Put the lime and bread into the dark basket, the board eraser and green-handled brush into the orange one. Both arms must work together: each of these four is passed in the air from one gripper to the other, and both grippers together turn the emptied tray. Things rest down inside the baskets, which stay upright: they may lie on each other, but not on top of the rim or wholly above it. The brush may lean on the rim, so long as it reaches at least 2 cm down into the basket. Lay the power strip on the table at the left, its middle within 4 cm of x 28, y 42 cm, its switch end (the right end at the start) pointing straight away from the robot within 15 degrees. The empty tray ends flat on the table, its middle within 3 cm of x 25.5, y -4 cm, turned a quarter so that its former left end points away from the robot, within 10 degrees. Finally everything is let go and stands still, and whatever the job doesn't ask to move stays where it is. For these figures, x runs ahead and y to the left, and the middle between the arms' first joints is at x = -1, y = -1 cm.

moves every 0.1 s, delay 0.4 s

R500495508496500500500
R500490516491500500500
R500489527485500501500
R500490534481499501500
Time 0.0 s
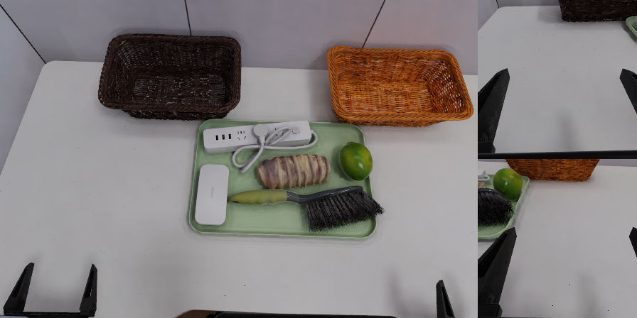C565 R592638263503506600600498497097 L426639270501509600600503498097

R500494531482499501500
R499496533483499501500
R501495535484499501500
R501494539483499500500
R502498527488501500500
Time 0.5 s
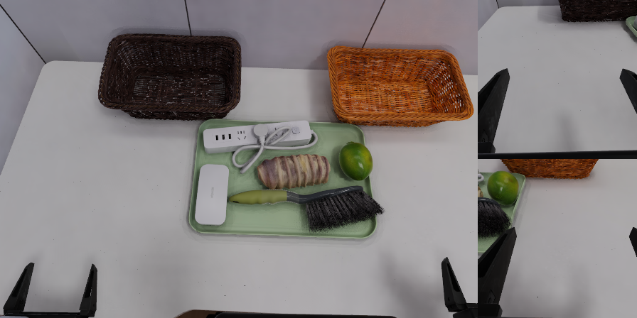C565 R593632274503523597600498497097 L426639270501509600600503498097

R492501527491499501500
R486501530491499501500
R481497537491497500500
R486500526493497500500
R482507522492498500500
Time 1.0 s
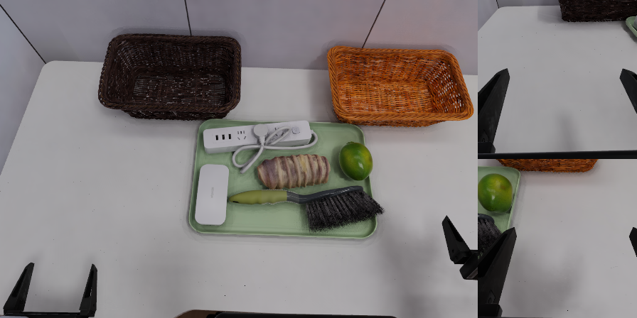C565 R594628287504541591600498496097 L426639270501509600600503498097

R476508524491499500500
R469507529490498500500
R478507522492498500500
R478509521491498499486
R475509524490499500486
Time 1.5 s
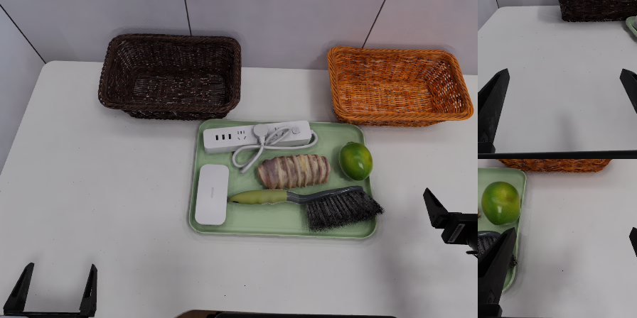C565 R586627300503550586600499498097 L426639270501509600600503498097

R469508529490498500492
R478509520492499499500
R478510520491499499500
R476510522490499500500
R474508525492498500500
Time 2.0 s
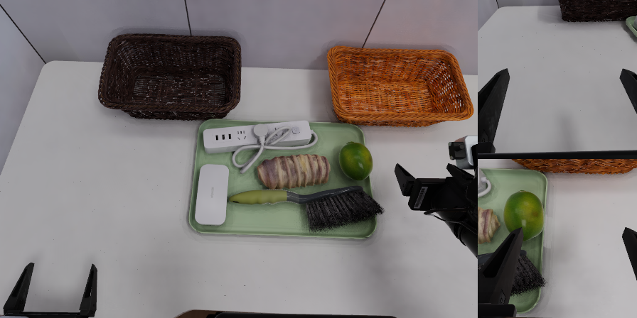C565 R576629311501561579600500499085 L426639270501509600600503498097

R478514519492499499500
R481515514493499500500
R484514511494499500500
R488511508495499500500
R491507506497499500500
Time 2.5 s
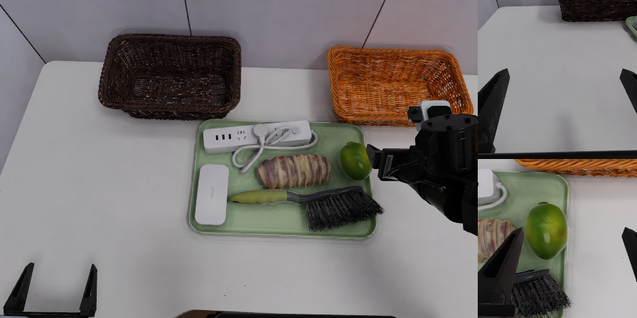C565 R567632321501571571600500499085 L426639270501509600600503498097

R493507503
R494508501498499500500
R495509501
R496509501
R496509500
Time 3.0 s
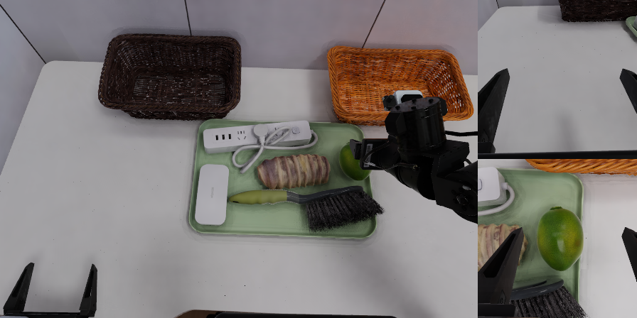C565 R563636325501575566600499499085 L426639270501509600600503498097

R496507499
R496504499
R497502500
R497501500
R497501499
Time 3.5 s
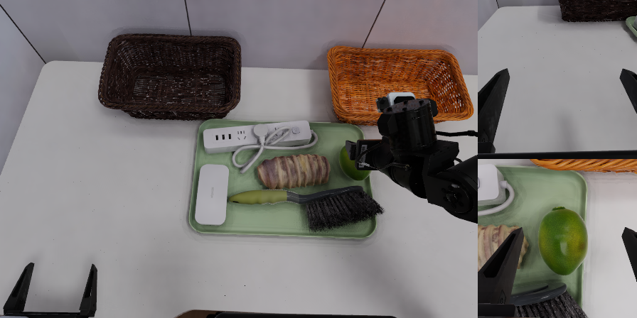C565 R562639325501576565600499500085 L426639270501509600600503498097

R498501499
hold
hold
hold
hold
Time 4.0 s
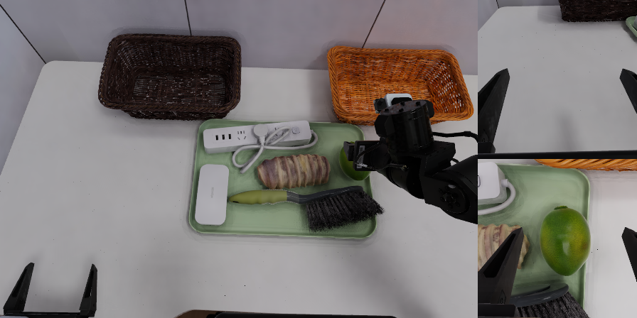C565 R561639325501576565600499500085 L426639270501509600600503498097

R499507500499499501500 L500495508497500500500
R499514500 L500490516495500500500
R500523500 L501490527490500500500
R500527500499499499500 L502493534486500500500
R500523500 L500497531486500501500
R501519500 L499497534487499501500
R501516500499499500500 L500496537488499500500
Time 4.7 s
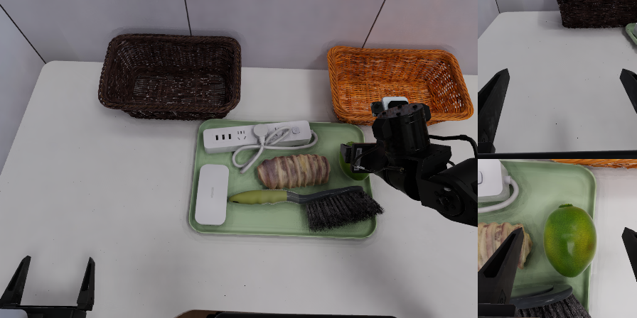C565 R560643326499576565600501501085 L426634275502510599600503498097

R501517500 L503495539488501500500
R501512500 L502500527490501500500
R501511500500499499500 L508500524490504496500
R501511500 L514497525489507492500
R501509499499499500460 L521495524488509490500
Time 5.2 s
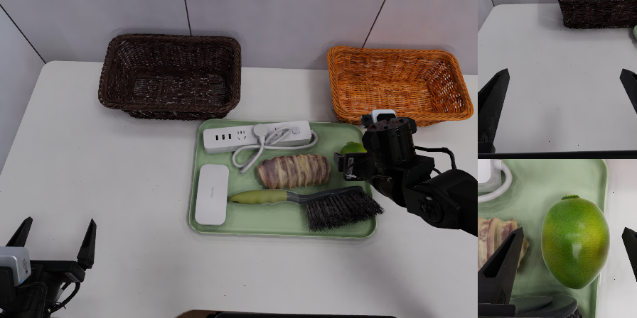C565 R560652326497576565600501503085 L427628290501525597600504498097

R501505500499500500460 L524501519486509489500
R502501501500500500460 L529502515486510489500
R502500501500500499460 L532501513486510490500
R502500500500500499460 L533501511487511490500
R501500501500501500460 L535501510487512489500
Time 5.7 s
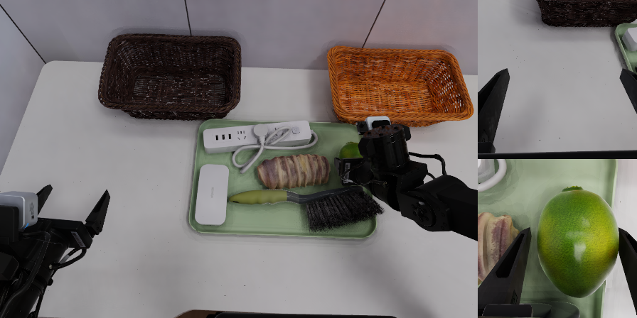C565 R559656325496577564600501505064 L435626299517540590599489487097

R501492501 L533502510487511489500
R501484500 L533502511487511490500
R498472500501496500490 L533502510486510490494
R494461501503493502490 L534502510486510490494
R487463500505488503490 L534502510487511490500
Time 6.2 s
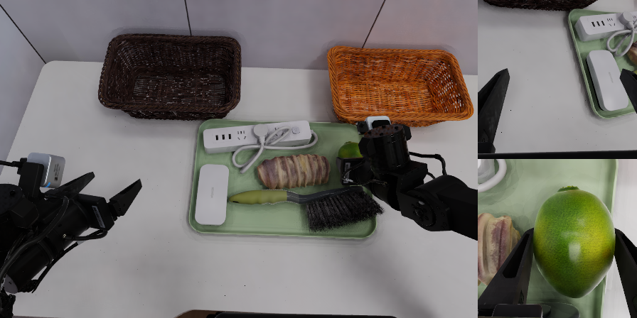C565 R560656325497577564600501505063 L451625304541552575591467474097

R481470497506483504490 L534503510487511489500
R477479494505481504490 L533504511486510489500
R476482494505482504490 L533504510486510490500
R476483494505482503490 L533504510487511490500
R475484493505481503490 L533504510487511490500
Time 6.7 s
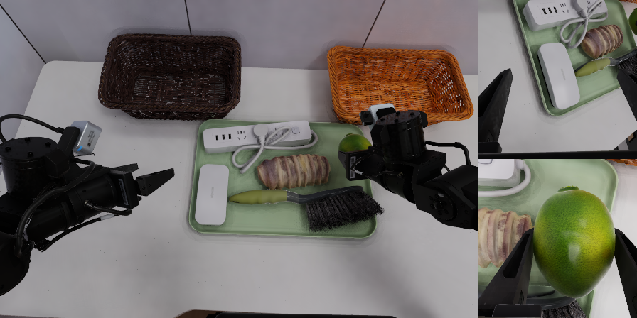C565 R555645324485576563598502521063 L467624307563556554577444468092

R474484494505481504490 L533505510486510490500
R474484494505481504490 L534505510486510490500
R474484495505481504490 L534506509487511490500
R474485495505482504490 L534506509487511490500
R475487494505482503490 L534506509487510490500
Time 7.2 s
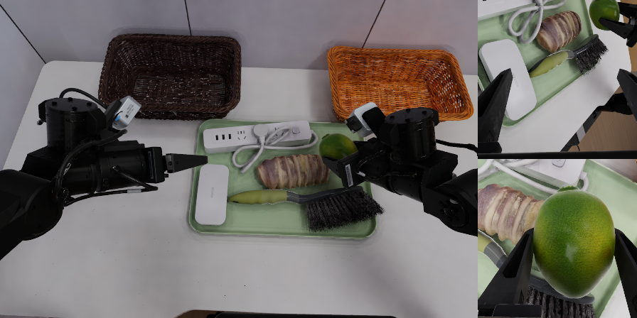C565 R543639321460570559585504553063 L482622310581551530558425470092

R476490494504482503490 L532505509488509491500
R484493497502489502490 L522506507492507495500
R486496498501491501490 L518506506494506496500
R485495496502489501490 L518503505493505495500
R485495496502490502490 L517503504494505495500
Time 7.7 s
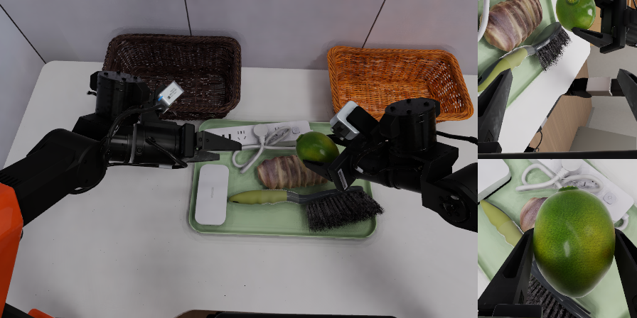C565 R531631318438562548562503578063 L498622313592538505539410479092

R488496497502492502490 L515503503495504496500
R493498499501495501490 L509503502497503498500
R494497499501496500490 L507502501498503498500
R493496498501495500490 L508501501498502498500
R491495498501494501490 L509501501497502497500
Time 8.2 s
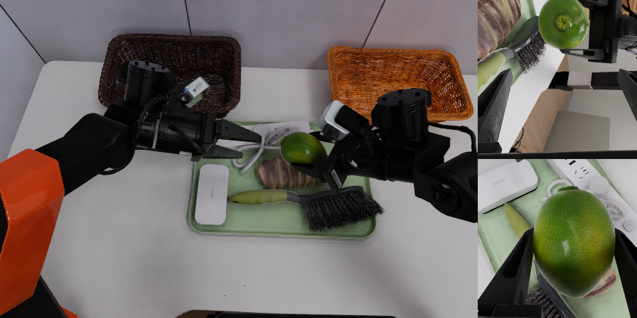C565 R525630317430560539550502587063 L505622315595531495530406486092

R491496498501495501490 L509500501497503497500
R491497498501495501490 L509501501497503498500
R493498498501496501490 L507502501498502499500
R496498499 L504502500
R498499499 L502500500
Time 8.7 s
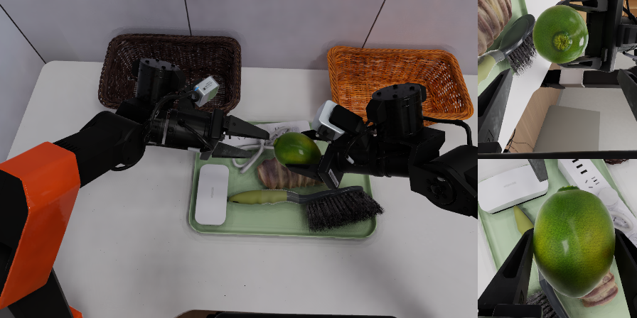C565 R522628317427559534543500590063 L508622316596527490526404489092

R498498499
R499498499
R499498499
hold
hold
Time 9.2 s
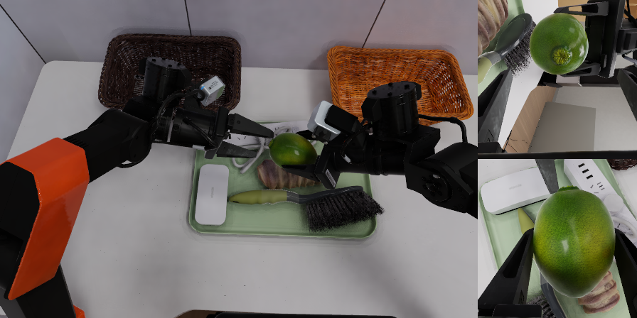C565 R520628316425558532540500592063 L510623316596526489525404490092

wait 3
L506502500
L513505500
L521508500500501499500
L525511500
L524513499
L521513499
L516510500
L512508500
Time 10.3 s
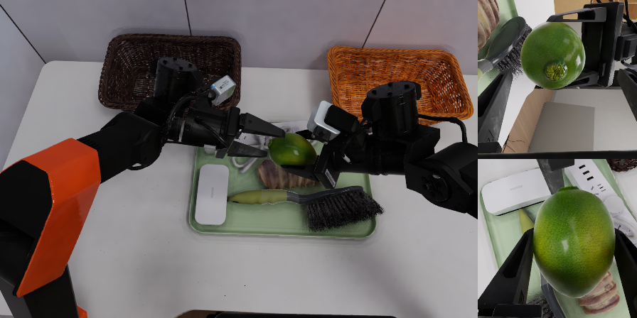C565 R520628316425558532540500592063 L517623316596524488523403489092

L507504501500500500460
L503502501500500500460
L500501501500500500460
L500500501500500500460
L500499501500500500460
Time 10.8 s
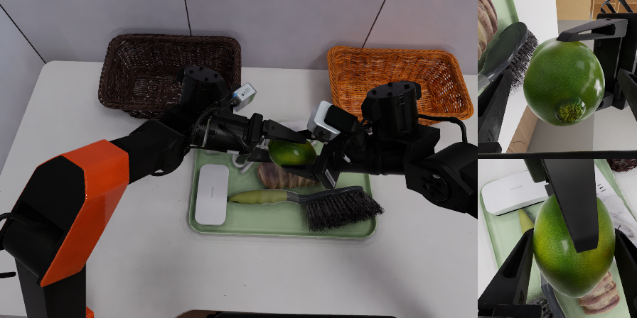C565 R520628316425558532540500592063 L524627315596524486523403490078

L500499501501500499460
R499501500500499500526
R499501500500499500526
R500500500500500500521
R501500501500501500505
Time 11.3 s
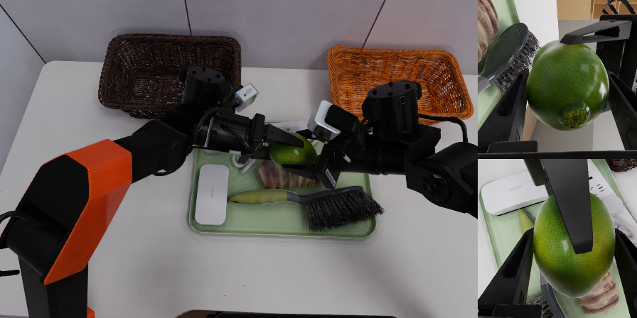C565 R520628316425558533540500592063 L524627316596525487523403491062

hold
hold
hold
R503502501500498499500 L492499503
R504504502500496498500 L485496506
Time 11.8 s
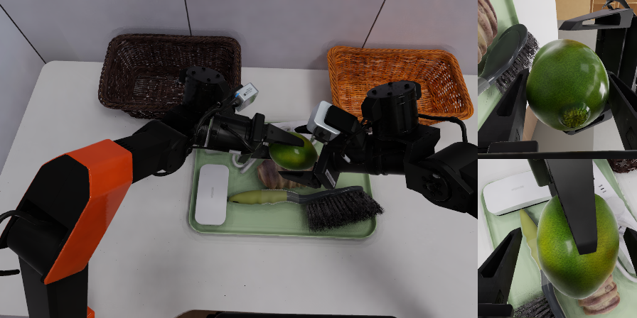C565 R520628316425558532539500592088 L524627316596524487523403490062

R505505503499496497500 L474494513501498504490
R506505503499496497500 L467490518503496508490
R504503502499497499500 L476489515503496505490
R504503502499498499500 L477488516505496506490
R504504502499497498500 L472491518506495510490
R504504503499497498500 L469490521505494511490
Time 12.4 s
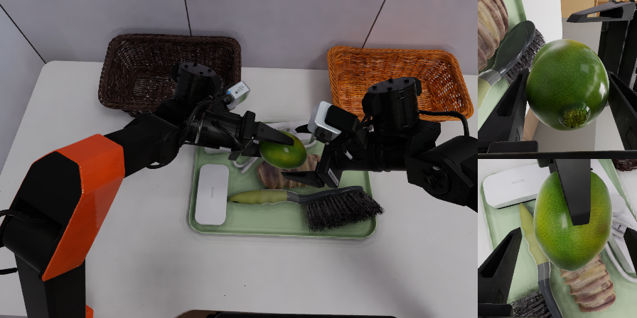C565 R521629316425560527533498594088 L517627318595530486528405489062

R504504503499497498500 L468491523506494511490
R505505502499496498500 L468492524508493511490
R505504502500496498500 L472496522506494510490
R505505503499496498500 L471498521506494510490
R505505503499496498500 L469499524508493512490
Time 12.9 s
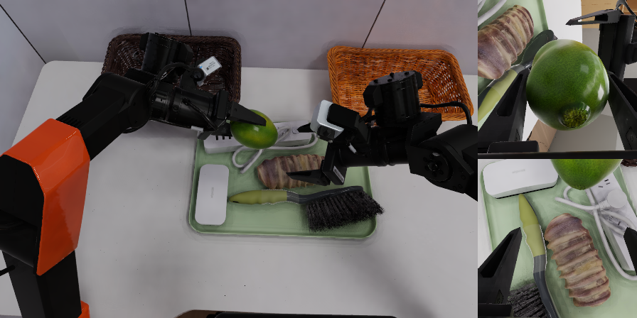C565 R523630316425562523528499596088 L504621326590544497542412480062

R505505503499497498500 L475499519506494510490
R505505503499497498490 L476500520507494510490
R506505503499495497490 L472503523509493512490
R505504503499497498493 L478503518507495509490
R504506503499497498500 L477504518507495509490
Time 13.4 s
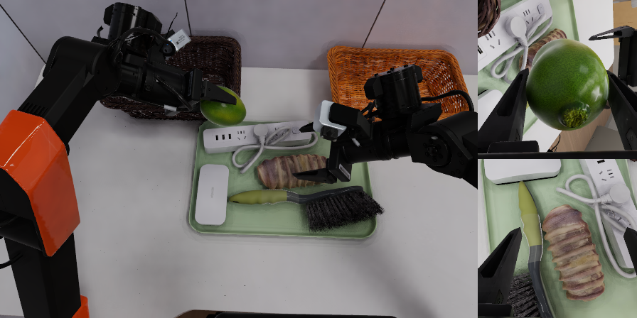C565 R525632317426565517521498598088 L491619336580558512559424474062

R505506502499495497500 L473507521509493512490
R504504502499497498500 L479505516506494509490
R505505503499497499500 L479506516506495509490
R506506502499495498500 L475510520508494513490
R505505503499497498500 L479507516506495510490
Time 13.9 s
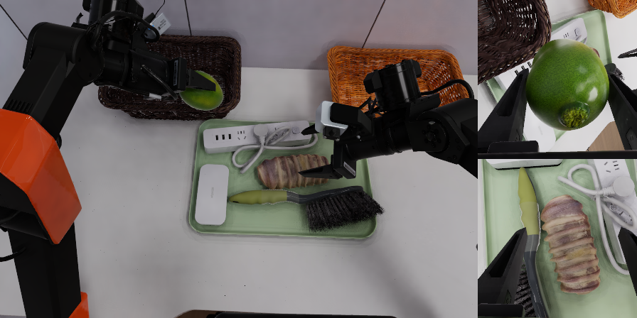C565 R527633317428569511513497599078 L480621346566569529575441470062

R504505503499497498500 L480510515504496510490
R505506502499496498500 L475514520505495513490
R504505503499497498500 L479513518504495510490
R504506503499497498500 L479516517504495510490
R505506503499496498500 L475518520504495513490
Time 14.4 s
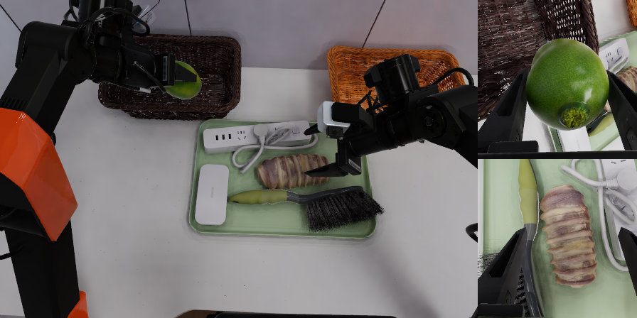C565 R529635318430571506506497600078 L471624353551575542586458470062

R505505503499497498500 L477516516503495512490
R505506503499497498500 L477517518502495512490
R505506502499496498500 L476522519502495514490
R505506502499497498500 L478522518501495512490
R504506503499497498500 L481523516500495511490
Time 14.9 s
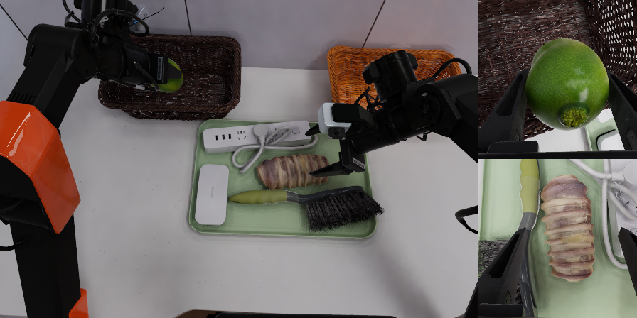C565 R532637319432573502500498600078 L461631363532579552594479475062

R503506502 L482523515500496511490
R502506502499499499500 L484521513501497509490
R502505501 L489514508500498505490
R502504501 L492513504499498504490
R502504501500499499500 L493512504501498504490
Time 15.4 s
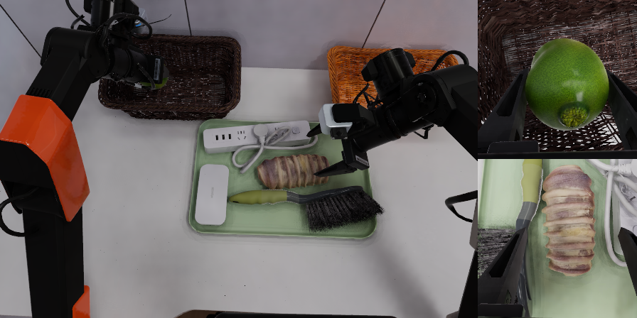C565 R533639319434575497494499600078 L451639371511582556598500482062

R502504501 L495512504501498504490
R502504501 L496511501500499503490
R502503501 L498506502500499502490
R502503500500499499500 L498507501
R502504500 L499508501
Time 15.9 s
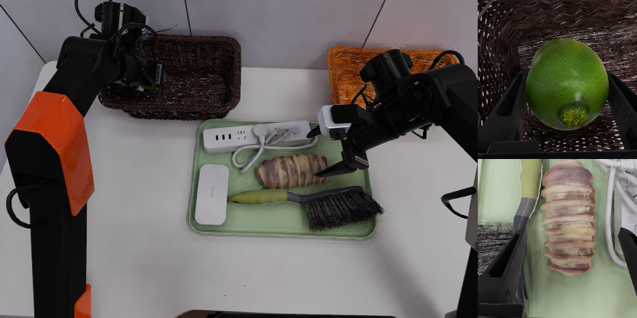C565 R533641319435576496492499600078 L448647374503582557599507485062

R502505501499499499500 L499508501
R502504501 L499508500
R501503501 L499504501
R501502501 L499502500
hold
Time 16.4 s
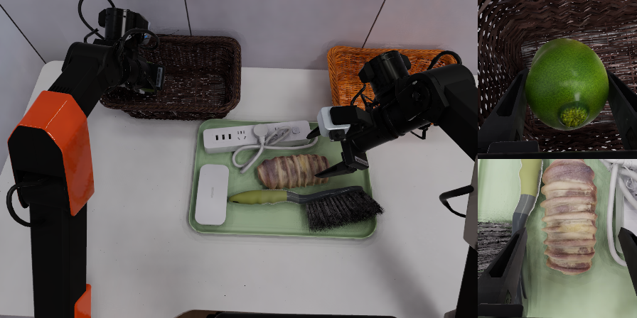C565 R534642319435576495491499600078 L447650375501582558599509485062

hold
R502509501500499500500 L499501499500500501519
R502516501 L499501499500500501519
R502526500 L499501499500500501516
R502532499500499499500
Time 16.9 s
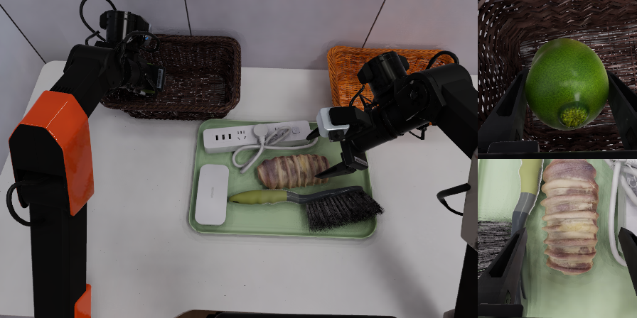C565 R534642319436576494491500600078 L447650375501582558599509486062

R502531499
R502528499
R502521500 L502492500
R502517499499499500500 L503484500
R501509500499499500460 L508473496501506499500
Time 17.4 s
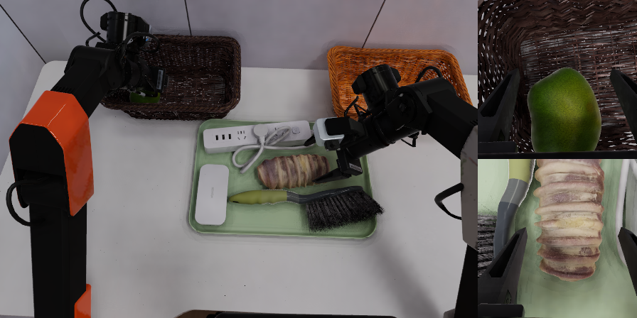C565 R534653320436577494489498599078 L447651375501582558599509486079

R501504500499500500460 L512469490502511498500
R501501500500500500460 L518471482503515497500
R501501500500500500460 L521472477503516497500
R500501500500500500460 L517477479502512497500
R501501500500500500460 L519478480503512497500
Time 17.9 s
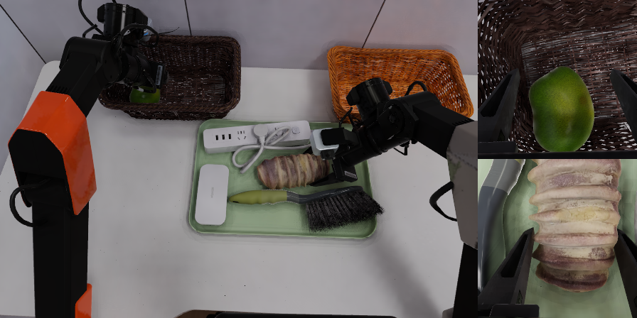C565 R535660320436577493488499599061 L449644373505582557597509478079

L522480477503515497500
L520484479502512498500
R500496499 L520482479502512498500
R500492500 L524482477501516497500
R500491500 L521486480500513497500
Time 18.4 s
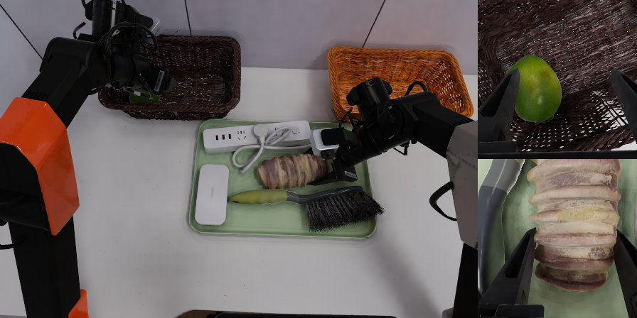C565 R535660320436577493488499599061 L458637363523580555589506455079

R499489501 L521487480500512498512
R498486502 L525487478501515498512
R497487502 L522489481500513498507
R496485502501501500490 L522488480500513498500
R495481502 L525488478500515498500
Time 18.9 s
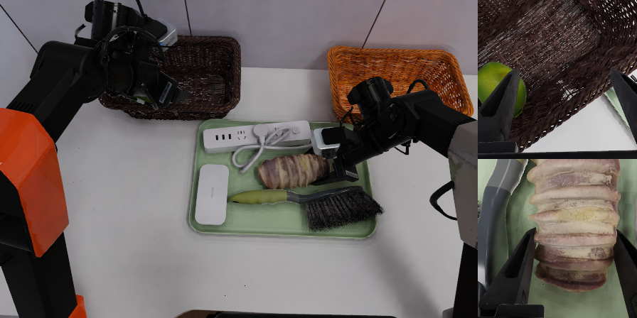C565 R535658320437577492488500599061 L468630354537579549577504436084

R494482502 L522490482500512498500
R491482501501501501490 L523490481501513498500
R489481499500502500490 L526491478501516497500
R490484499 L521492481500513498500
R489483498501501501490 L520493481500512498500
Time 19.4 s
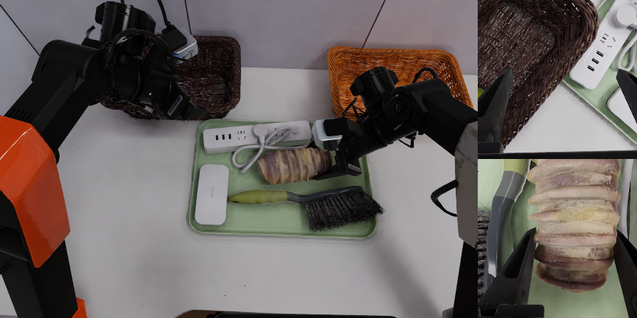C565 R534651321437577494490499599061 L479626344550578538560501420090

R489481497500502501490 L524494477501515497500
R490482497 L521496480501512498500
R491483497502501500490 L521497478500513498500
R493484496 L521497476500515497500
R493485495502501501490 L519498479500512497500
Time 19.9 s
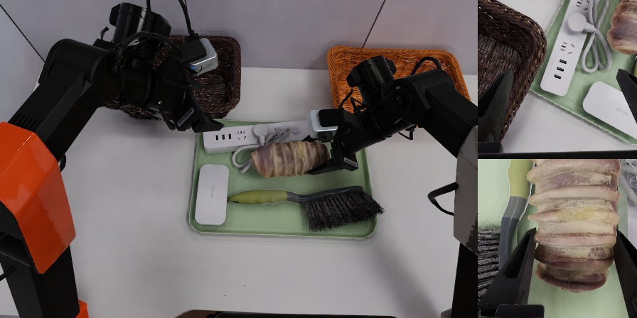C565 R530645321437577495494502600061 L489623335561575526539501408090

R494486496 L516499483500510498500
R494488497 L514499484501509498500
R495490497500501500490 L512499486500508498500
R495491498 L510499487500507499500
R496494498 L507499492500504499500
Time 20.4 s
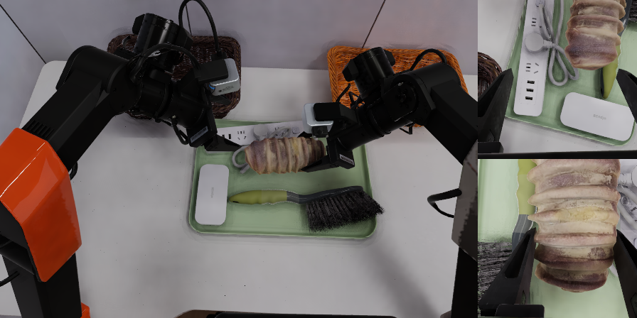C565 R528639320436577498496500600061 L498622325567573513519501402090

R496494498 L506499493500503499500
R496494498 L506499494500504499500
R496494498 L507498493500504499500
R496494498 L507498493500504499500
R496494498501501501490 L506499493500504499500
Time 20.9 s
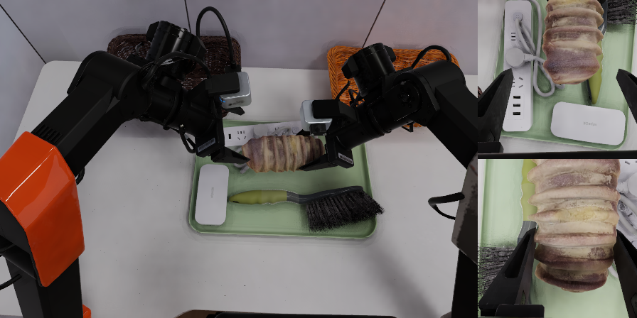C565 R526637319437577498497500600061 L502623320569572507510501400090

R496495499 L505499495500503499500
R498496498 L503499497
R498496498 L501499498
R498497499
R498497499
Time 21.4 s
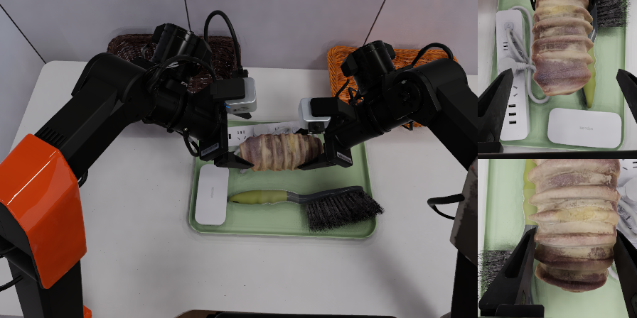C565 R525635319436577499498500600061 L504622318570571504504502400090

R499497499
R499498499
hold
hold
hold
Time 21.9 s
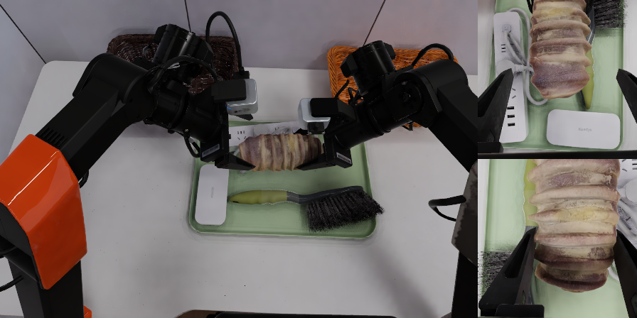C565 R525634318436577499498500600061 L505622317571571503503501400090

hold
L505505501
L509511501
L514518501
L516524500
L516524501
L514523500
L511518501
L508515500
L504509500499500501460
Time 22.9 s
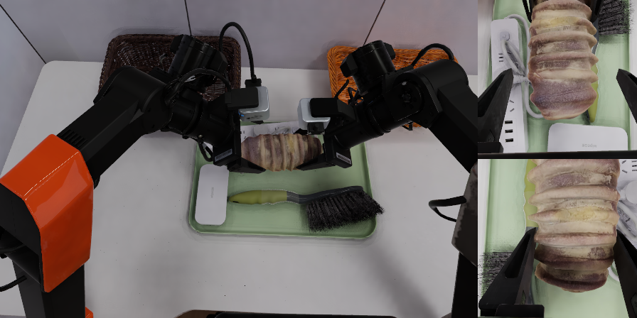C565 R525634318436577499498499600061 L511628317572570503503502400090

L501505500499500501460
L500503501500500501460
L500503500500500501460
L500503500499499501460
L500503500499499501460
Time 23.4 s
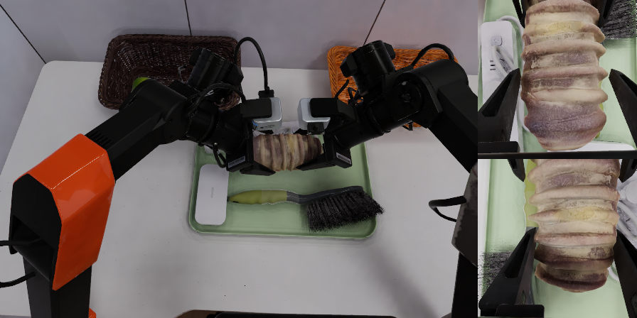C565 R525634318436577499498500600061 L514633318571570503502502400066

R500500500500500500526 L500502500
R500500500500500500526 L500502500
R500500500500500500522
R500501499499500500505
hold
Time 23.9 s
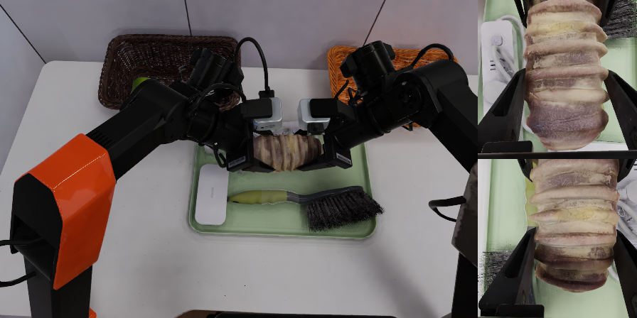C565 R525634318436577499498500600064 L514633318571570503502502400066

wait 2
L491499500
L483500500
L470498501
L461494503501499501490
L470493503
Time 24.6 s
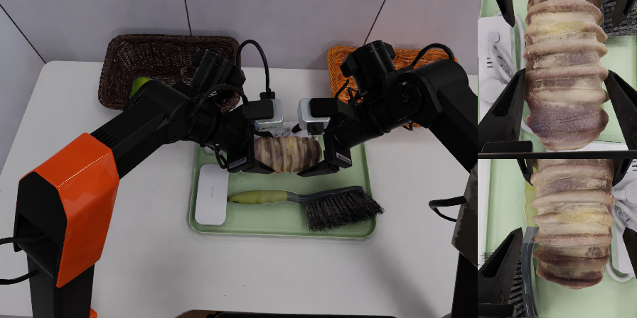C565 R525634318436577499498500600086 L514635317570572502502500400066

L473488509503499501490
L471486514504499502490
L466484521504498502490
L477490516503498501490
L479492519504497501490
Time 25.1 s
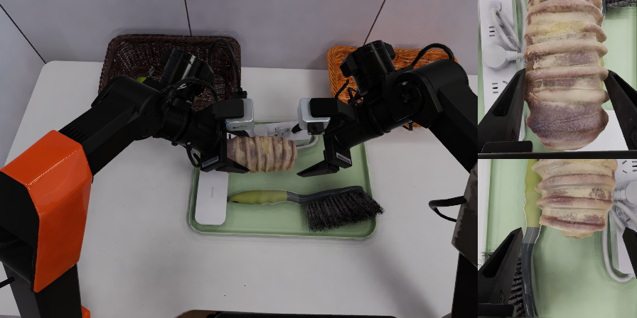C565 R525634318436577499498500600086 L501634318568573502501502400066

L477492523507496503490
L471488529509495503490
L479491521506496502490
L480494524507495502490
L478494528509495503490
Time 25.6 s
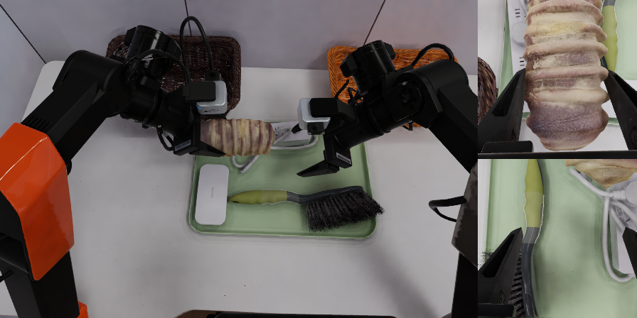C565 R525634318436577499498500600086 L490627326566575510503511401066

L474493533511494504490
L481496524507495502490
L483500525507495502490
L481501532510495503490
L478501537512494504490
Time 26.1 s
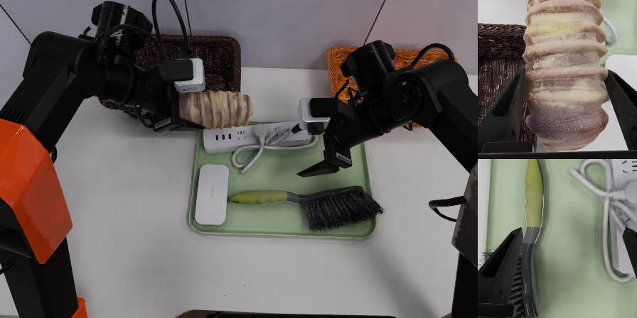C565 R525634318436577499498500600086 L480623338561575526509525404066

L484502526508495503490
L487507525506496502490
L487512530506497503490
L484517536507496504490
L488516527504497502490
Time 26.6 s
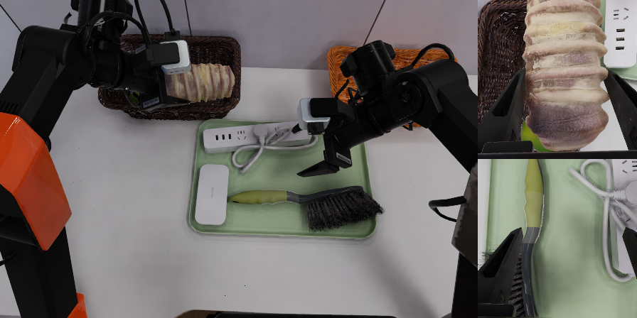C565 R525634318436577499498500600086 L473623351556572541515540409066

L492521522502499502490
L493525525501499503490
L493528528501499503490
L495534524499500502490
L497537519496501502490
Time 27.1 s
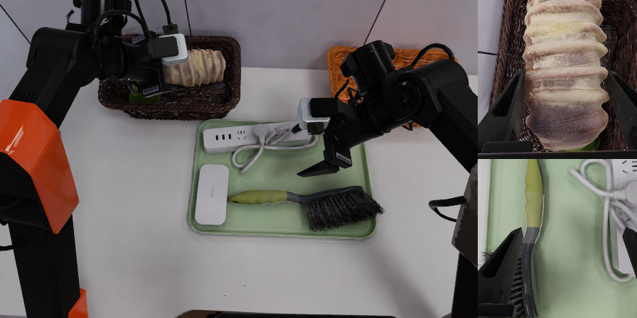C565 R525634318436577499498500600086 L470629363551571548516547413066

L498533515496501502490
L497523511
L496521506
L496516505
L496512504
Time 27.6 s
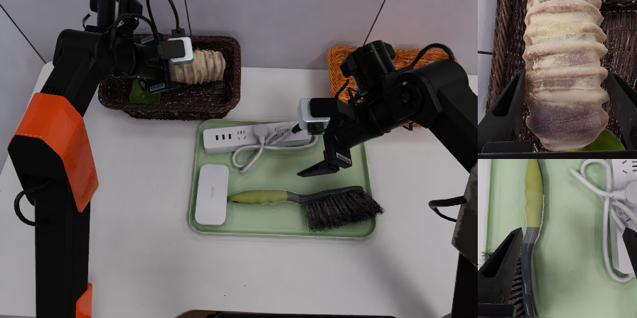C565 R525634318436577499498500600086 L470640373549572548514548414066

L497508504500500501490
L497506503
L497507503
L497508502
L497508502
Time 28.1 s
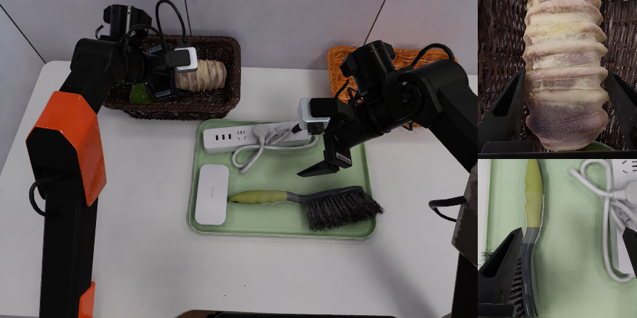C565 R525634318436577499498500600086 L470648375549574546513546412066

L497507503
L497504502
L497502501
L497501501
L497501500
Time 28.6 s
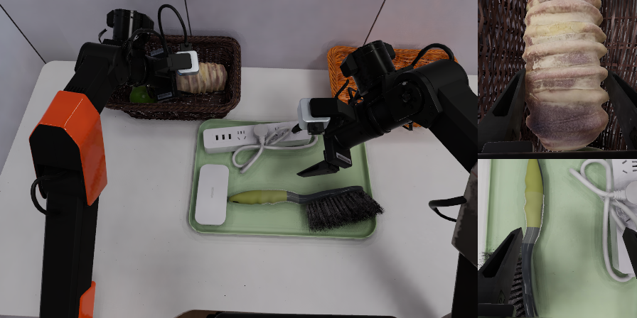C565 R525634318436577499498500600086 L470651376549574546513546412066

L497501501
L497501501
L497501501
L497500501
L498499500
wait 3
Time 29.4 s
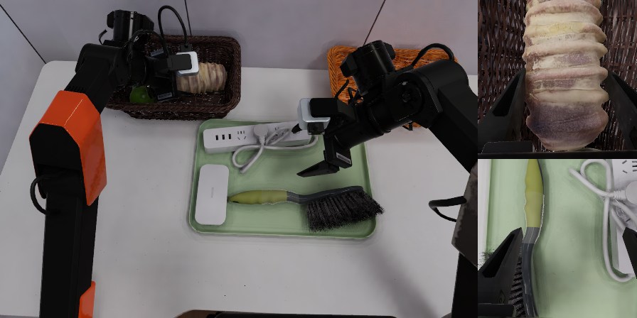C565 R525634318436577499498500600086 L469651376549574547513547413066

L500501500500500500514
L500501500500500500514
L500501500500500500511
hold
hold
hold
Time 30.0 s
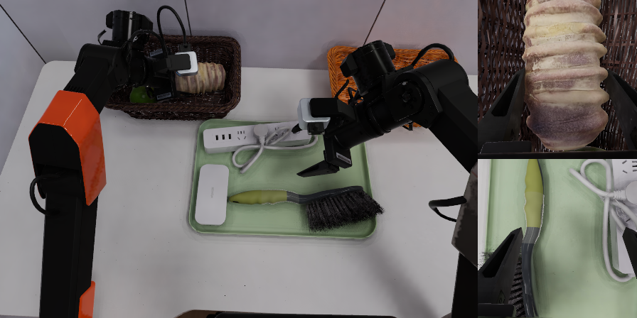C565 R525634318436577499498500600086 L469652376549574546513546412077

hold
L500491498
L500483496
L501470496500494498500
L502462496499488496500
L507460492500485494500
L511461489500484493500
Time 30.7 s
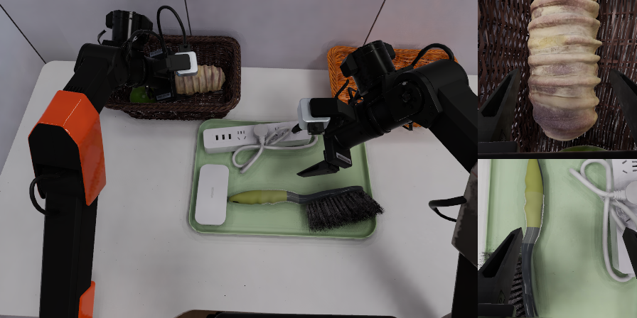C565 R525634318436577499498500600086 L469650375549574546513546412078

L514466479499484493500
L514468476500483493500
L515473467499484493500
L516475462499485493500
L512481472500491495500
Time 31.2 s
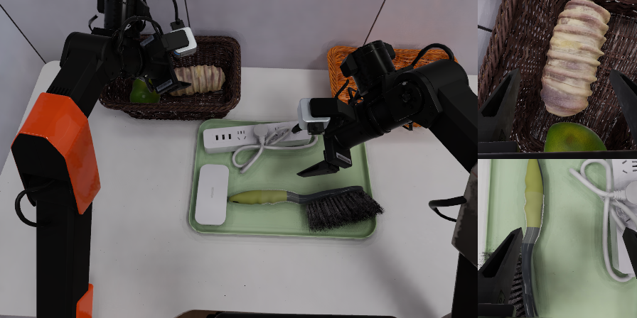C565 R525634318436577499498500600086 L469636372540572556542540418078

L511485471500493496500
L509491467499489495500
L511495464498490495500
L513495462499492495500
L512495461499491495500
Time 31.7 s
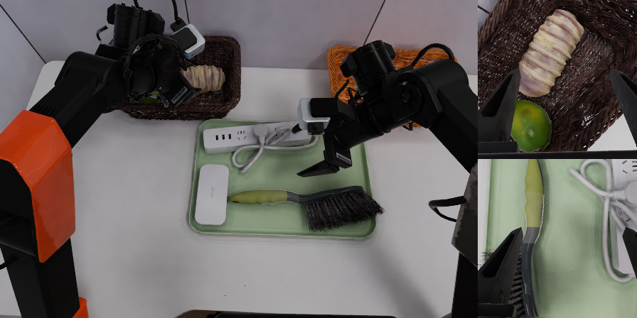C565 R525634318436577499498500600086 L473628360532571563565532432078

L512497458498491496500
L510496471499495497500
L510497471500495496500
L508501467499492496500
L511504459497492496500
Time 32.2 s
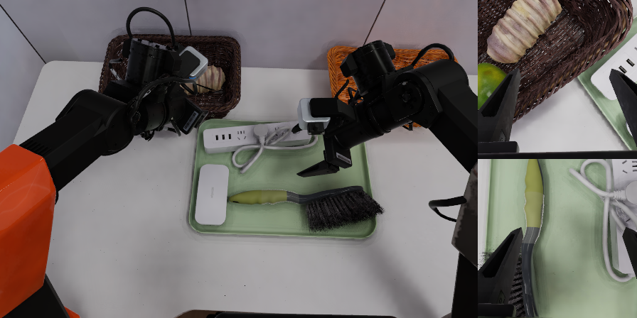C565 R525634318436577499498500600086 L476631343523573564580523445078

L510500471499495497500
L510500471499495497500
L509504466498491496500
L511506460498491496500
L509503471498496497500
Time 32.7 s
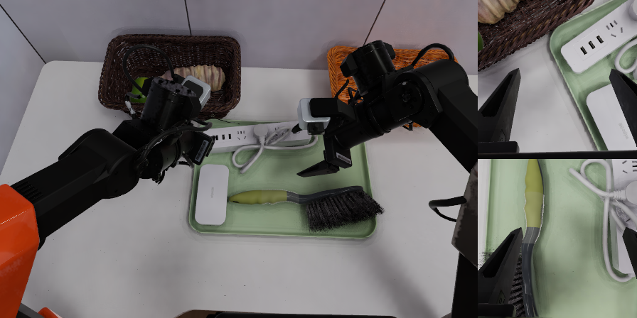C565 R525634318436577499498500600086 L479632329518574565588517456078

L509504472498495497500
L508506469498490496500
L510508466497492497500
L509508472498493497500
L507508479498493497500
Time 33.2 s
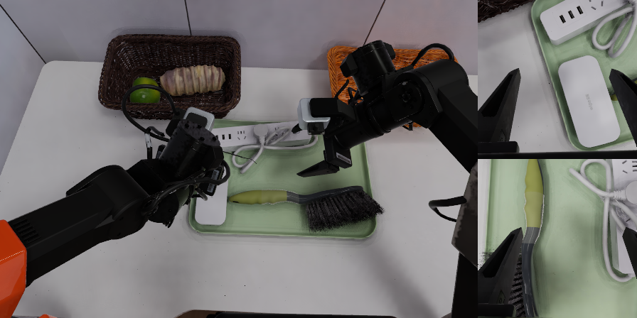C565 R525634318436577499498500600086 L481634316512574566596509472078

L506509482498495498500
L506508486499496499500
L504506489499498500500
L503507493499499500500
L502508495499498500500
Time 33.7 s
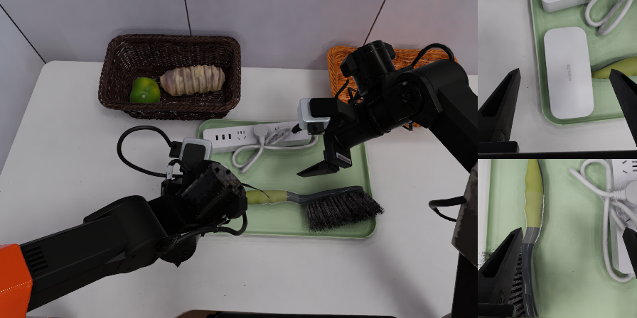C565 R525634318436577499498500600086 L483637304507576565599502488078

L502509496
L503510496499498500500
L503510496
L503507497
L502504498
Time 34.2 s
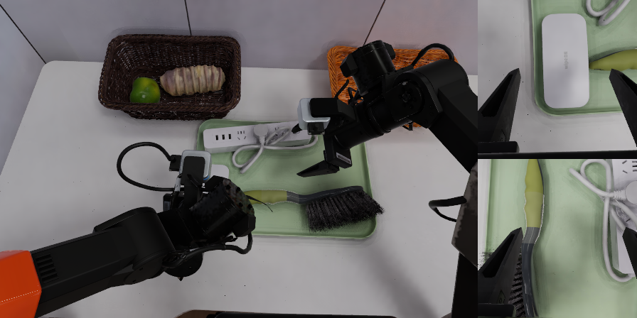C565 R525634318436577499498500600086 L484640301504576565600501492078

L502502498
L502501498
L502501499
L502501499
hold
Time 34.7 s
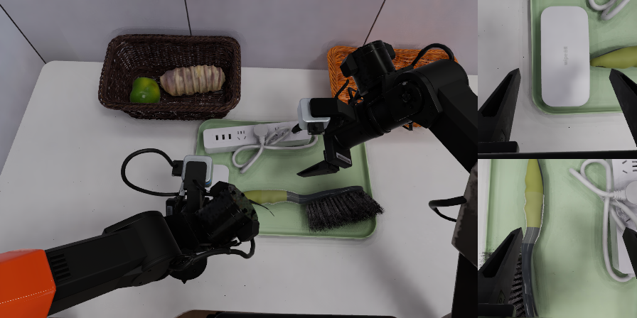C565 R525634318436577499498500600086 L484642300503576564600500494078

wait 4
L500507500500499499500
L501515501
L500526500
L499532501
L498532500
L498529500
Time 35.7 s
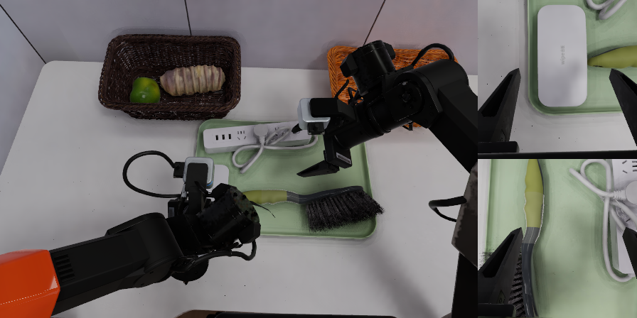C565 R525634318436577499498500600086 L485644300504576565600499495078

L498522501
L498518501
L498510501498500501460
L497505500498500501460
L497502501499500500460
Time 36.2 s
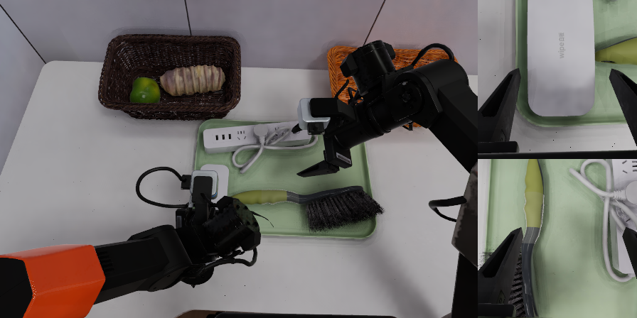C565 R525634318436577499498500600086 L486656300504576565600499494078

L498501501500500500460
L498501501500499500460
L497501501499499500460
L498493501
L499485501
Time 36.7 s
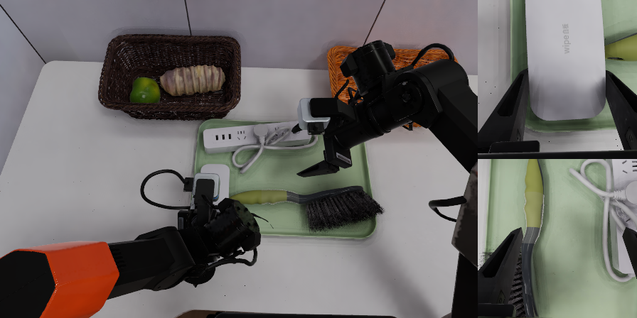C565 R525634318436577499498500600086 L486659300505576564600499494061

L497475501501504500490
L496467502501509499490
L493467504502513497490
L491470506503516496490
L492476506503517496490
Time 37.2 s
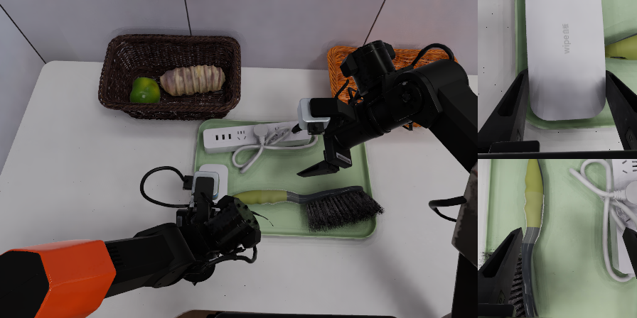C565 R525634318436577499498500600086 L484657300503578562600503492061

L493479506502517497490
L498482507502517497490
L502484508502517498490
L507486509502517498490
L511488510501517498490
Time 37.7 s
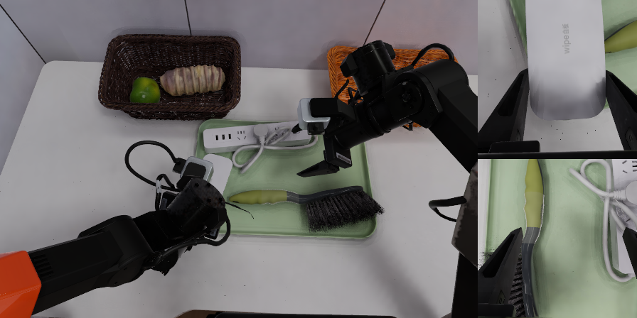C565 R525634318436577499498500600086 L482646301523578558592501461061

L514490510501517499490
L515491510500517499490
L516494509500518500490
L516494510500518500490
R498495497 L516494509500518500490
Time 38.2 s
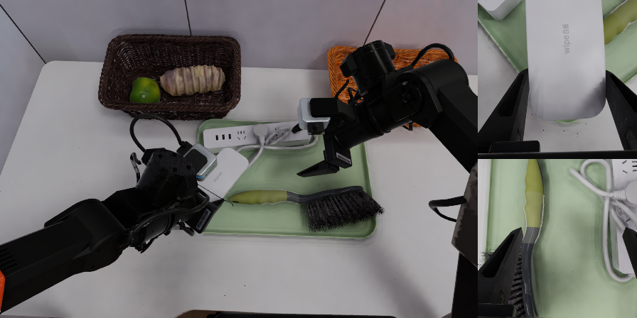C565 R525634318436577499498500600086 L487640304543576548574500433061

R496490494500499502500 L515494510500518500490
R494485491501499503500 L514494510499518500490
R494483490501499503500 L512495510499517500490
R496486492 L507498508500510500490
R497488494500500502500 L505499507500508500490
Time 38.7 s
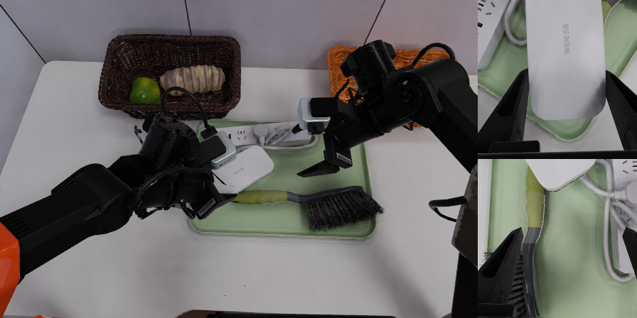C565 R524633317435576498498500600086 L494637306557577530546501411061

R496489494500500502500 L505498504500510500490
R496489494500499502500 L506495506500509500490
R496491494500499502500 L505496506500507500490
R497492496 L506497505500508500490
R497493495500500502500 L506498505500509500490
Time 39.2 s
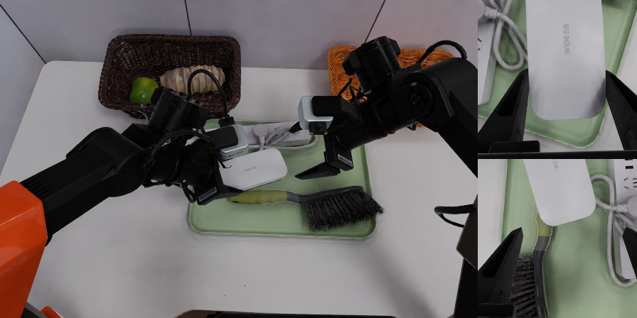C565 R522627314433574498497500600086 L498636308562577515524500403061

R497493495 L507498505500509500490
R498493495 L507498506499508500490
R498495497 L505499504499505500490
R499498498 L503501504
hold
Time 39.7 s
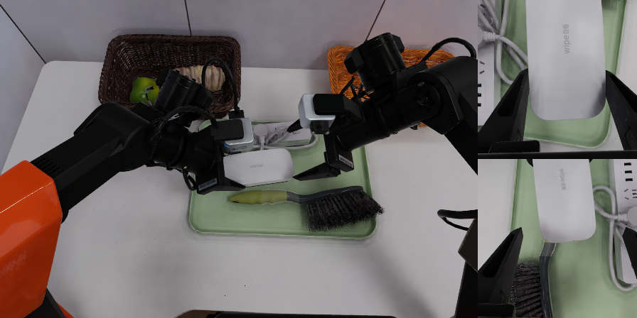C565 R521623312430572498497500600086 L501633309563577506509501400061

L501498501
L501497501
L501497501
L500498500
hold
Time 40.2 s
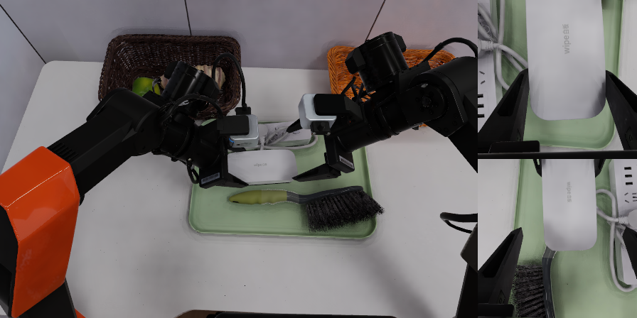C565 R520622311430572498497499600086 L502635310563578502504499400061

hold
R496506500
R493512500500500501500
R490520499
R488524498499499501500
R488523498
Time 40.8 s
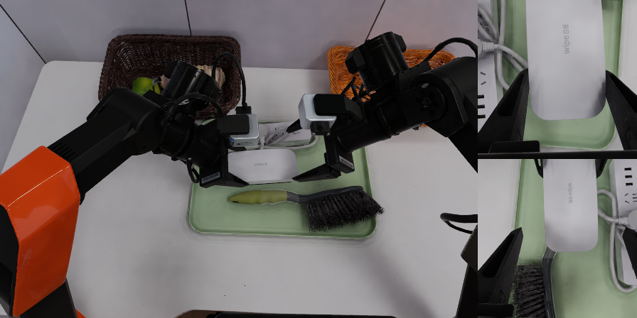C565 R520622311430571498497499600086 L502634310563578502504499400061

R489521498
R492516499
R494513499499500500500
R498508500499500500460
R499504500500500500460
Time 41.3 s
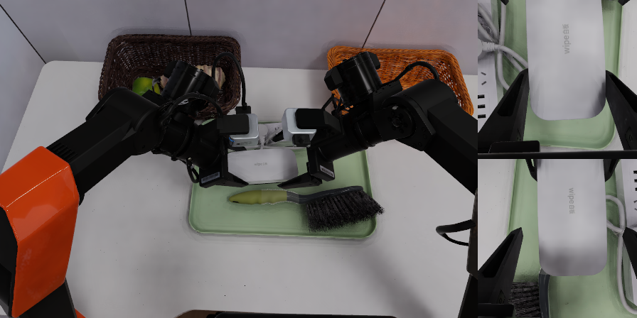C565 R514632311429570497496500600086 L502634310563577502504499400061

R500502500500500500460
R500502500500500500460
R500502500500500500460
R500502500500500500460
L501500501500500500526
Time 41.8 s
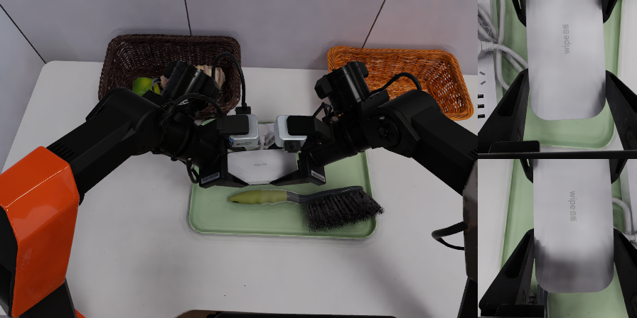C565 R512635311428570497496500600061 L502634310563578502504499400061

L501500500500500500526
L500500500500500500521
hold
hold
hold
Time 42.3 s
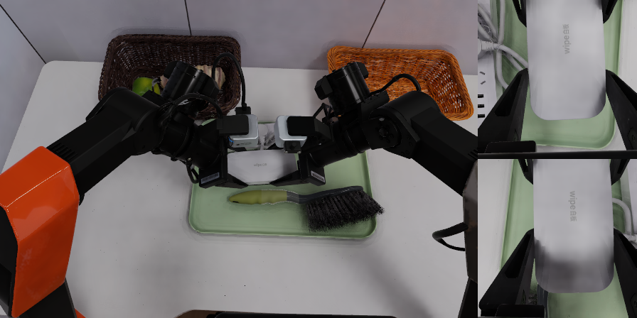C565 R512635311428570497496500600061 L502634310563578502504499400081

hold
R508500500
R517500501
R529498501498504499490
R537495501497508498490
R526494500499506499490
R526492502499509498490 L502501500500500499500
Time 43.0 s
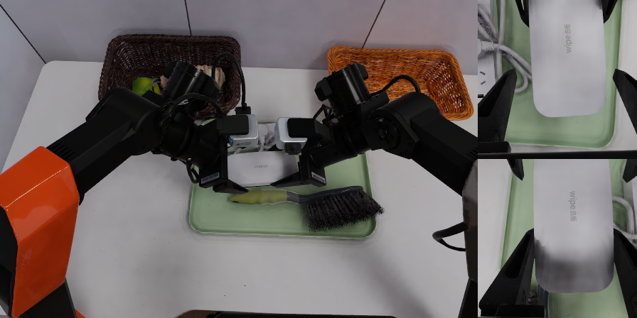C565 R515637311429570497495500600061 L502634310563578502504499400084

R531492503498513497490 L503501499500500498500
R533492505498513497490 L503501498
R532491509499513499490 L503501498500500498500
R532491514499515499490 L504501498
R529493514499513499490 L503501497500501498500
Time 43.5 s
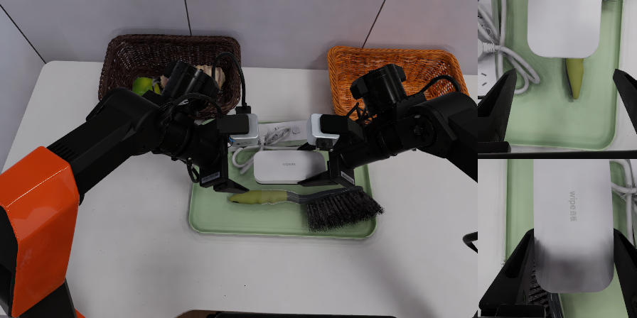C565 R529636312432573503511505599061 L502634311564577502504499400084

R526493518500513500490 L504500497
R527495523500514500490 L505501497501501498500
R526495524501514500490 L505501497
R523495528502514501490 L505502495500501497469
R522496531501514501490 L507501496500501496469
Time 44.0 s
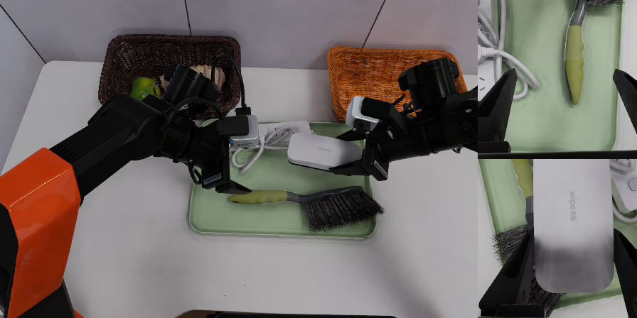C565 R543633317435575516533509594061 L503635310566575502504499400084

R522498531501513501490 L506502495500501497481
R520500533501513501490 L507502495500501497500
R519501534501514501490 L507502495500501496500
R517501533502513501490 L506502496500501497500
R516503533501514500490 L506502495500501497500
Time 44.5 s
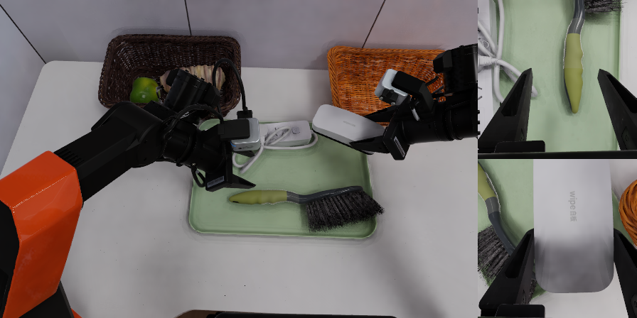C565 R555631330440573532554508584061 L506635310570571502503500400054

R516504535500516500490 L508502495500501496500
R513504530500513500490 L507502495500501497500
R513507529499514499490 L507502495500502497500
R514509532497517499490 L508502495501502496500
R512511530496518498490 L508504495500501495500
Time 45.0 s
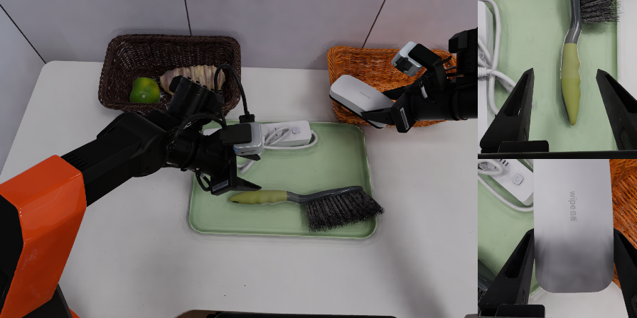C565 R564631346450572547574508567061 L509636308574567502503500400054

R510515525494518497490 L508504494500501496500
R506519515491517496490 L508504495500501496500
R504520509490516496490 L509503494500502495500
R503522503489516496490 L506505495500501497500
R503524499489515495490 L503506496
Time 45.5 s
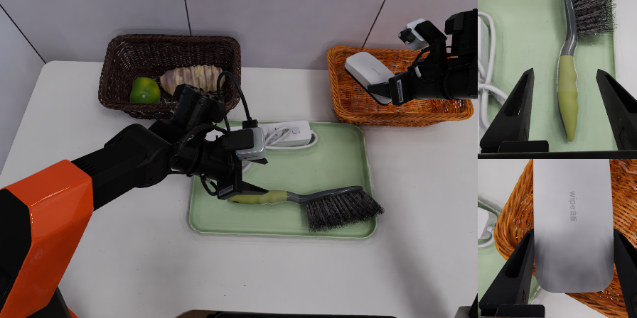C565 R572634359468576556591508541061 L512638307579562501501500400054

R500517499493508497490 L502504497
R498516500496504498490 L501503498500501499500
R500515500497505499490 L501503499
R500512500498505499490 L501504498
R500511499498503499490 L501503499
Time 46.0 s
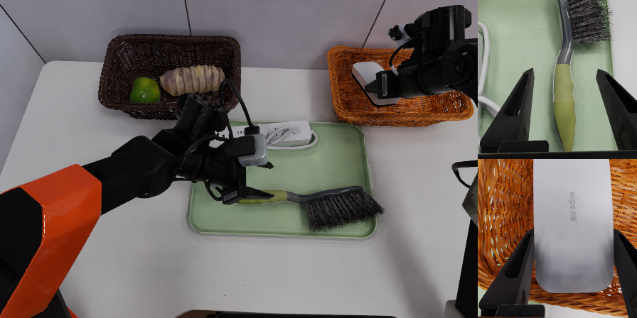C565 R573643360486587548599507516061 L514639306582558500500500400054

R500508500498502499490 L501503499
R500507500 L501503499
R500507501 L501503498500500499500
R500507502 L501504498
R500507501 L501504498
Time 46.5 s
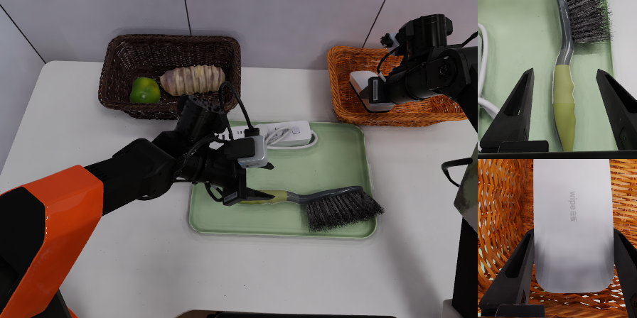C565 R574648360491588546599505509061 L515639306582557500500501400054

R500504501 L501502498
L501501498
L501501498
R500498500 L501501498
R500498500 L501501498
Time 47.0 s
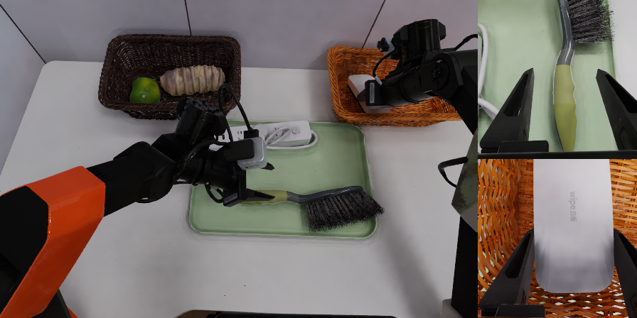C565 R574652360491589545599505509061 L515640306583556501500501400054

hold
hold
hold
hold
hold
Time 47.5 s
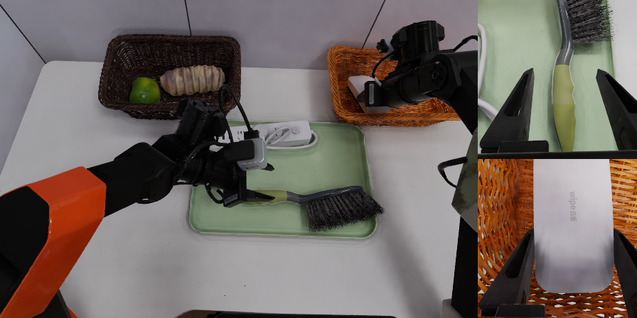C565 R574652360492589545600505508061 L515641305583556501500501400054

R500500500500500500516 L500507500
R500500500500500500516 L500515500500501500500
R500500500500500500514 L500526499
L500533500
L500534500499501501500
L500531500
R501493498 L499524500
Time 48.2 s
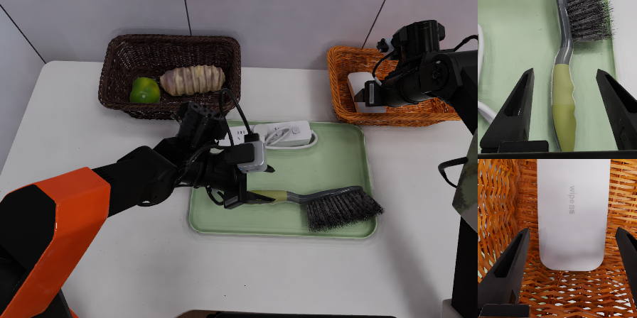C565 R574651360492589546600505508075 L515644305583555501499502400054

R502485497 L499519500499501501500
R498473492503495501500 L499511500499501501460
R495467488504489502500 L499505501499500500460
R497476490503492502500 L499502502500500500460
R492477487505491502500 L499501501500500500473
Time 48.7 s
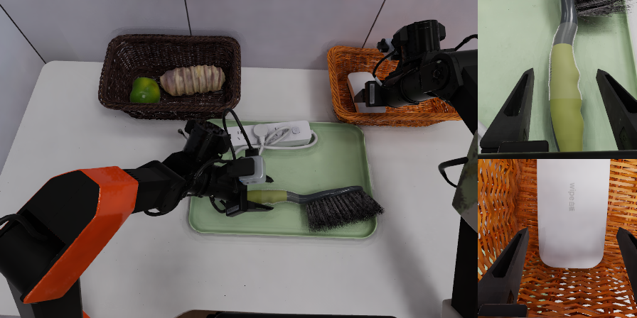C565 R574649359492589545600505508075 L516656305583556499498501400054

R487477481506485503500 L499501501500500500473
R490483482503489502500 L499501501500500500473
R487479482505489502500
R480480478505484503500
R486486482503488502500
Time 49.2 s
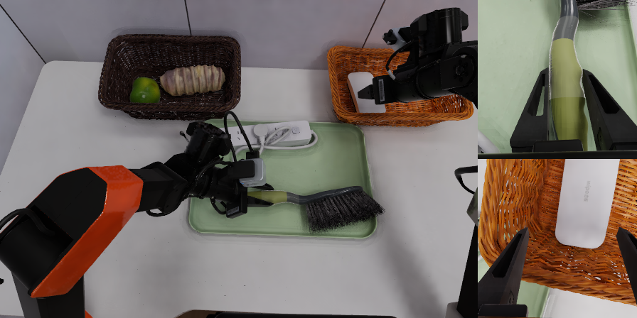C565 R569640354480586547596507528075 L516657305583556498497501400028

R486486482504488502500 L499497501
R480487477504484502500 L499493501
R476488471502481501480 L499489501
R474487471503480501480 L499487501
R475490471502480501488 L499483501
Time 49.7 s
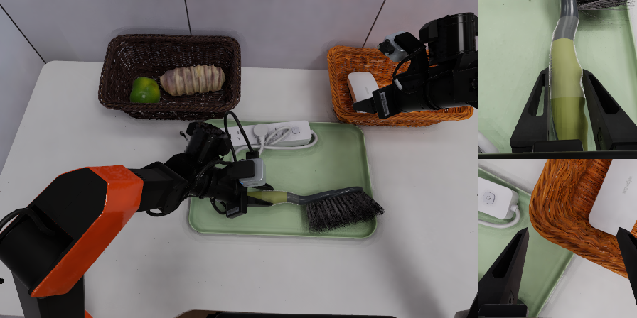C565 R562632346467582548587507548075 L516657305583556498497501400028

R475493470501480501500 L499478503
R475494470502480501500 L499473504
R475496470502480501500 L499471504503500498490
R485497481501488501500 L500478503503500498490
R485497481501489501500 L499480503
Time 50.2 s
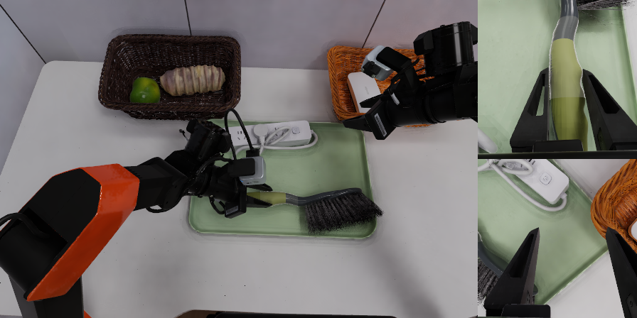C565 R549628333452580536565506575056 L515655304582558496497497400028

R480497475501484501500 L498480503
R484498480500488501500 L499482503
R485498481501488501500 L499480503502501498490
R483497479503485501500 L497481502
R484498480501488501500 L498482503
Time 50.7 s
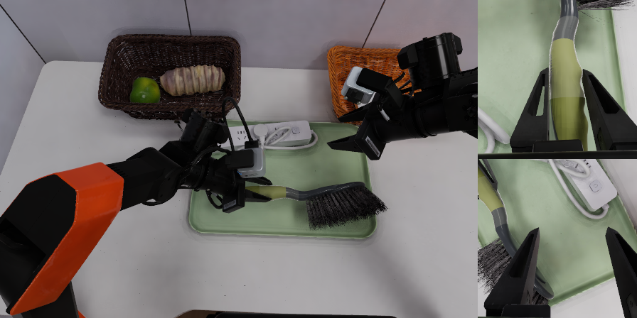C565 R539627321442578524542504591056 L514648305581558496497498400028

R487498483501490501500 L499484503502500498490
R489498484501491501500 L499487502
R489499485500491501500 L499488502
R491499488501492500500 L499488502
R495499493500496500500 L500489501
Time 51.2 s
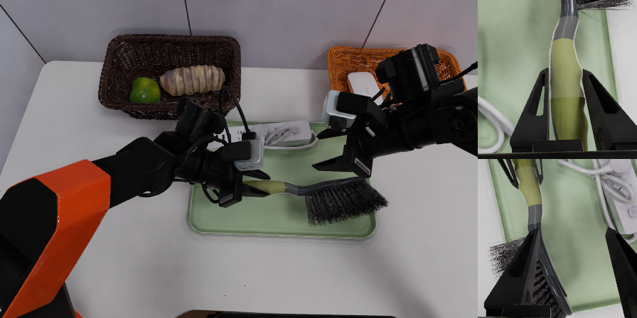C565 R531626313438577514523501597056 L513643305582558495496498400028

R495499494500497501500 L500489502
R495499495501496501500 L500489501502501498490
R494499494501495500500 L500489502
R494499494500495500500 L499489502
R494499494500496500500 L499489502
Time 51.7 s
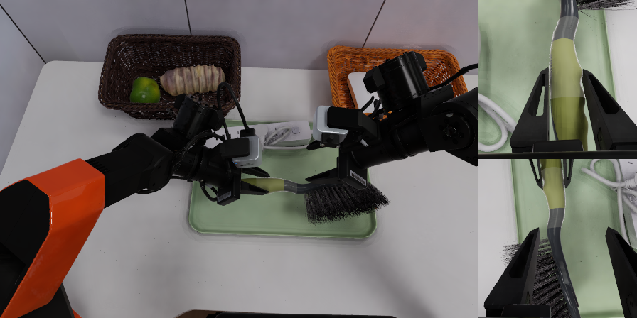C565 R527625308436577508513501599056 L512641305582558495496498400028

R496500496500497501500 L500490501
R498501498 L500491501
L500492501
L501492501
L501492501
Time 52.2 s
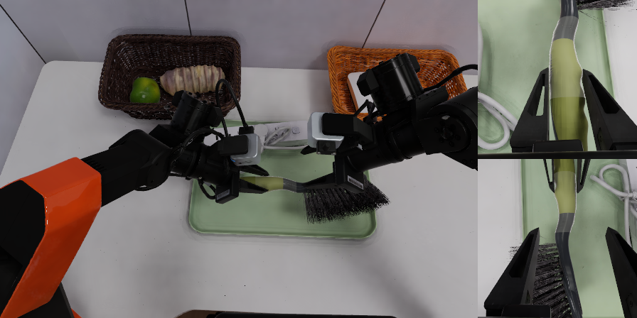C565 R525624305436576505506499600056 L512640306582557495495498400028

L501492501
L500494500
L500497500
hold
hold
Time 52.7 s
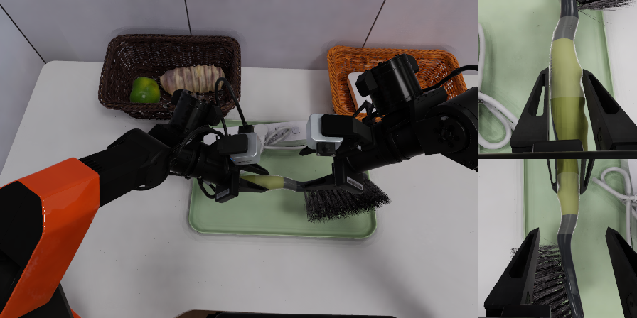C565 R525624305435576504506499600056 L512639306582557495495499400028

hold
R497506500
R493512500
R489519498500500498500
R486523498
R486522498
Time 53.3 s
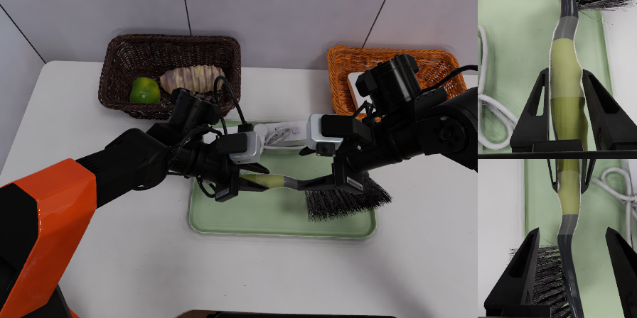C565 R524625305435576504506499600056 L512638306583556496495500400028

R489521499
R492517499
R493513499
R496508499499500499460
R498503500499500499460
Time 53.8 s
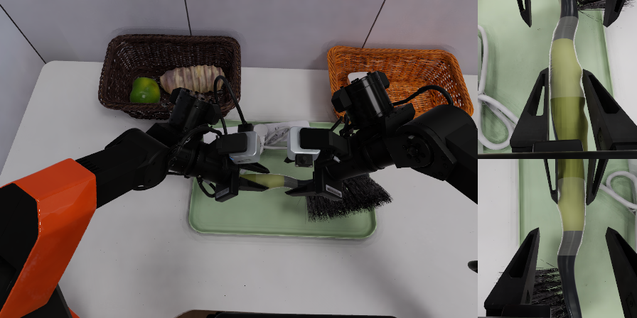C565 R518634305436576505505498600056 L512638306583556496495500400028

R500501500500501499460
R500501499499501499476
R500500499499500500478
R500500499499500500478
R500501499499500499478
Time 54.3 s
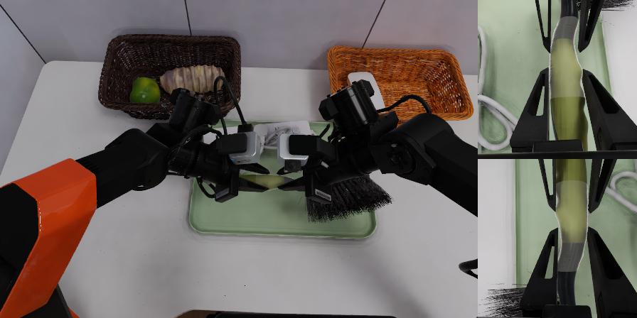C565 R517637305436577504505499600023 L512638305583556495495499400028

L500499501500500500540
L500499501500500500540
L500500500500500501540
R500499502 L500502499499500501529
R500498501 L500502499499500501515
L500502499499501501506
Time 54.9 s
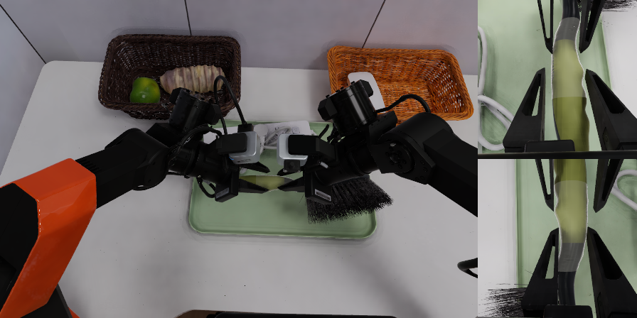C565 R517638305437578503506501600023 L512637306583556496495500400054

hold
hold
hold
R508499500
R516500500
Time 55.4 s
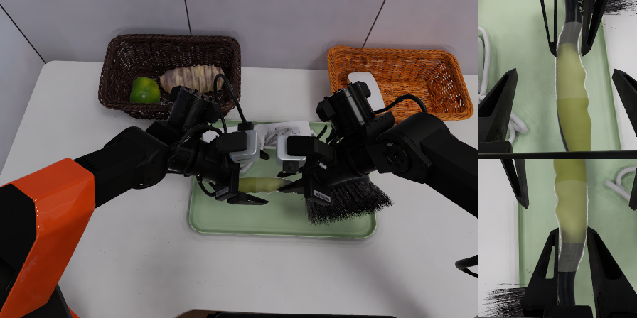C565 R517639305438578503505501600023 L512637306583556496494500400083

R528497501501502501490
R535494502
R525493501
R520487507501501501490 L500500503501499501500
R521481511502500502490 L501500506502498502500
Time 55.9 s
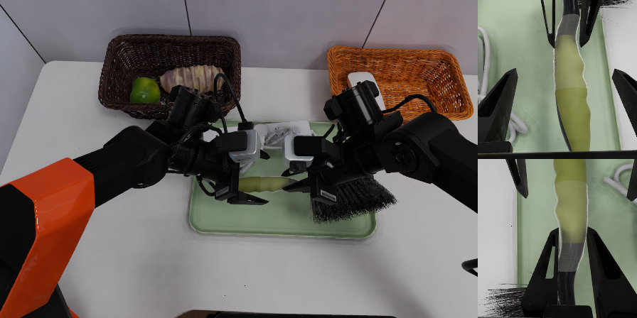C565 R522638305437577503505500600023 L512637306583556495494500400083

R527479517503502502490 L501500507502498502500
R525479520504502502490 L501501507502499502500
R522479523504502502490 L501502508502498503500
R520480526505503502490 L502502508501498503500
R513490518503502501490 L502502504
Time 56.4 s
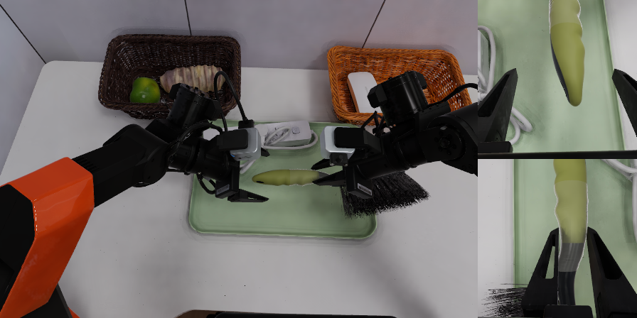C565 R534631308435576506506496600023 L512636308582557498496503400083

R511491520504502501490 L502502507501499502500
R512488525506502502490 L502503510502498504500
R516484533508503502490 L503502513503497505500
R511492522504502501490 L503502507502498503500
R509495524505503502490 L503502507502499503500
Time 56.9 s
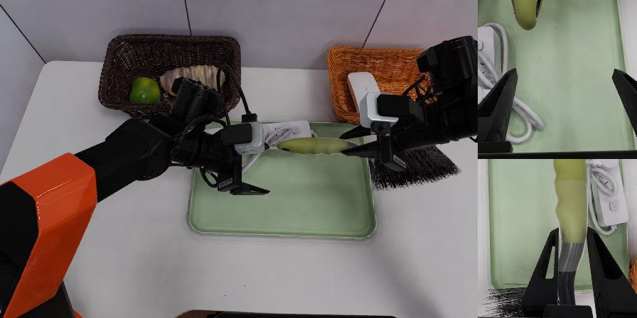C565 R543623317433573514508489599023 L512636311580560502499505400083

R509495530507503503490 L502503509503498504500
R512491537510504503490 L503503512503498504500
R509496525506503501490 L503503506501499503500
R507500526506503502490 L503504507502498503500
R508500532508504503490 L502505509503497504500
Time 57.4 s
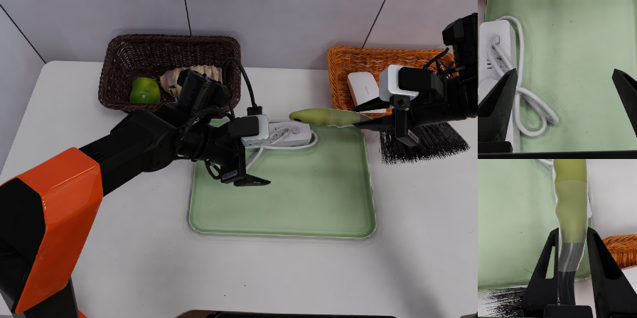C565 R548616329431568526513476596023 L512636317575565509503511401083

R511498539510506504490 L502504511504497504500
R508500525506504502490 L503503507502499503500
R507504524505504502490 L503503507501499503500
R508505531506505504490 L503503510502498504500
R511506538508506504490 L504503513503497505500
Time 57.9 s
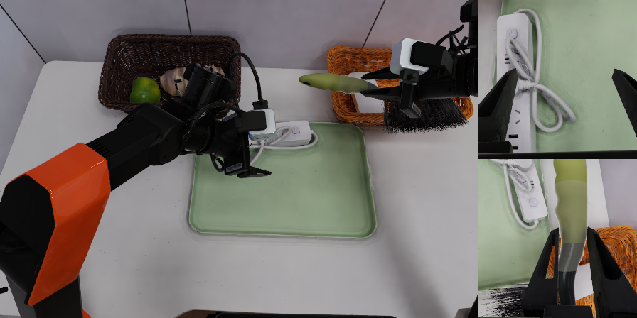C565 R553613345431560541521463590023 L513637322571569517507517402083

R508508525504504502490 L504504508502499503500
R509514523502504503490 L505504508501499503500
R512516529502505504490 L504503511502498505500
R516517534502506504490 L505502514502498505500
R511515523501504503490 L505503508501499503500
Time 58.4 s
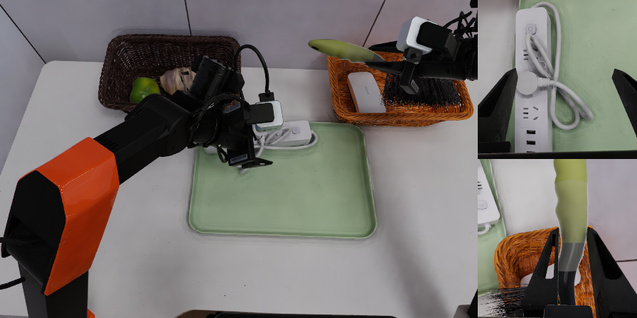C565 R557613358432551552529453584023 L514637327566572522510521403083

R512519519498504503490 L505505508501499503500
R516522520496504505490 L505504509501499504500
R519523522496505505490 L505502511501499504500
R520527518494504504490 L506504512500499505500
R516528513493503503490 L506506511500499505500
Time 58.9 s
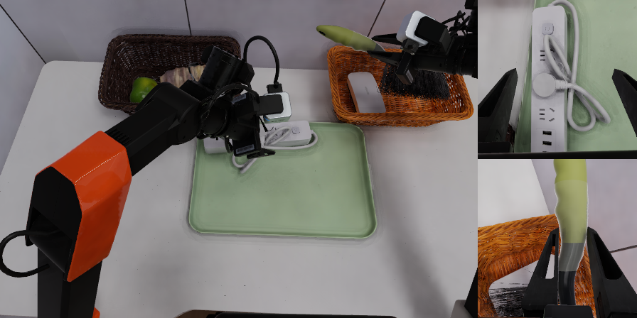C565 R562619369433546558538454580023 L514638332561575527512525404083

R515526510493503503490 L507507510500499504500
R509516506496501502490 L505508505
R505514504 L504509503
R503513503499501501490 L503508502500500502500
R504513503 L503506502
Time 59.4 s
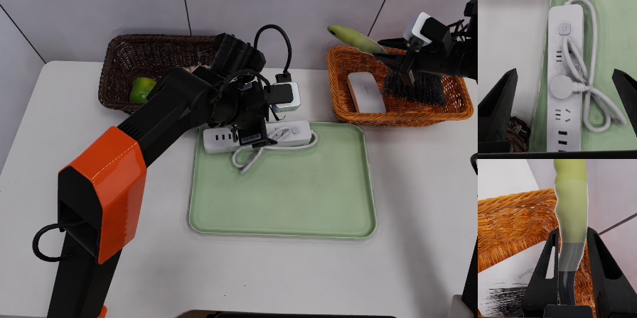C565 R570629376433546558546464581023 L516636338555578530513528405083

R504512501 L503505501
R503507502499501501490 L502505501
R502506501 L502505501500500502500
R501507501 L503506502
R501509501 L503507501
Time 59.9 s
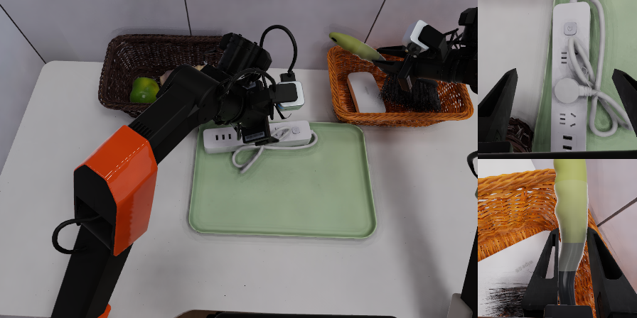C565 R572635377433546558547466581023 L517639339553579530512528405083

R501508502 L503508500500500501500
R501506501 L502505500
R501505500 L502502499
R501504500 L502501499
R501504500 L502502499
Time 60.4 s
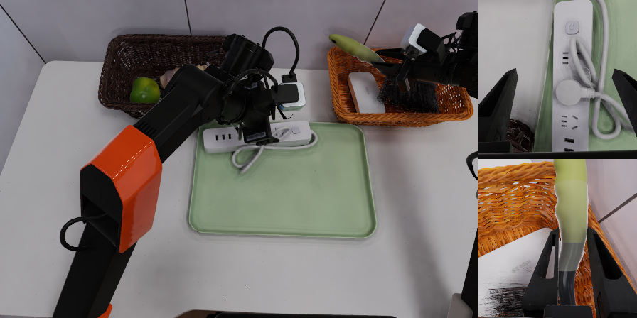C565 R572637378433545559548466581023 L517641340552580531513529405083

R501504500 L502501499
R501503500 L501501499
R501502500
hold
hold
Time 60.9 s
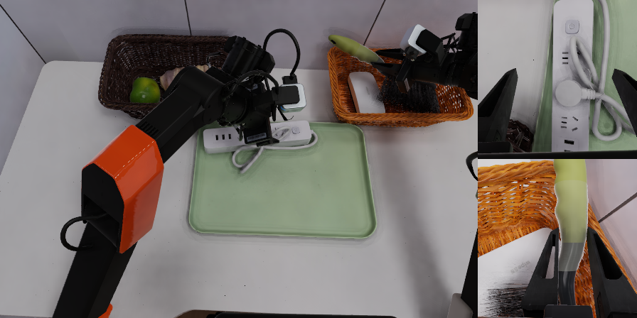C565 R572637378433545559548465581023 L517641340551580531512529405083

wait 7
R500500500500500500526 L500508500499500501500
R500500500500500500526 L500515500498500502500
R500500500500500500521 L499525499496500504500
L499532499495501505500
L500534499495501504500
L500532499495500504500
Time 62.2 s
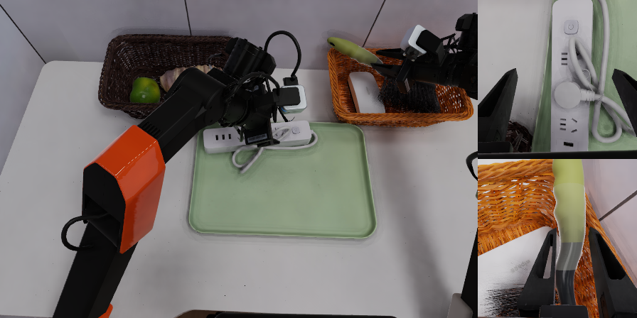C565 R573638378433545559548466581044 L517643340551581530512528405083

L499524499496500503500
L499518499497501502500
L500510499498500501460
L500504500499500501460
L500501501500500500460
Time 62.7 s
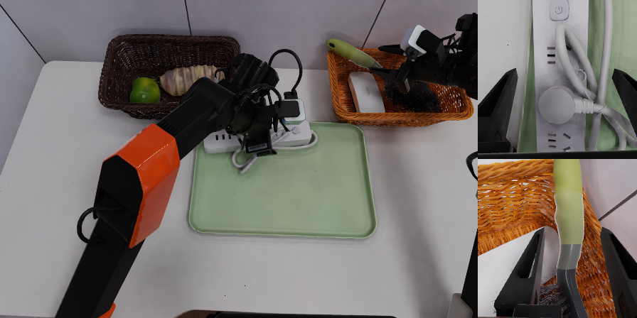C565 R573638378433545559548466581047 L517656340546585525510523403083

L500501500499500500460
L500501500499500500460
L500501500500500500460
R499496499
R498492498
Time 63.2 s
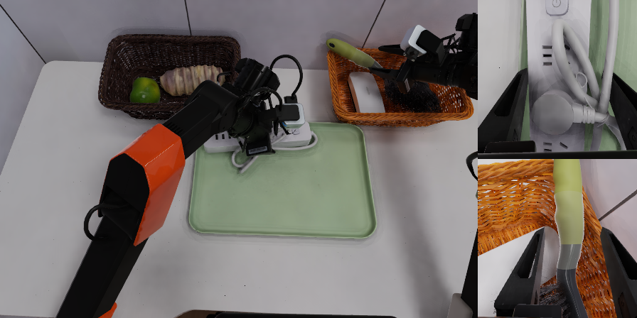C565 R573638378433545559548466581047 L517658340545586524510522403064

R497489497 L499496498
R497485497 L499491496
R497483496 L499484493
R496481496 L499478492
R496483496 L500475492
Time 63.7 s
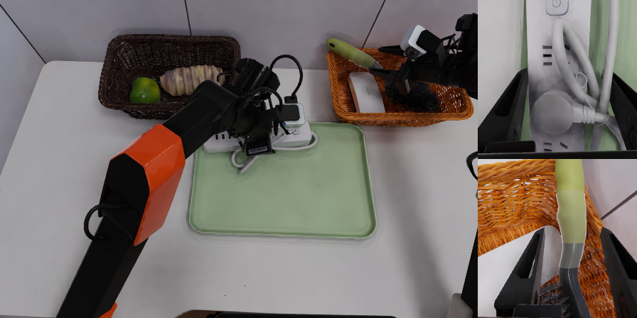C565 R573637377433546558548468581047 L517658340545586524510522403064

R496484497 L502472495503500498490
R497490498 L502476499503500497490
R499494499 L502482501503500498490
L502488503503500498490
L502491503503500498490
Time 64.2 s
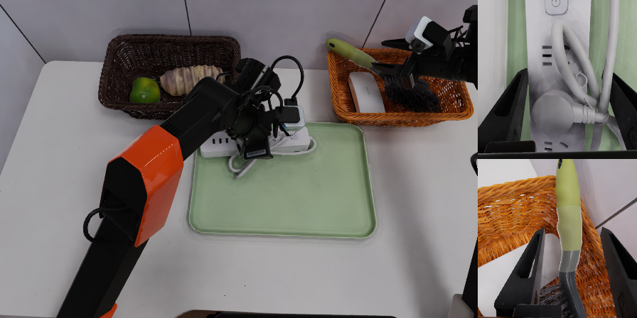C565 R571631375433546558548468581047 L516655335542589520509518402064

L502492502503500498490
L501491502
L502490501
L501493501
L501496501
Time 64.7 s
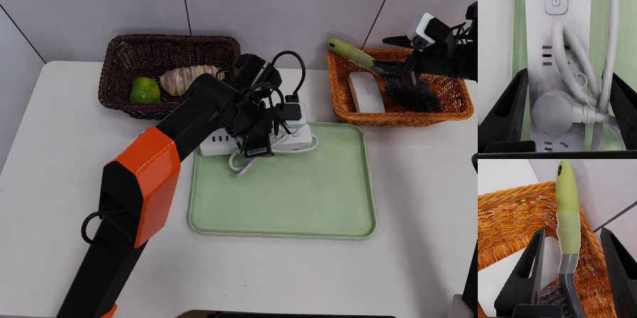C565 R571629375433546558548467581047 L516653335543588521509519402064

hold
hold
hold
L495493497501494500490
L491484494502487499490
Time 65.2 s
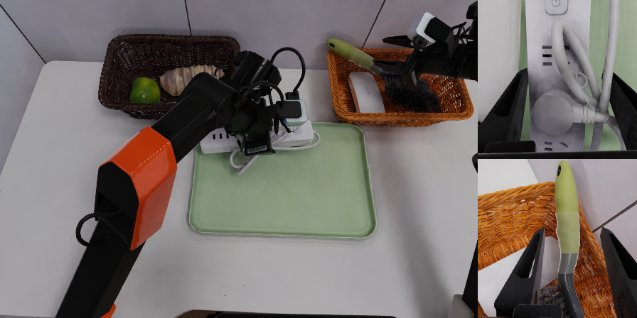C565 R571629375433546559548467581047 L516650336544587523509521403064

L486473492503483497490
L483466492505482496490
L477465492505482497490
L474468490504482497490
L470472488504483497490
L467476486504484498490
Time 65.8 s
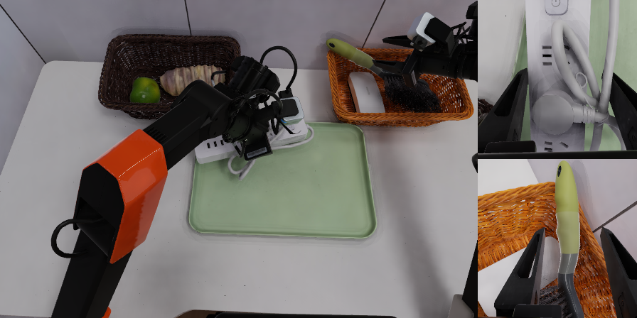C565 R571629375433546558548467581047 L511646334538586534531522408064

L472480488503488499490
R499501496498502499500 L471482488503489499490
R499502491496504499500 L467486488502488498490
R498499486495505499500 L462488485501488499490
R499496490498503499500 L473489492502492499490
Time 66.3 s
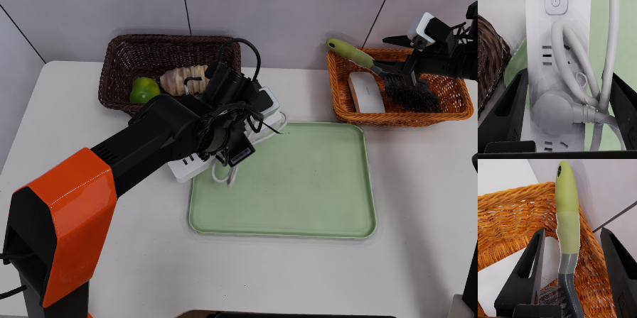C565 R571629375433546558548467581047 L498637329528584547556525421064

R499494488497504499500 L473489493502493499490
R500498485494507499500 L468493491501491499490
R498499481493507498500 L459494488501489500490
R498496487496504499500 L471494492502492499490
R498495486496505499500 L472494493502493499490
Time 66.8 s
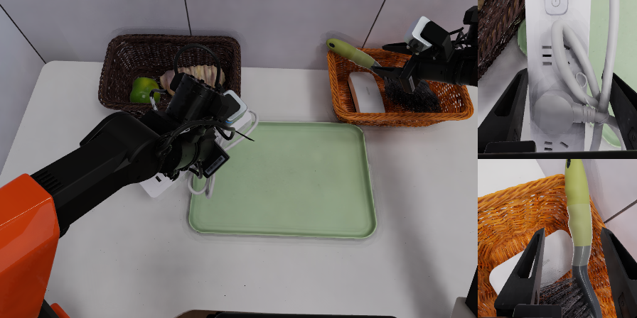C565 R571630371438551560554472579047 L485633324523582552568525431064

R500500483493508498500 L467497492501492499490
R498500479492508498500 L459499490500490500490
R498496486496504499500 L472497494500492499490
R498496486496504499500 L472498494501493499490
R499500483494507498500 L467502493500492500490
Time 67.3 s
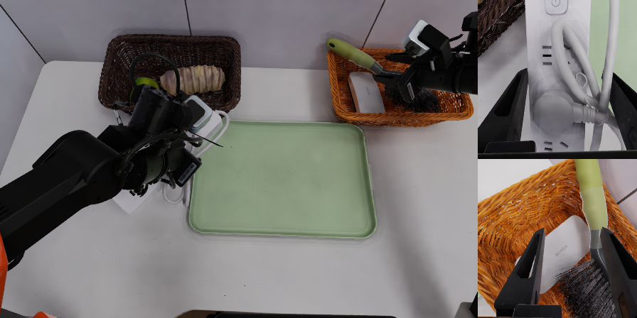C565 R571632364447560560563480575047 L470632319515583554576525440064

R498501478492508498500 L459504491499490500490
R498497485495505499500 L472500494500493500490
R499497486496505499487 L471501495500494500490
R500500483494507498487 L467505495499493500490
R498501478492508498491 L458507494499490500490
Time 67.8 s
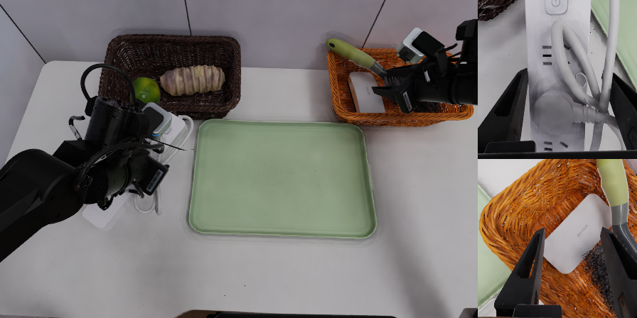C565 R570632356456568558571486569047 L455633316508583555584524451064

R498498486495505499500 L471504497500493500490
R498498487495504499500 L471505498500493500490
R500502484493507499500 L468508498499492499490
R498503481492508498500 L460512496498490500490
R498499487496504499500 L472508498499493500490
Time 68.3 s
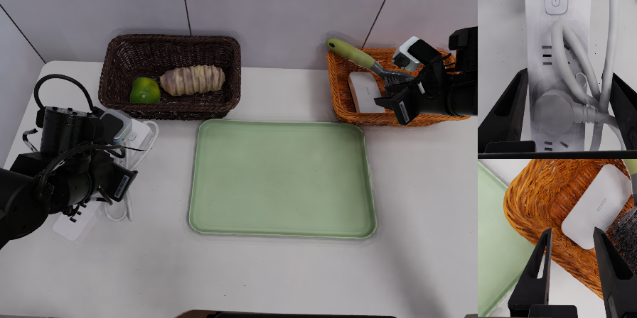C565 R569632348464575555577491563034 L441635313503584555588524460064

R498501488495504499500 L472510499499492500490
R500504486493507498500 L468512500499492499490
R498506484492508498500 L460516499497490500490
R498503489495505499500 L472513500497492500490
R499504490494505499500 L473515502497492500490
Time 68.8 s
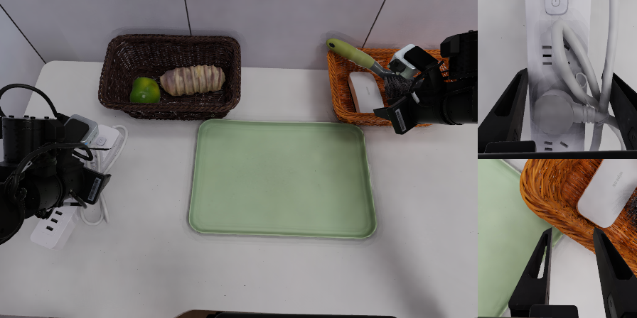C565 R569633341471581551584496554034 L429639313498584554592522468064

R499508488492508498500 L470519503498492499490
R498509488492508498500 L465522502497490499490
R497514489491508498500 L468525502496490499490
R499517491490509498500 L472525504496491500490
R498516493491507498500 L478523503497493499490
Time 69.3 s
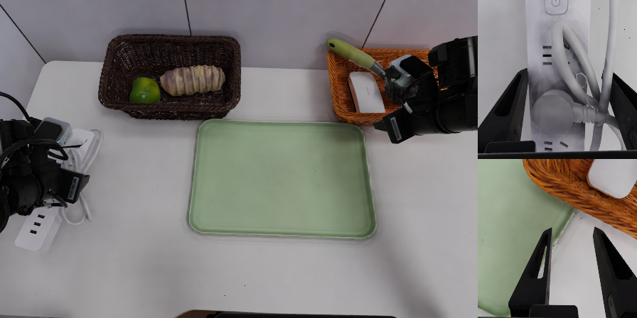C565 R569636334480588543590500543034 L415644314492585552595522479064

R498517496492506498500 L485522501497494499490
R498518497493505499500 L489520500497495499490
R499518498494504499500 L493518500498496499490
R500515498495504499500 L493515500498496500490
R500510499497503499500 L495511499498497500490
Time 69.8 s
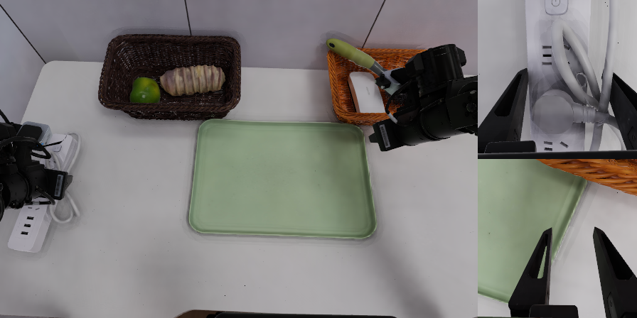C565 R568642330488594532595502530034 L404653315486586549597521491064

R500509499 L497508499
R500509499498501500500 L498508499
R500509499498502500500 L498509499
R500509500498502500500 L498509499
R499510500 L498509499
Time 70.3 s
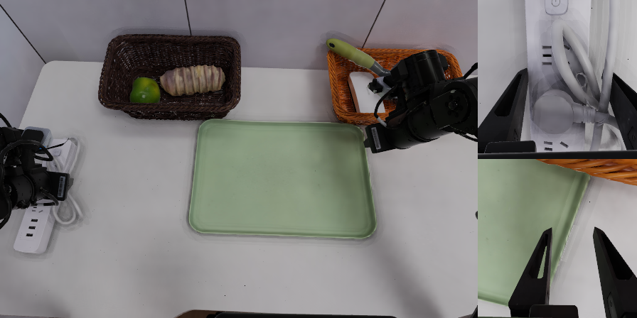C565 R567647329490596527597503524034 L402658316485587547598521494064

R500508500 L498508499
R500505500 L498506498
R500502500 L499505498
L499505498
L499505498
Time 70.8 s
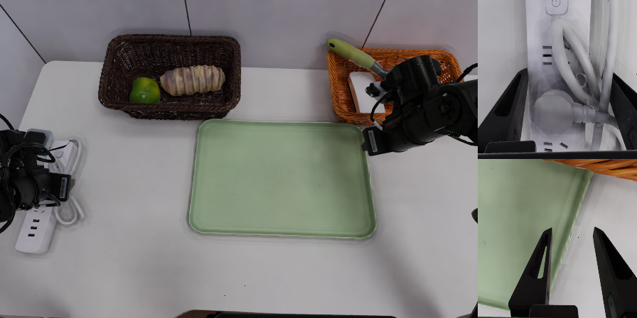C565 R567651329491596525597503522034 L402659316484586548598521495064

L499505498
L499504498
L499503498
L499503498
L499502498
L500502498
L500502499
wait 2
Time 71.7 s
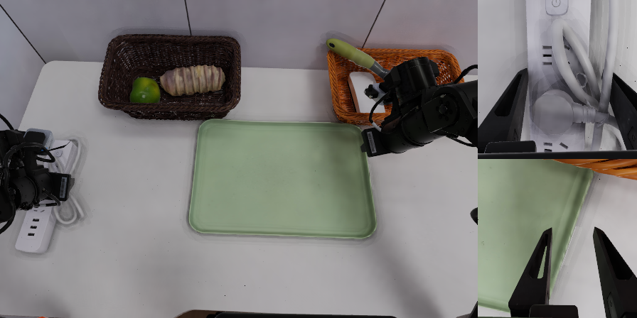C565 R567651329491596525597504522034 L402659316484586548598521495064

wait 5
L500501499500500500521
L500501499500500500521
L500501499500500500517
L500496502
L501497501
L501497501
L501497501
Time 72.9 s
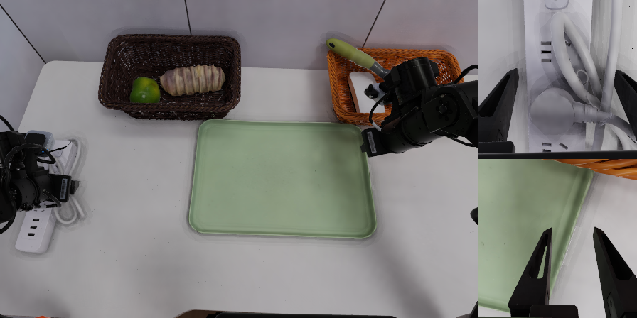C565 R567651329491596525597504522034 L401661316484587547598521496083

L502490501
L504482501
L506469501500504502500
L509460501500508504500
L513462498499513506500
L516467495497517508500
L523476492496519508500
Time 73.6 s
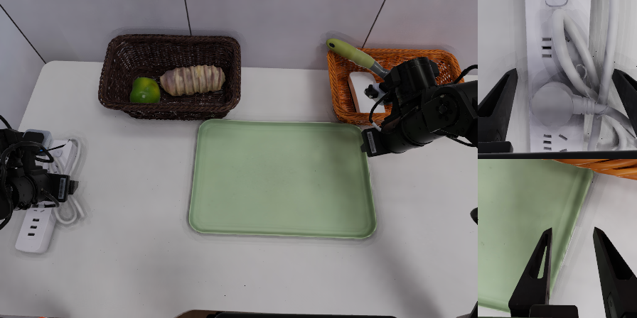C565 R567651329491596525597504522034 L402657315484588545598521494083

L528481491496519508500
L534487490496518507500
L537490490496518507500
L529493493498514504500
L530495494498512503460
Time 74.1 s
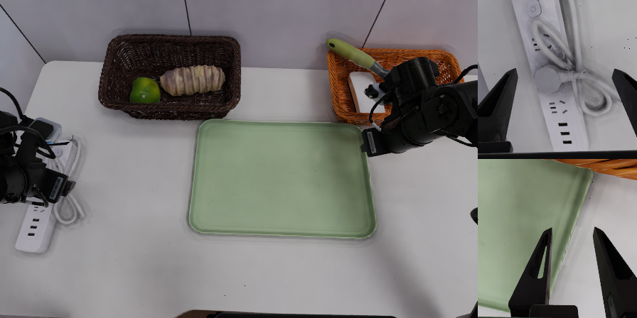C565 R567651329491596525597504522034 L410644311485590542589531466083

L534497493498512505460
L540498492497514505464
L541499492497514504484
L541500493497514503494
L541501493496514503500
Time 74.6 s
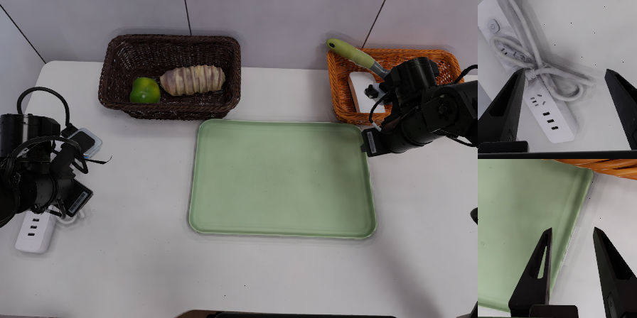C565 R567651329491596525597504522034 L425642306485591539576536446050

L530501495497510503500
L530503495497509503500
L535503494497510503500
L541503492496512504500
L530503495497509503500
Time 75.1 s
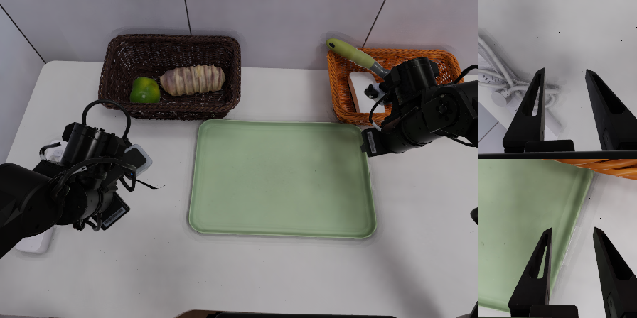C565 R567651329491596525597504522034 L442642302487592538561537430034

L530504495497509503500
L534504493497510504500
L541504492496512504500
L531504494496509503500
L530505494497509504500
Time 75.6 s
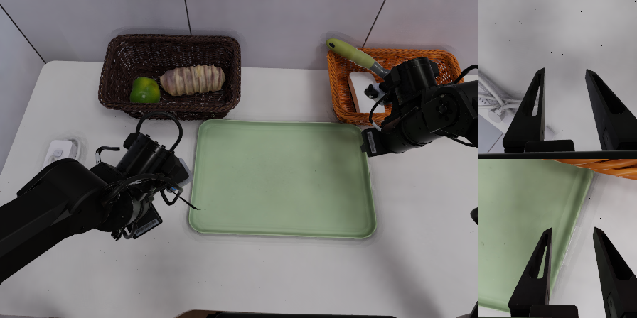C565 R567651329491596525597504522034 L455643298487593535549537421034

L534504493496510504500
L541505491496512504500
L530505494497509503500
L529506493496510504500
L532505492496511505500
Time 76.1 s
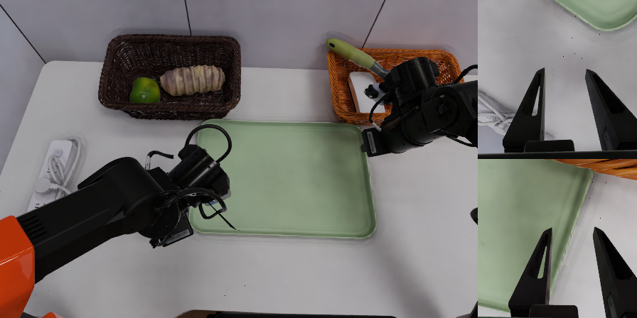C565 R567651329491596525597504522034 L471643295487594532534535413034

L535506491496512505500
L530509491496512505500
L524510493496511505500
L519509494496509504500
L516507495497507503500
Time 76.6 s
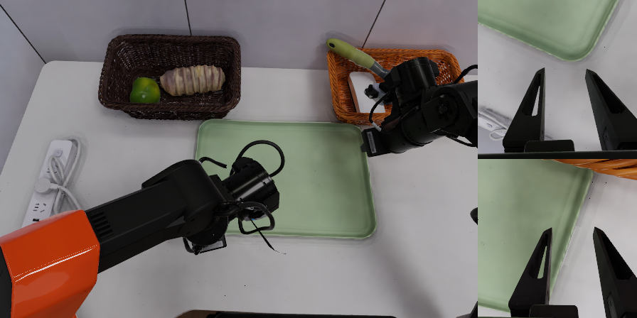C565 R567651329491596525597504522034 L485644291486594530517532407034

L512505496498504502500
L508506497499503501500
L506508498499503501500
L505508498499504501500
L504509497498504501500
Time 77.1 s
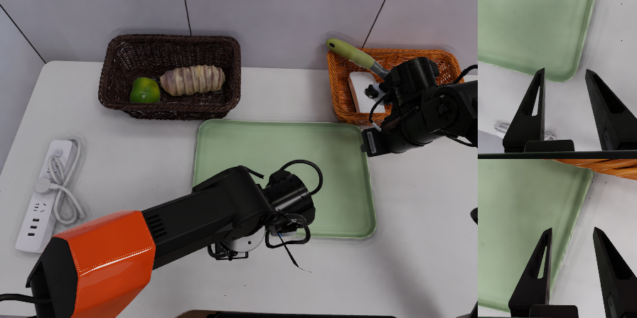C565 R567651329491596525597504522034 L493647289484595528502528404034

L504509497498503501500
L503506498
L503503498
L502502498
L502501498
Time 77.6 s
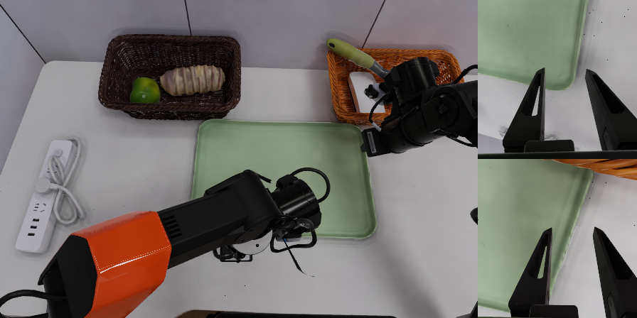C565 R567651329491596525597504522034 L494650288484595527497527404034

L502501498
L502500498
hold
hold
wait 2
R500509501499500499500 L501508500
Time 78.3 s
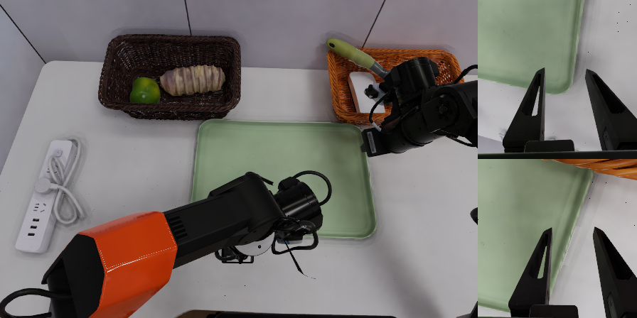C565 R567651329491596525597504522034 L495651288484595526497526404034

R500516501 L502516500
R501514500 L500514500
R501513499 L499512499
R500511500 L500511500
R500511499 L500510500
R501509500 L499509500
R501507500 L499508500
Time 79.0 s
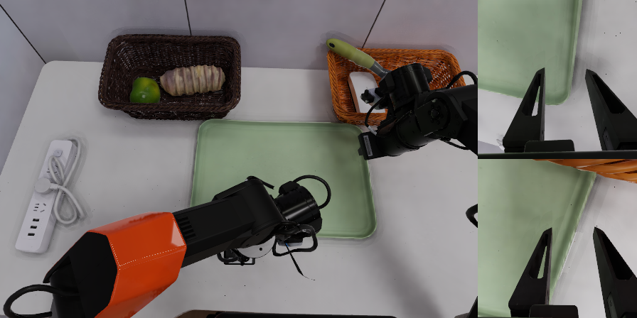C565 R567656329491597524597503522034 L496656288484595527496526404034

R501507500 L499508500
R500508500 L500508500
R500508500 L499508500
R501505500499500500466 L499505500500500501465
R501502500499500499466 L499502500501500501465
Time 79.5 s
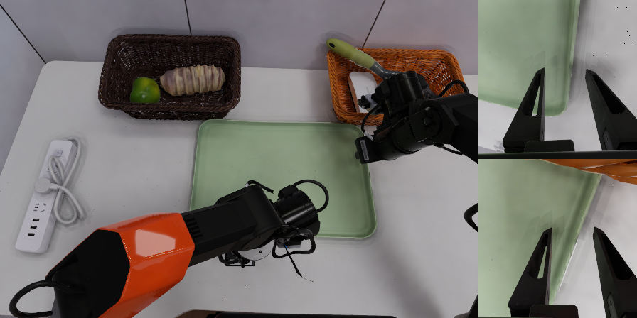C565 R567660329491597524597503522034 L496660288484595527496526404034

R500500501500500500480 L499500500501500501480
R501500500500499499487 L499500499500500500493
R501500500500499499488 L500501499500500500493
R500500500500499500488 L499500500500500500493
hold
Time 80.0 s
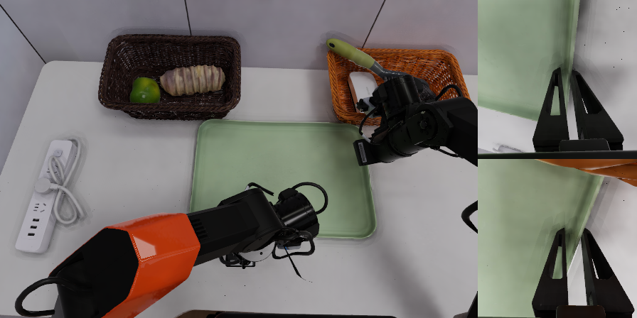C565 R567662329491597524598503522013 L496662288484595527496527404008

hold
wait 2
R500497497 L499497498
R500493494500501500490 L499493495
R500491484500502500490 L497492488500502500493
R500491475501504500490 L494492483500504501493
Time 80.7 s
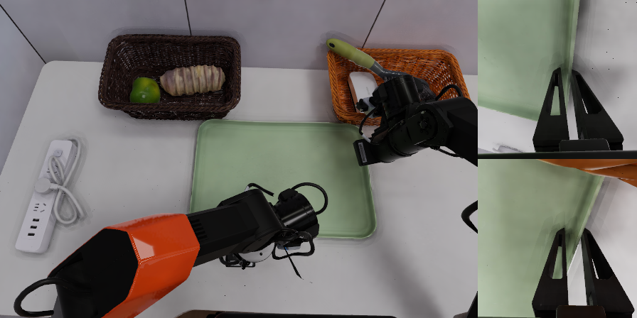C565 R567662329491597524597503522013 L496662288484595527496527404008

R500492467501506500490 L490494482500506500493
R500492463502508500490 L489495484500508500493
R500492471502507500490 L490495488500507499493
R501492470502508500490 L490495492501509499493
R501494467502511500490 L488496496501511499493
R500495465502511500490 L488496496500511499493
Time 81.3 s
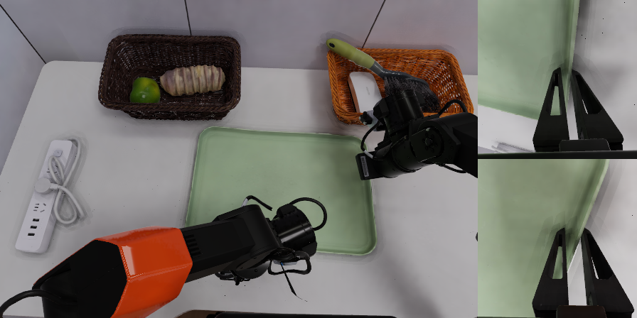C565 R567662317493597522599504514013 L493661281484595528489526404008

R499494465503512500490 L487495501500512499493
R498494464503513500490 L486495506501514499493
R497494471503510501490 L489496507501511498493
R495494471502512501490 L489496510501512498493
R495496466502516501490 L488496515501515499493
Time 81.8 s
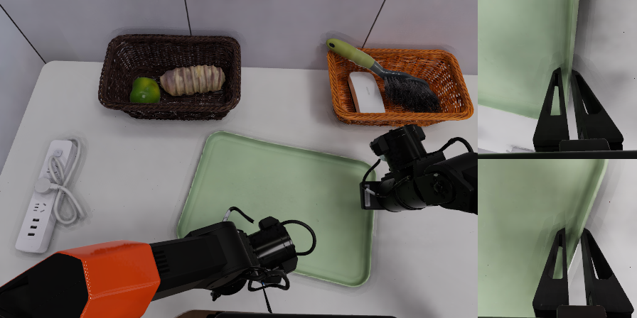C565 R567661301499597522600502495013 L488661279489595530471525408008

R495496476502510501490 L491496512500510499493
R493496477502510501490 L492496517500511498493
R491497473501516501490 L492497525501515498493
R487498469500516501490 L492497528501516498493
R485498470500516501490 L493497530501516498493
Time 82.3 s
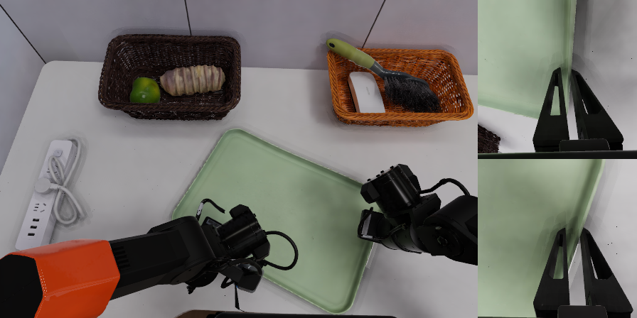C565 R565661286504597524596503473012 L482661283496595531450525417008

R482499471501516500490 L496497531501517499493
R481499472500516500490 L497497532501517499493
R480500474500516500490 L499498533501516499493
R478500476500517500490 L502498534501516498493
R476500477500517499490 L504498534501516499493
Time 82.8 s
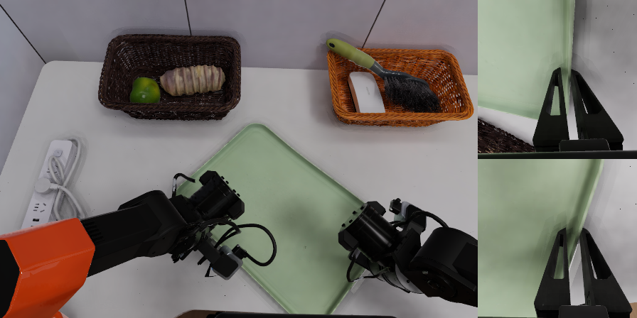C565 R559660272511597522582504443011 L480661294507595529426524437008

R474501478499516499490 L505499534501516499493
R471502480499516500490 L507499533501516499493
R470502480499517500490 L509500532501517499493
R471502483499516500490 L511500530501516499493
R473502487499513500490 L510501526501514499493
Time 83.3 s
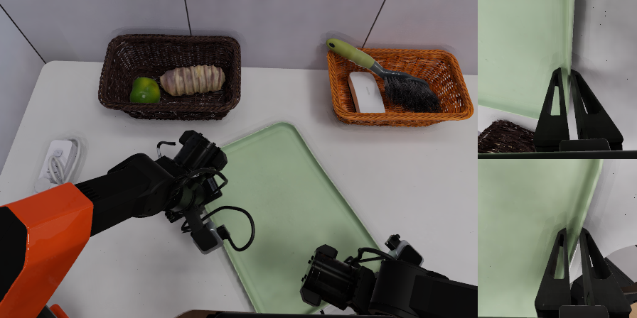C565 R549660260518597518559504419011 L481660307517595525410525465008

R478502490499510500490 L509501521500510500493
R481503491499508500490 L508502517500508500493
R484503493499507501490 L508502514501507499493
R486503494499506501490 L506502512501506499493
R488503494499505501490 L505501511501505499493
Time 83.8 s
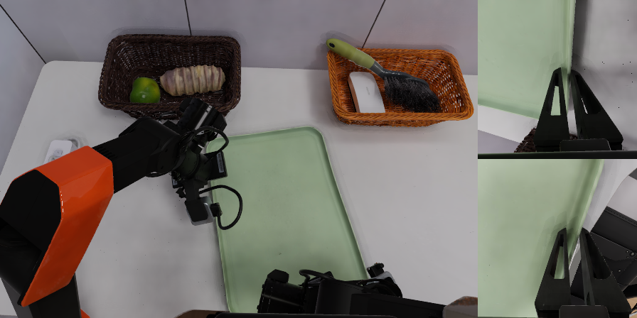C565 R537660254522597513535504407011 L485660318523595519404525490007

R490502495499504501490 L504500509501504499493
R492503496499503501490 L504501508501503499493
R492504496499503501490 L505502507501503499493
R491505495499504501490 L505502507501504499493
R493504495499503501490 L504502507
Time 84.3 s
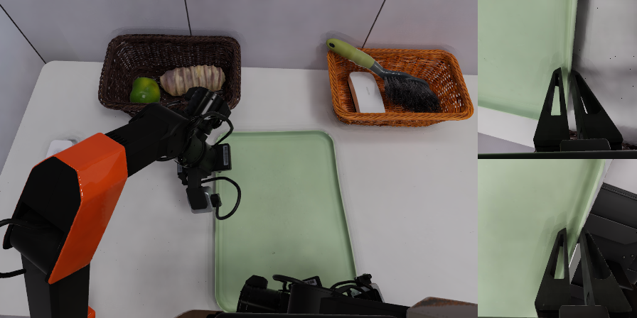C565 R532661252523597510526504403011 L487661322525595517403525500007

R495503496 L503501505
R496503496 L501501504
R496502496 L501501503
R496502497 L501501503
R497503496 L501501503
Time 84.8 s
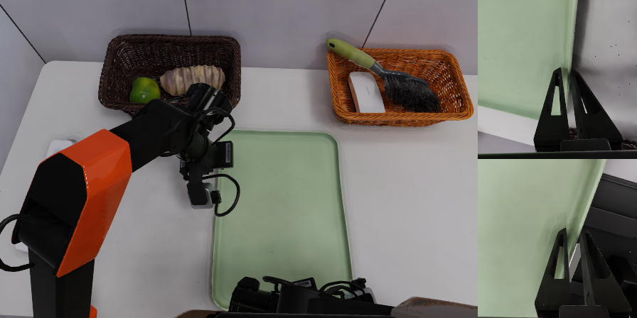C565 R531662252524597510522505402011 L489662324526595517404526504007

R497502497 L501501503
R496502497 L501501503
R496502497 L501501502
R497502498 L501501502
R497502498 L500501502
R497502498
R498502498
R498502498
R497502498
R497501498
R497501498
R497502498
R497502498
R498501498499500501524 L500501500500500500527
R498501498499500501524 L500501500500500500527
R500501500500500500518 L499500498499500501520
R505498504 L497498496
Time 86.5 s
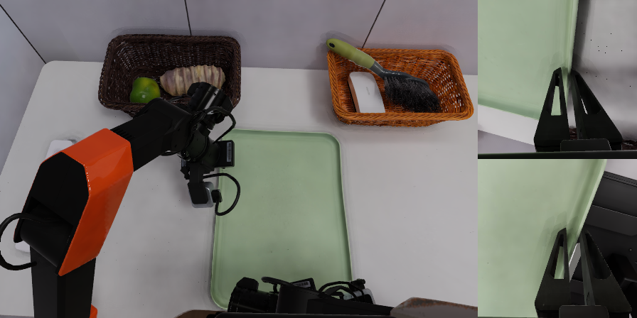C565 R530662252524597510521505402011 L489662324527595517404527505007

R504498503 L498499496
R503498503 L499499498
R502499502 L499499498
R501492501 L499492498
R501485500 L500486499
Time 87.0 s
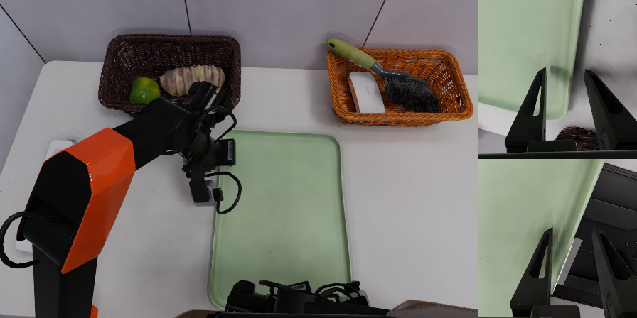C565 R528663250522597508523503403033 L490662325528594518404527505033

R502476503501500501540 L499476501
R504470505501500502540 L498470502
R513468510501500503540 L490468498502500499540
R521469515501500504531 L482466495502500498540
R523471516501501504519 L480467494502499498540
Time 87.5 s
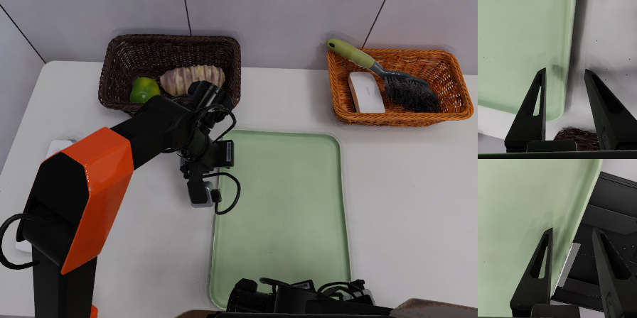C565 R530659251525597508522502403046 L489659323526596515403525504033

R522473514501501504507 L481468496503499498530
R517478511501500503500 L485473496503499498518
R515482510501500503500 L487477497502499498506
R508489506 L493484499
R502494503 L498491502
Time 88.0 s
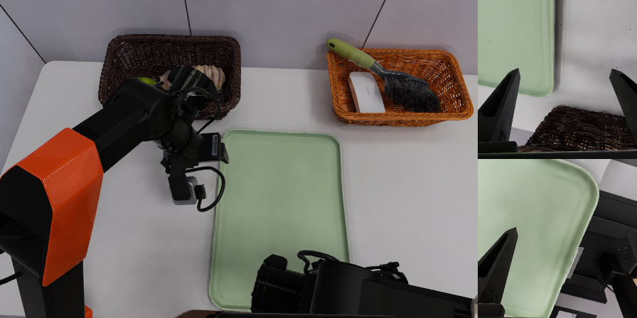C565 R540646256522597508523503403096 L481647320525596515403524505090

R499497501 L501495502
L501496502
L501497502
L501497502
L500498502
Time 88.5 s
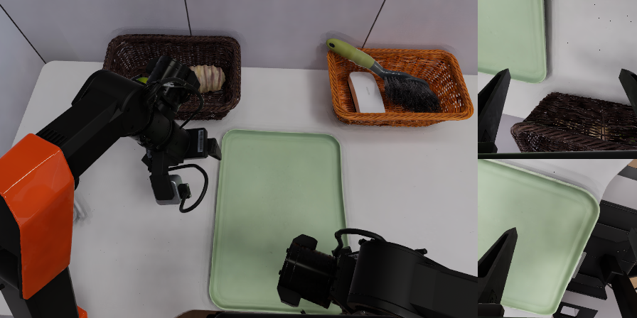C565 R544642259520597509522504403096 L478642319525595516403525504095

L500498502
hold
hold
hold
hold
hold
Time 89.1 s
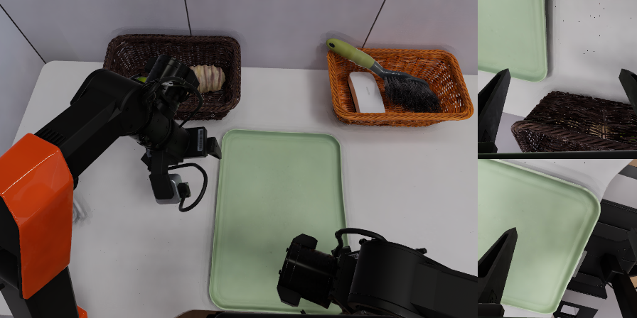C565 R543641259520598509522505403096 L478642319526595516404526504095

hold
hold
hold
hold
hold
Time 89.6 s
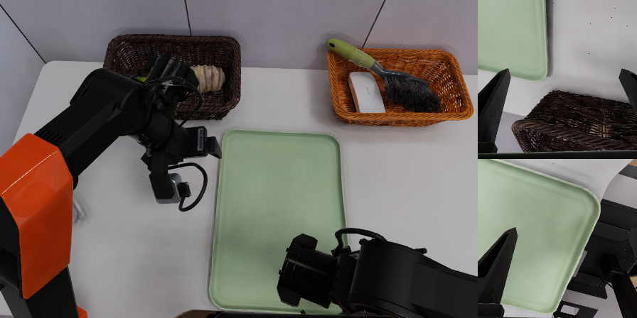C565 R543641259520598509522505403096 L478642319526595516404526504095

hold
hold
hold
hold
hold
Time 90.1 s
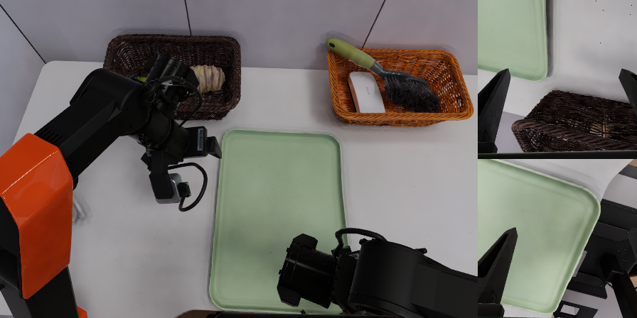C565 R543641259520598509522505403096 L478642319526595516404526504095

done
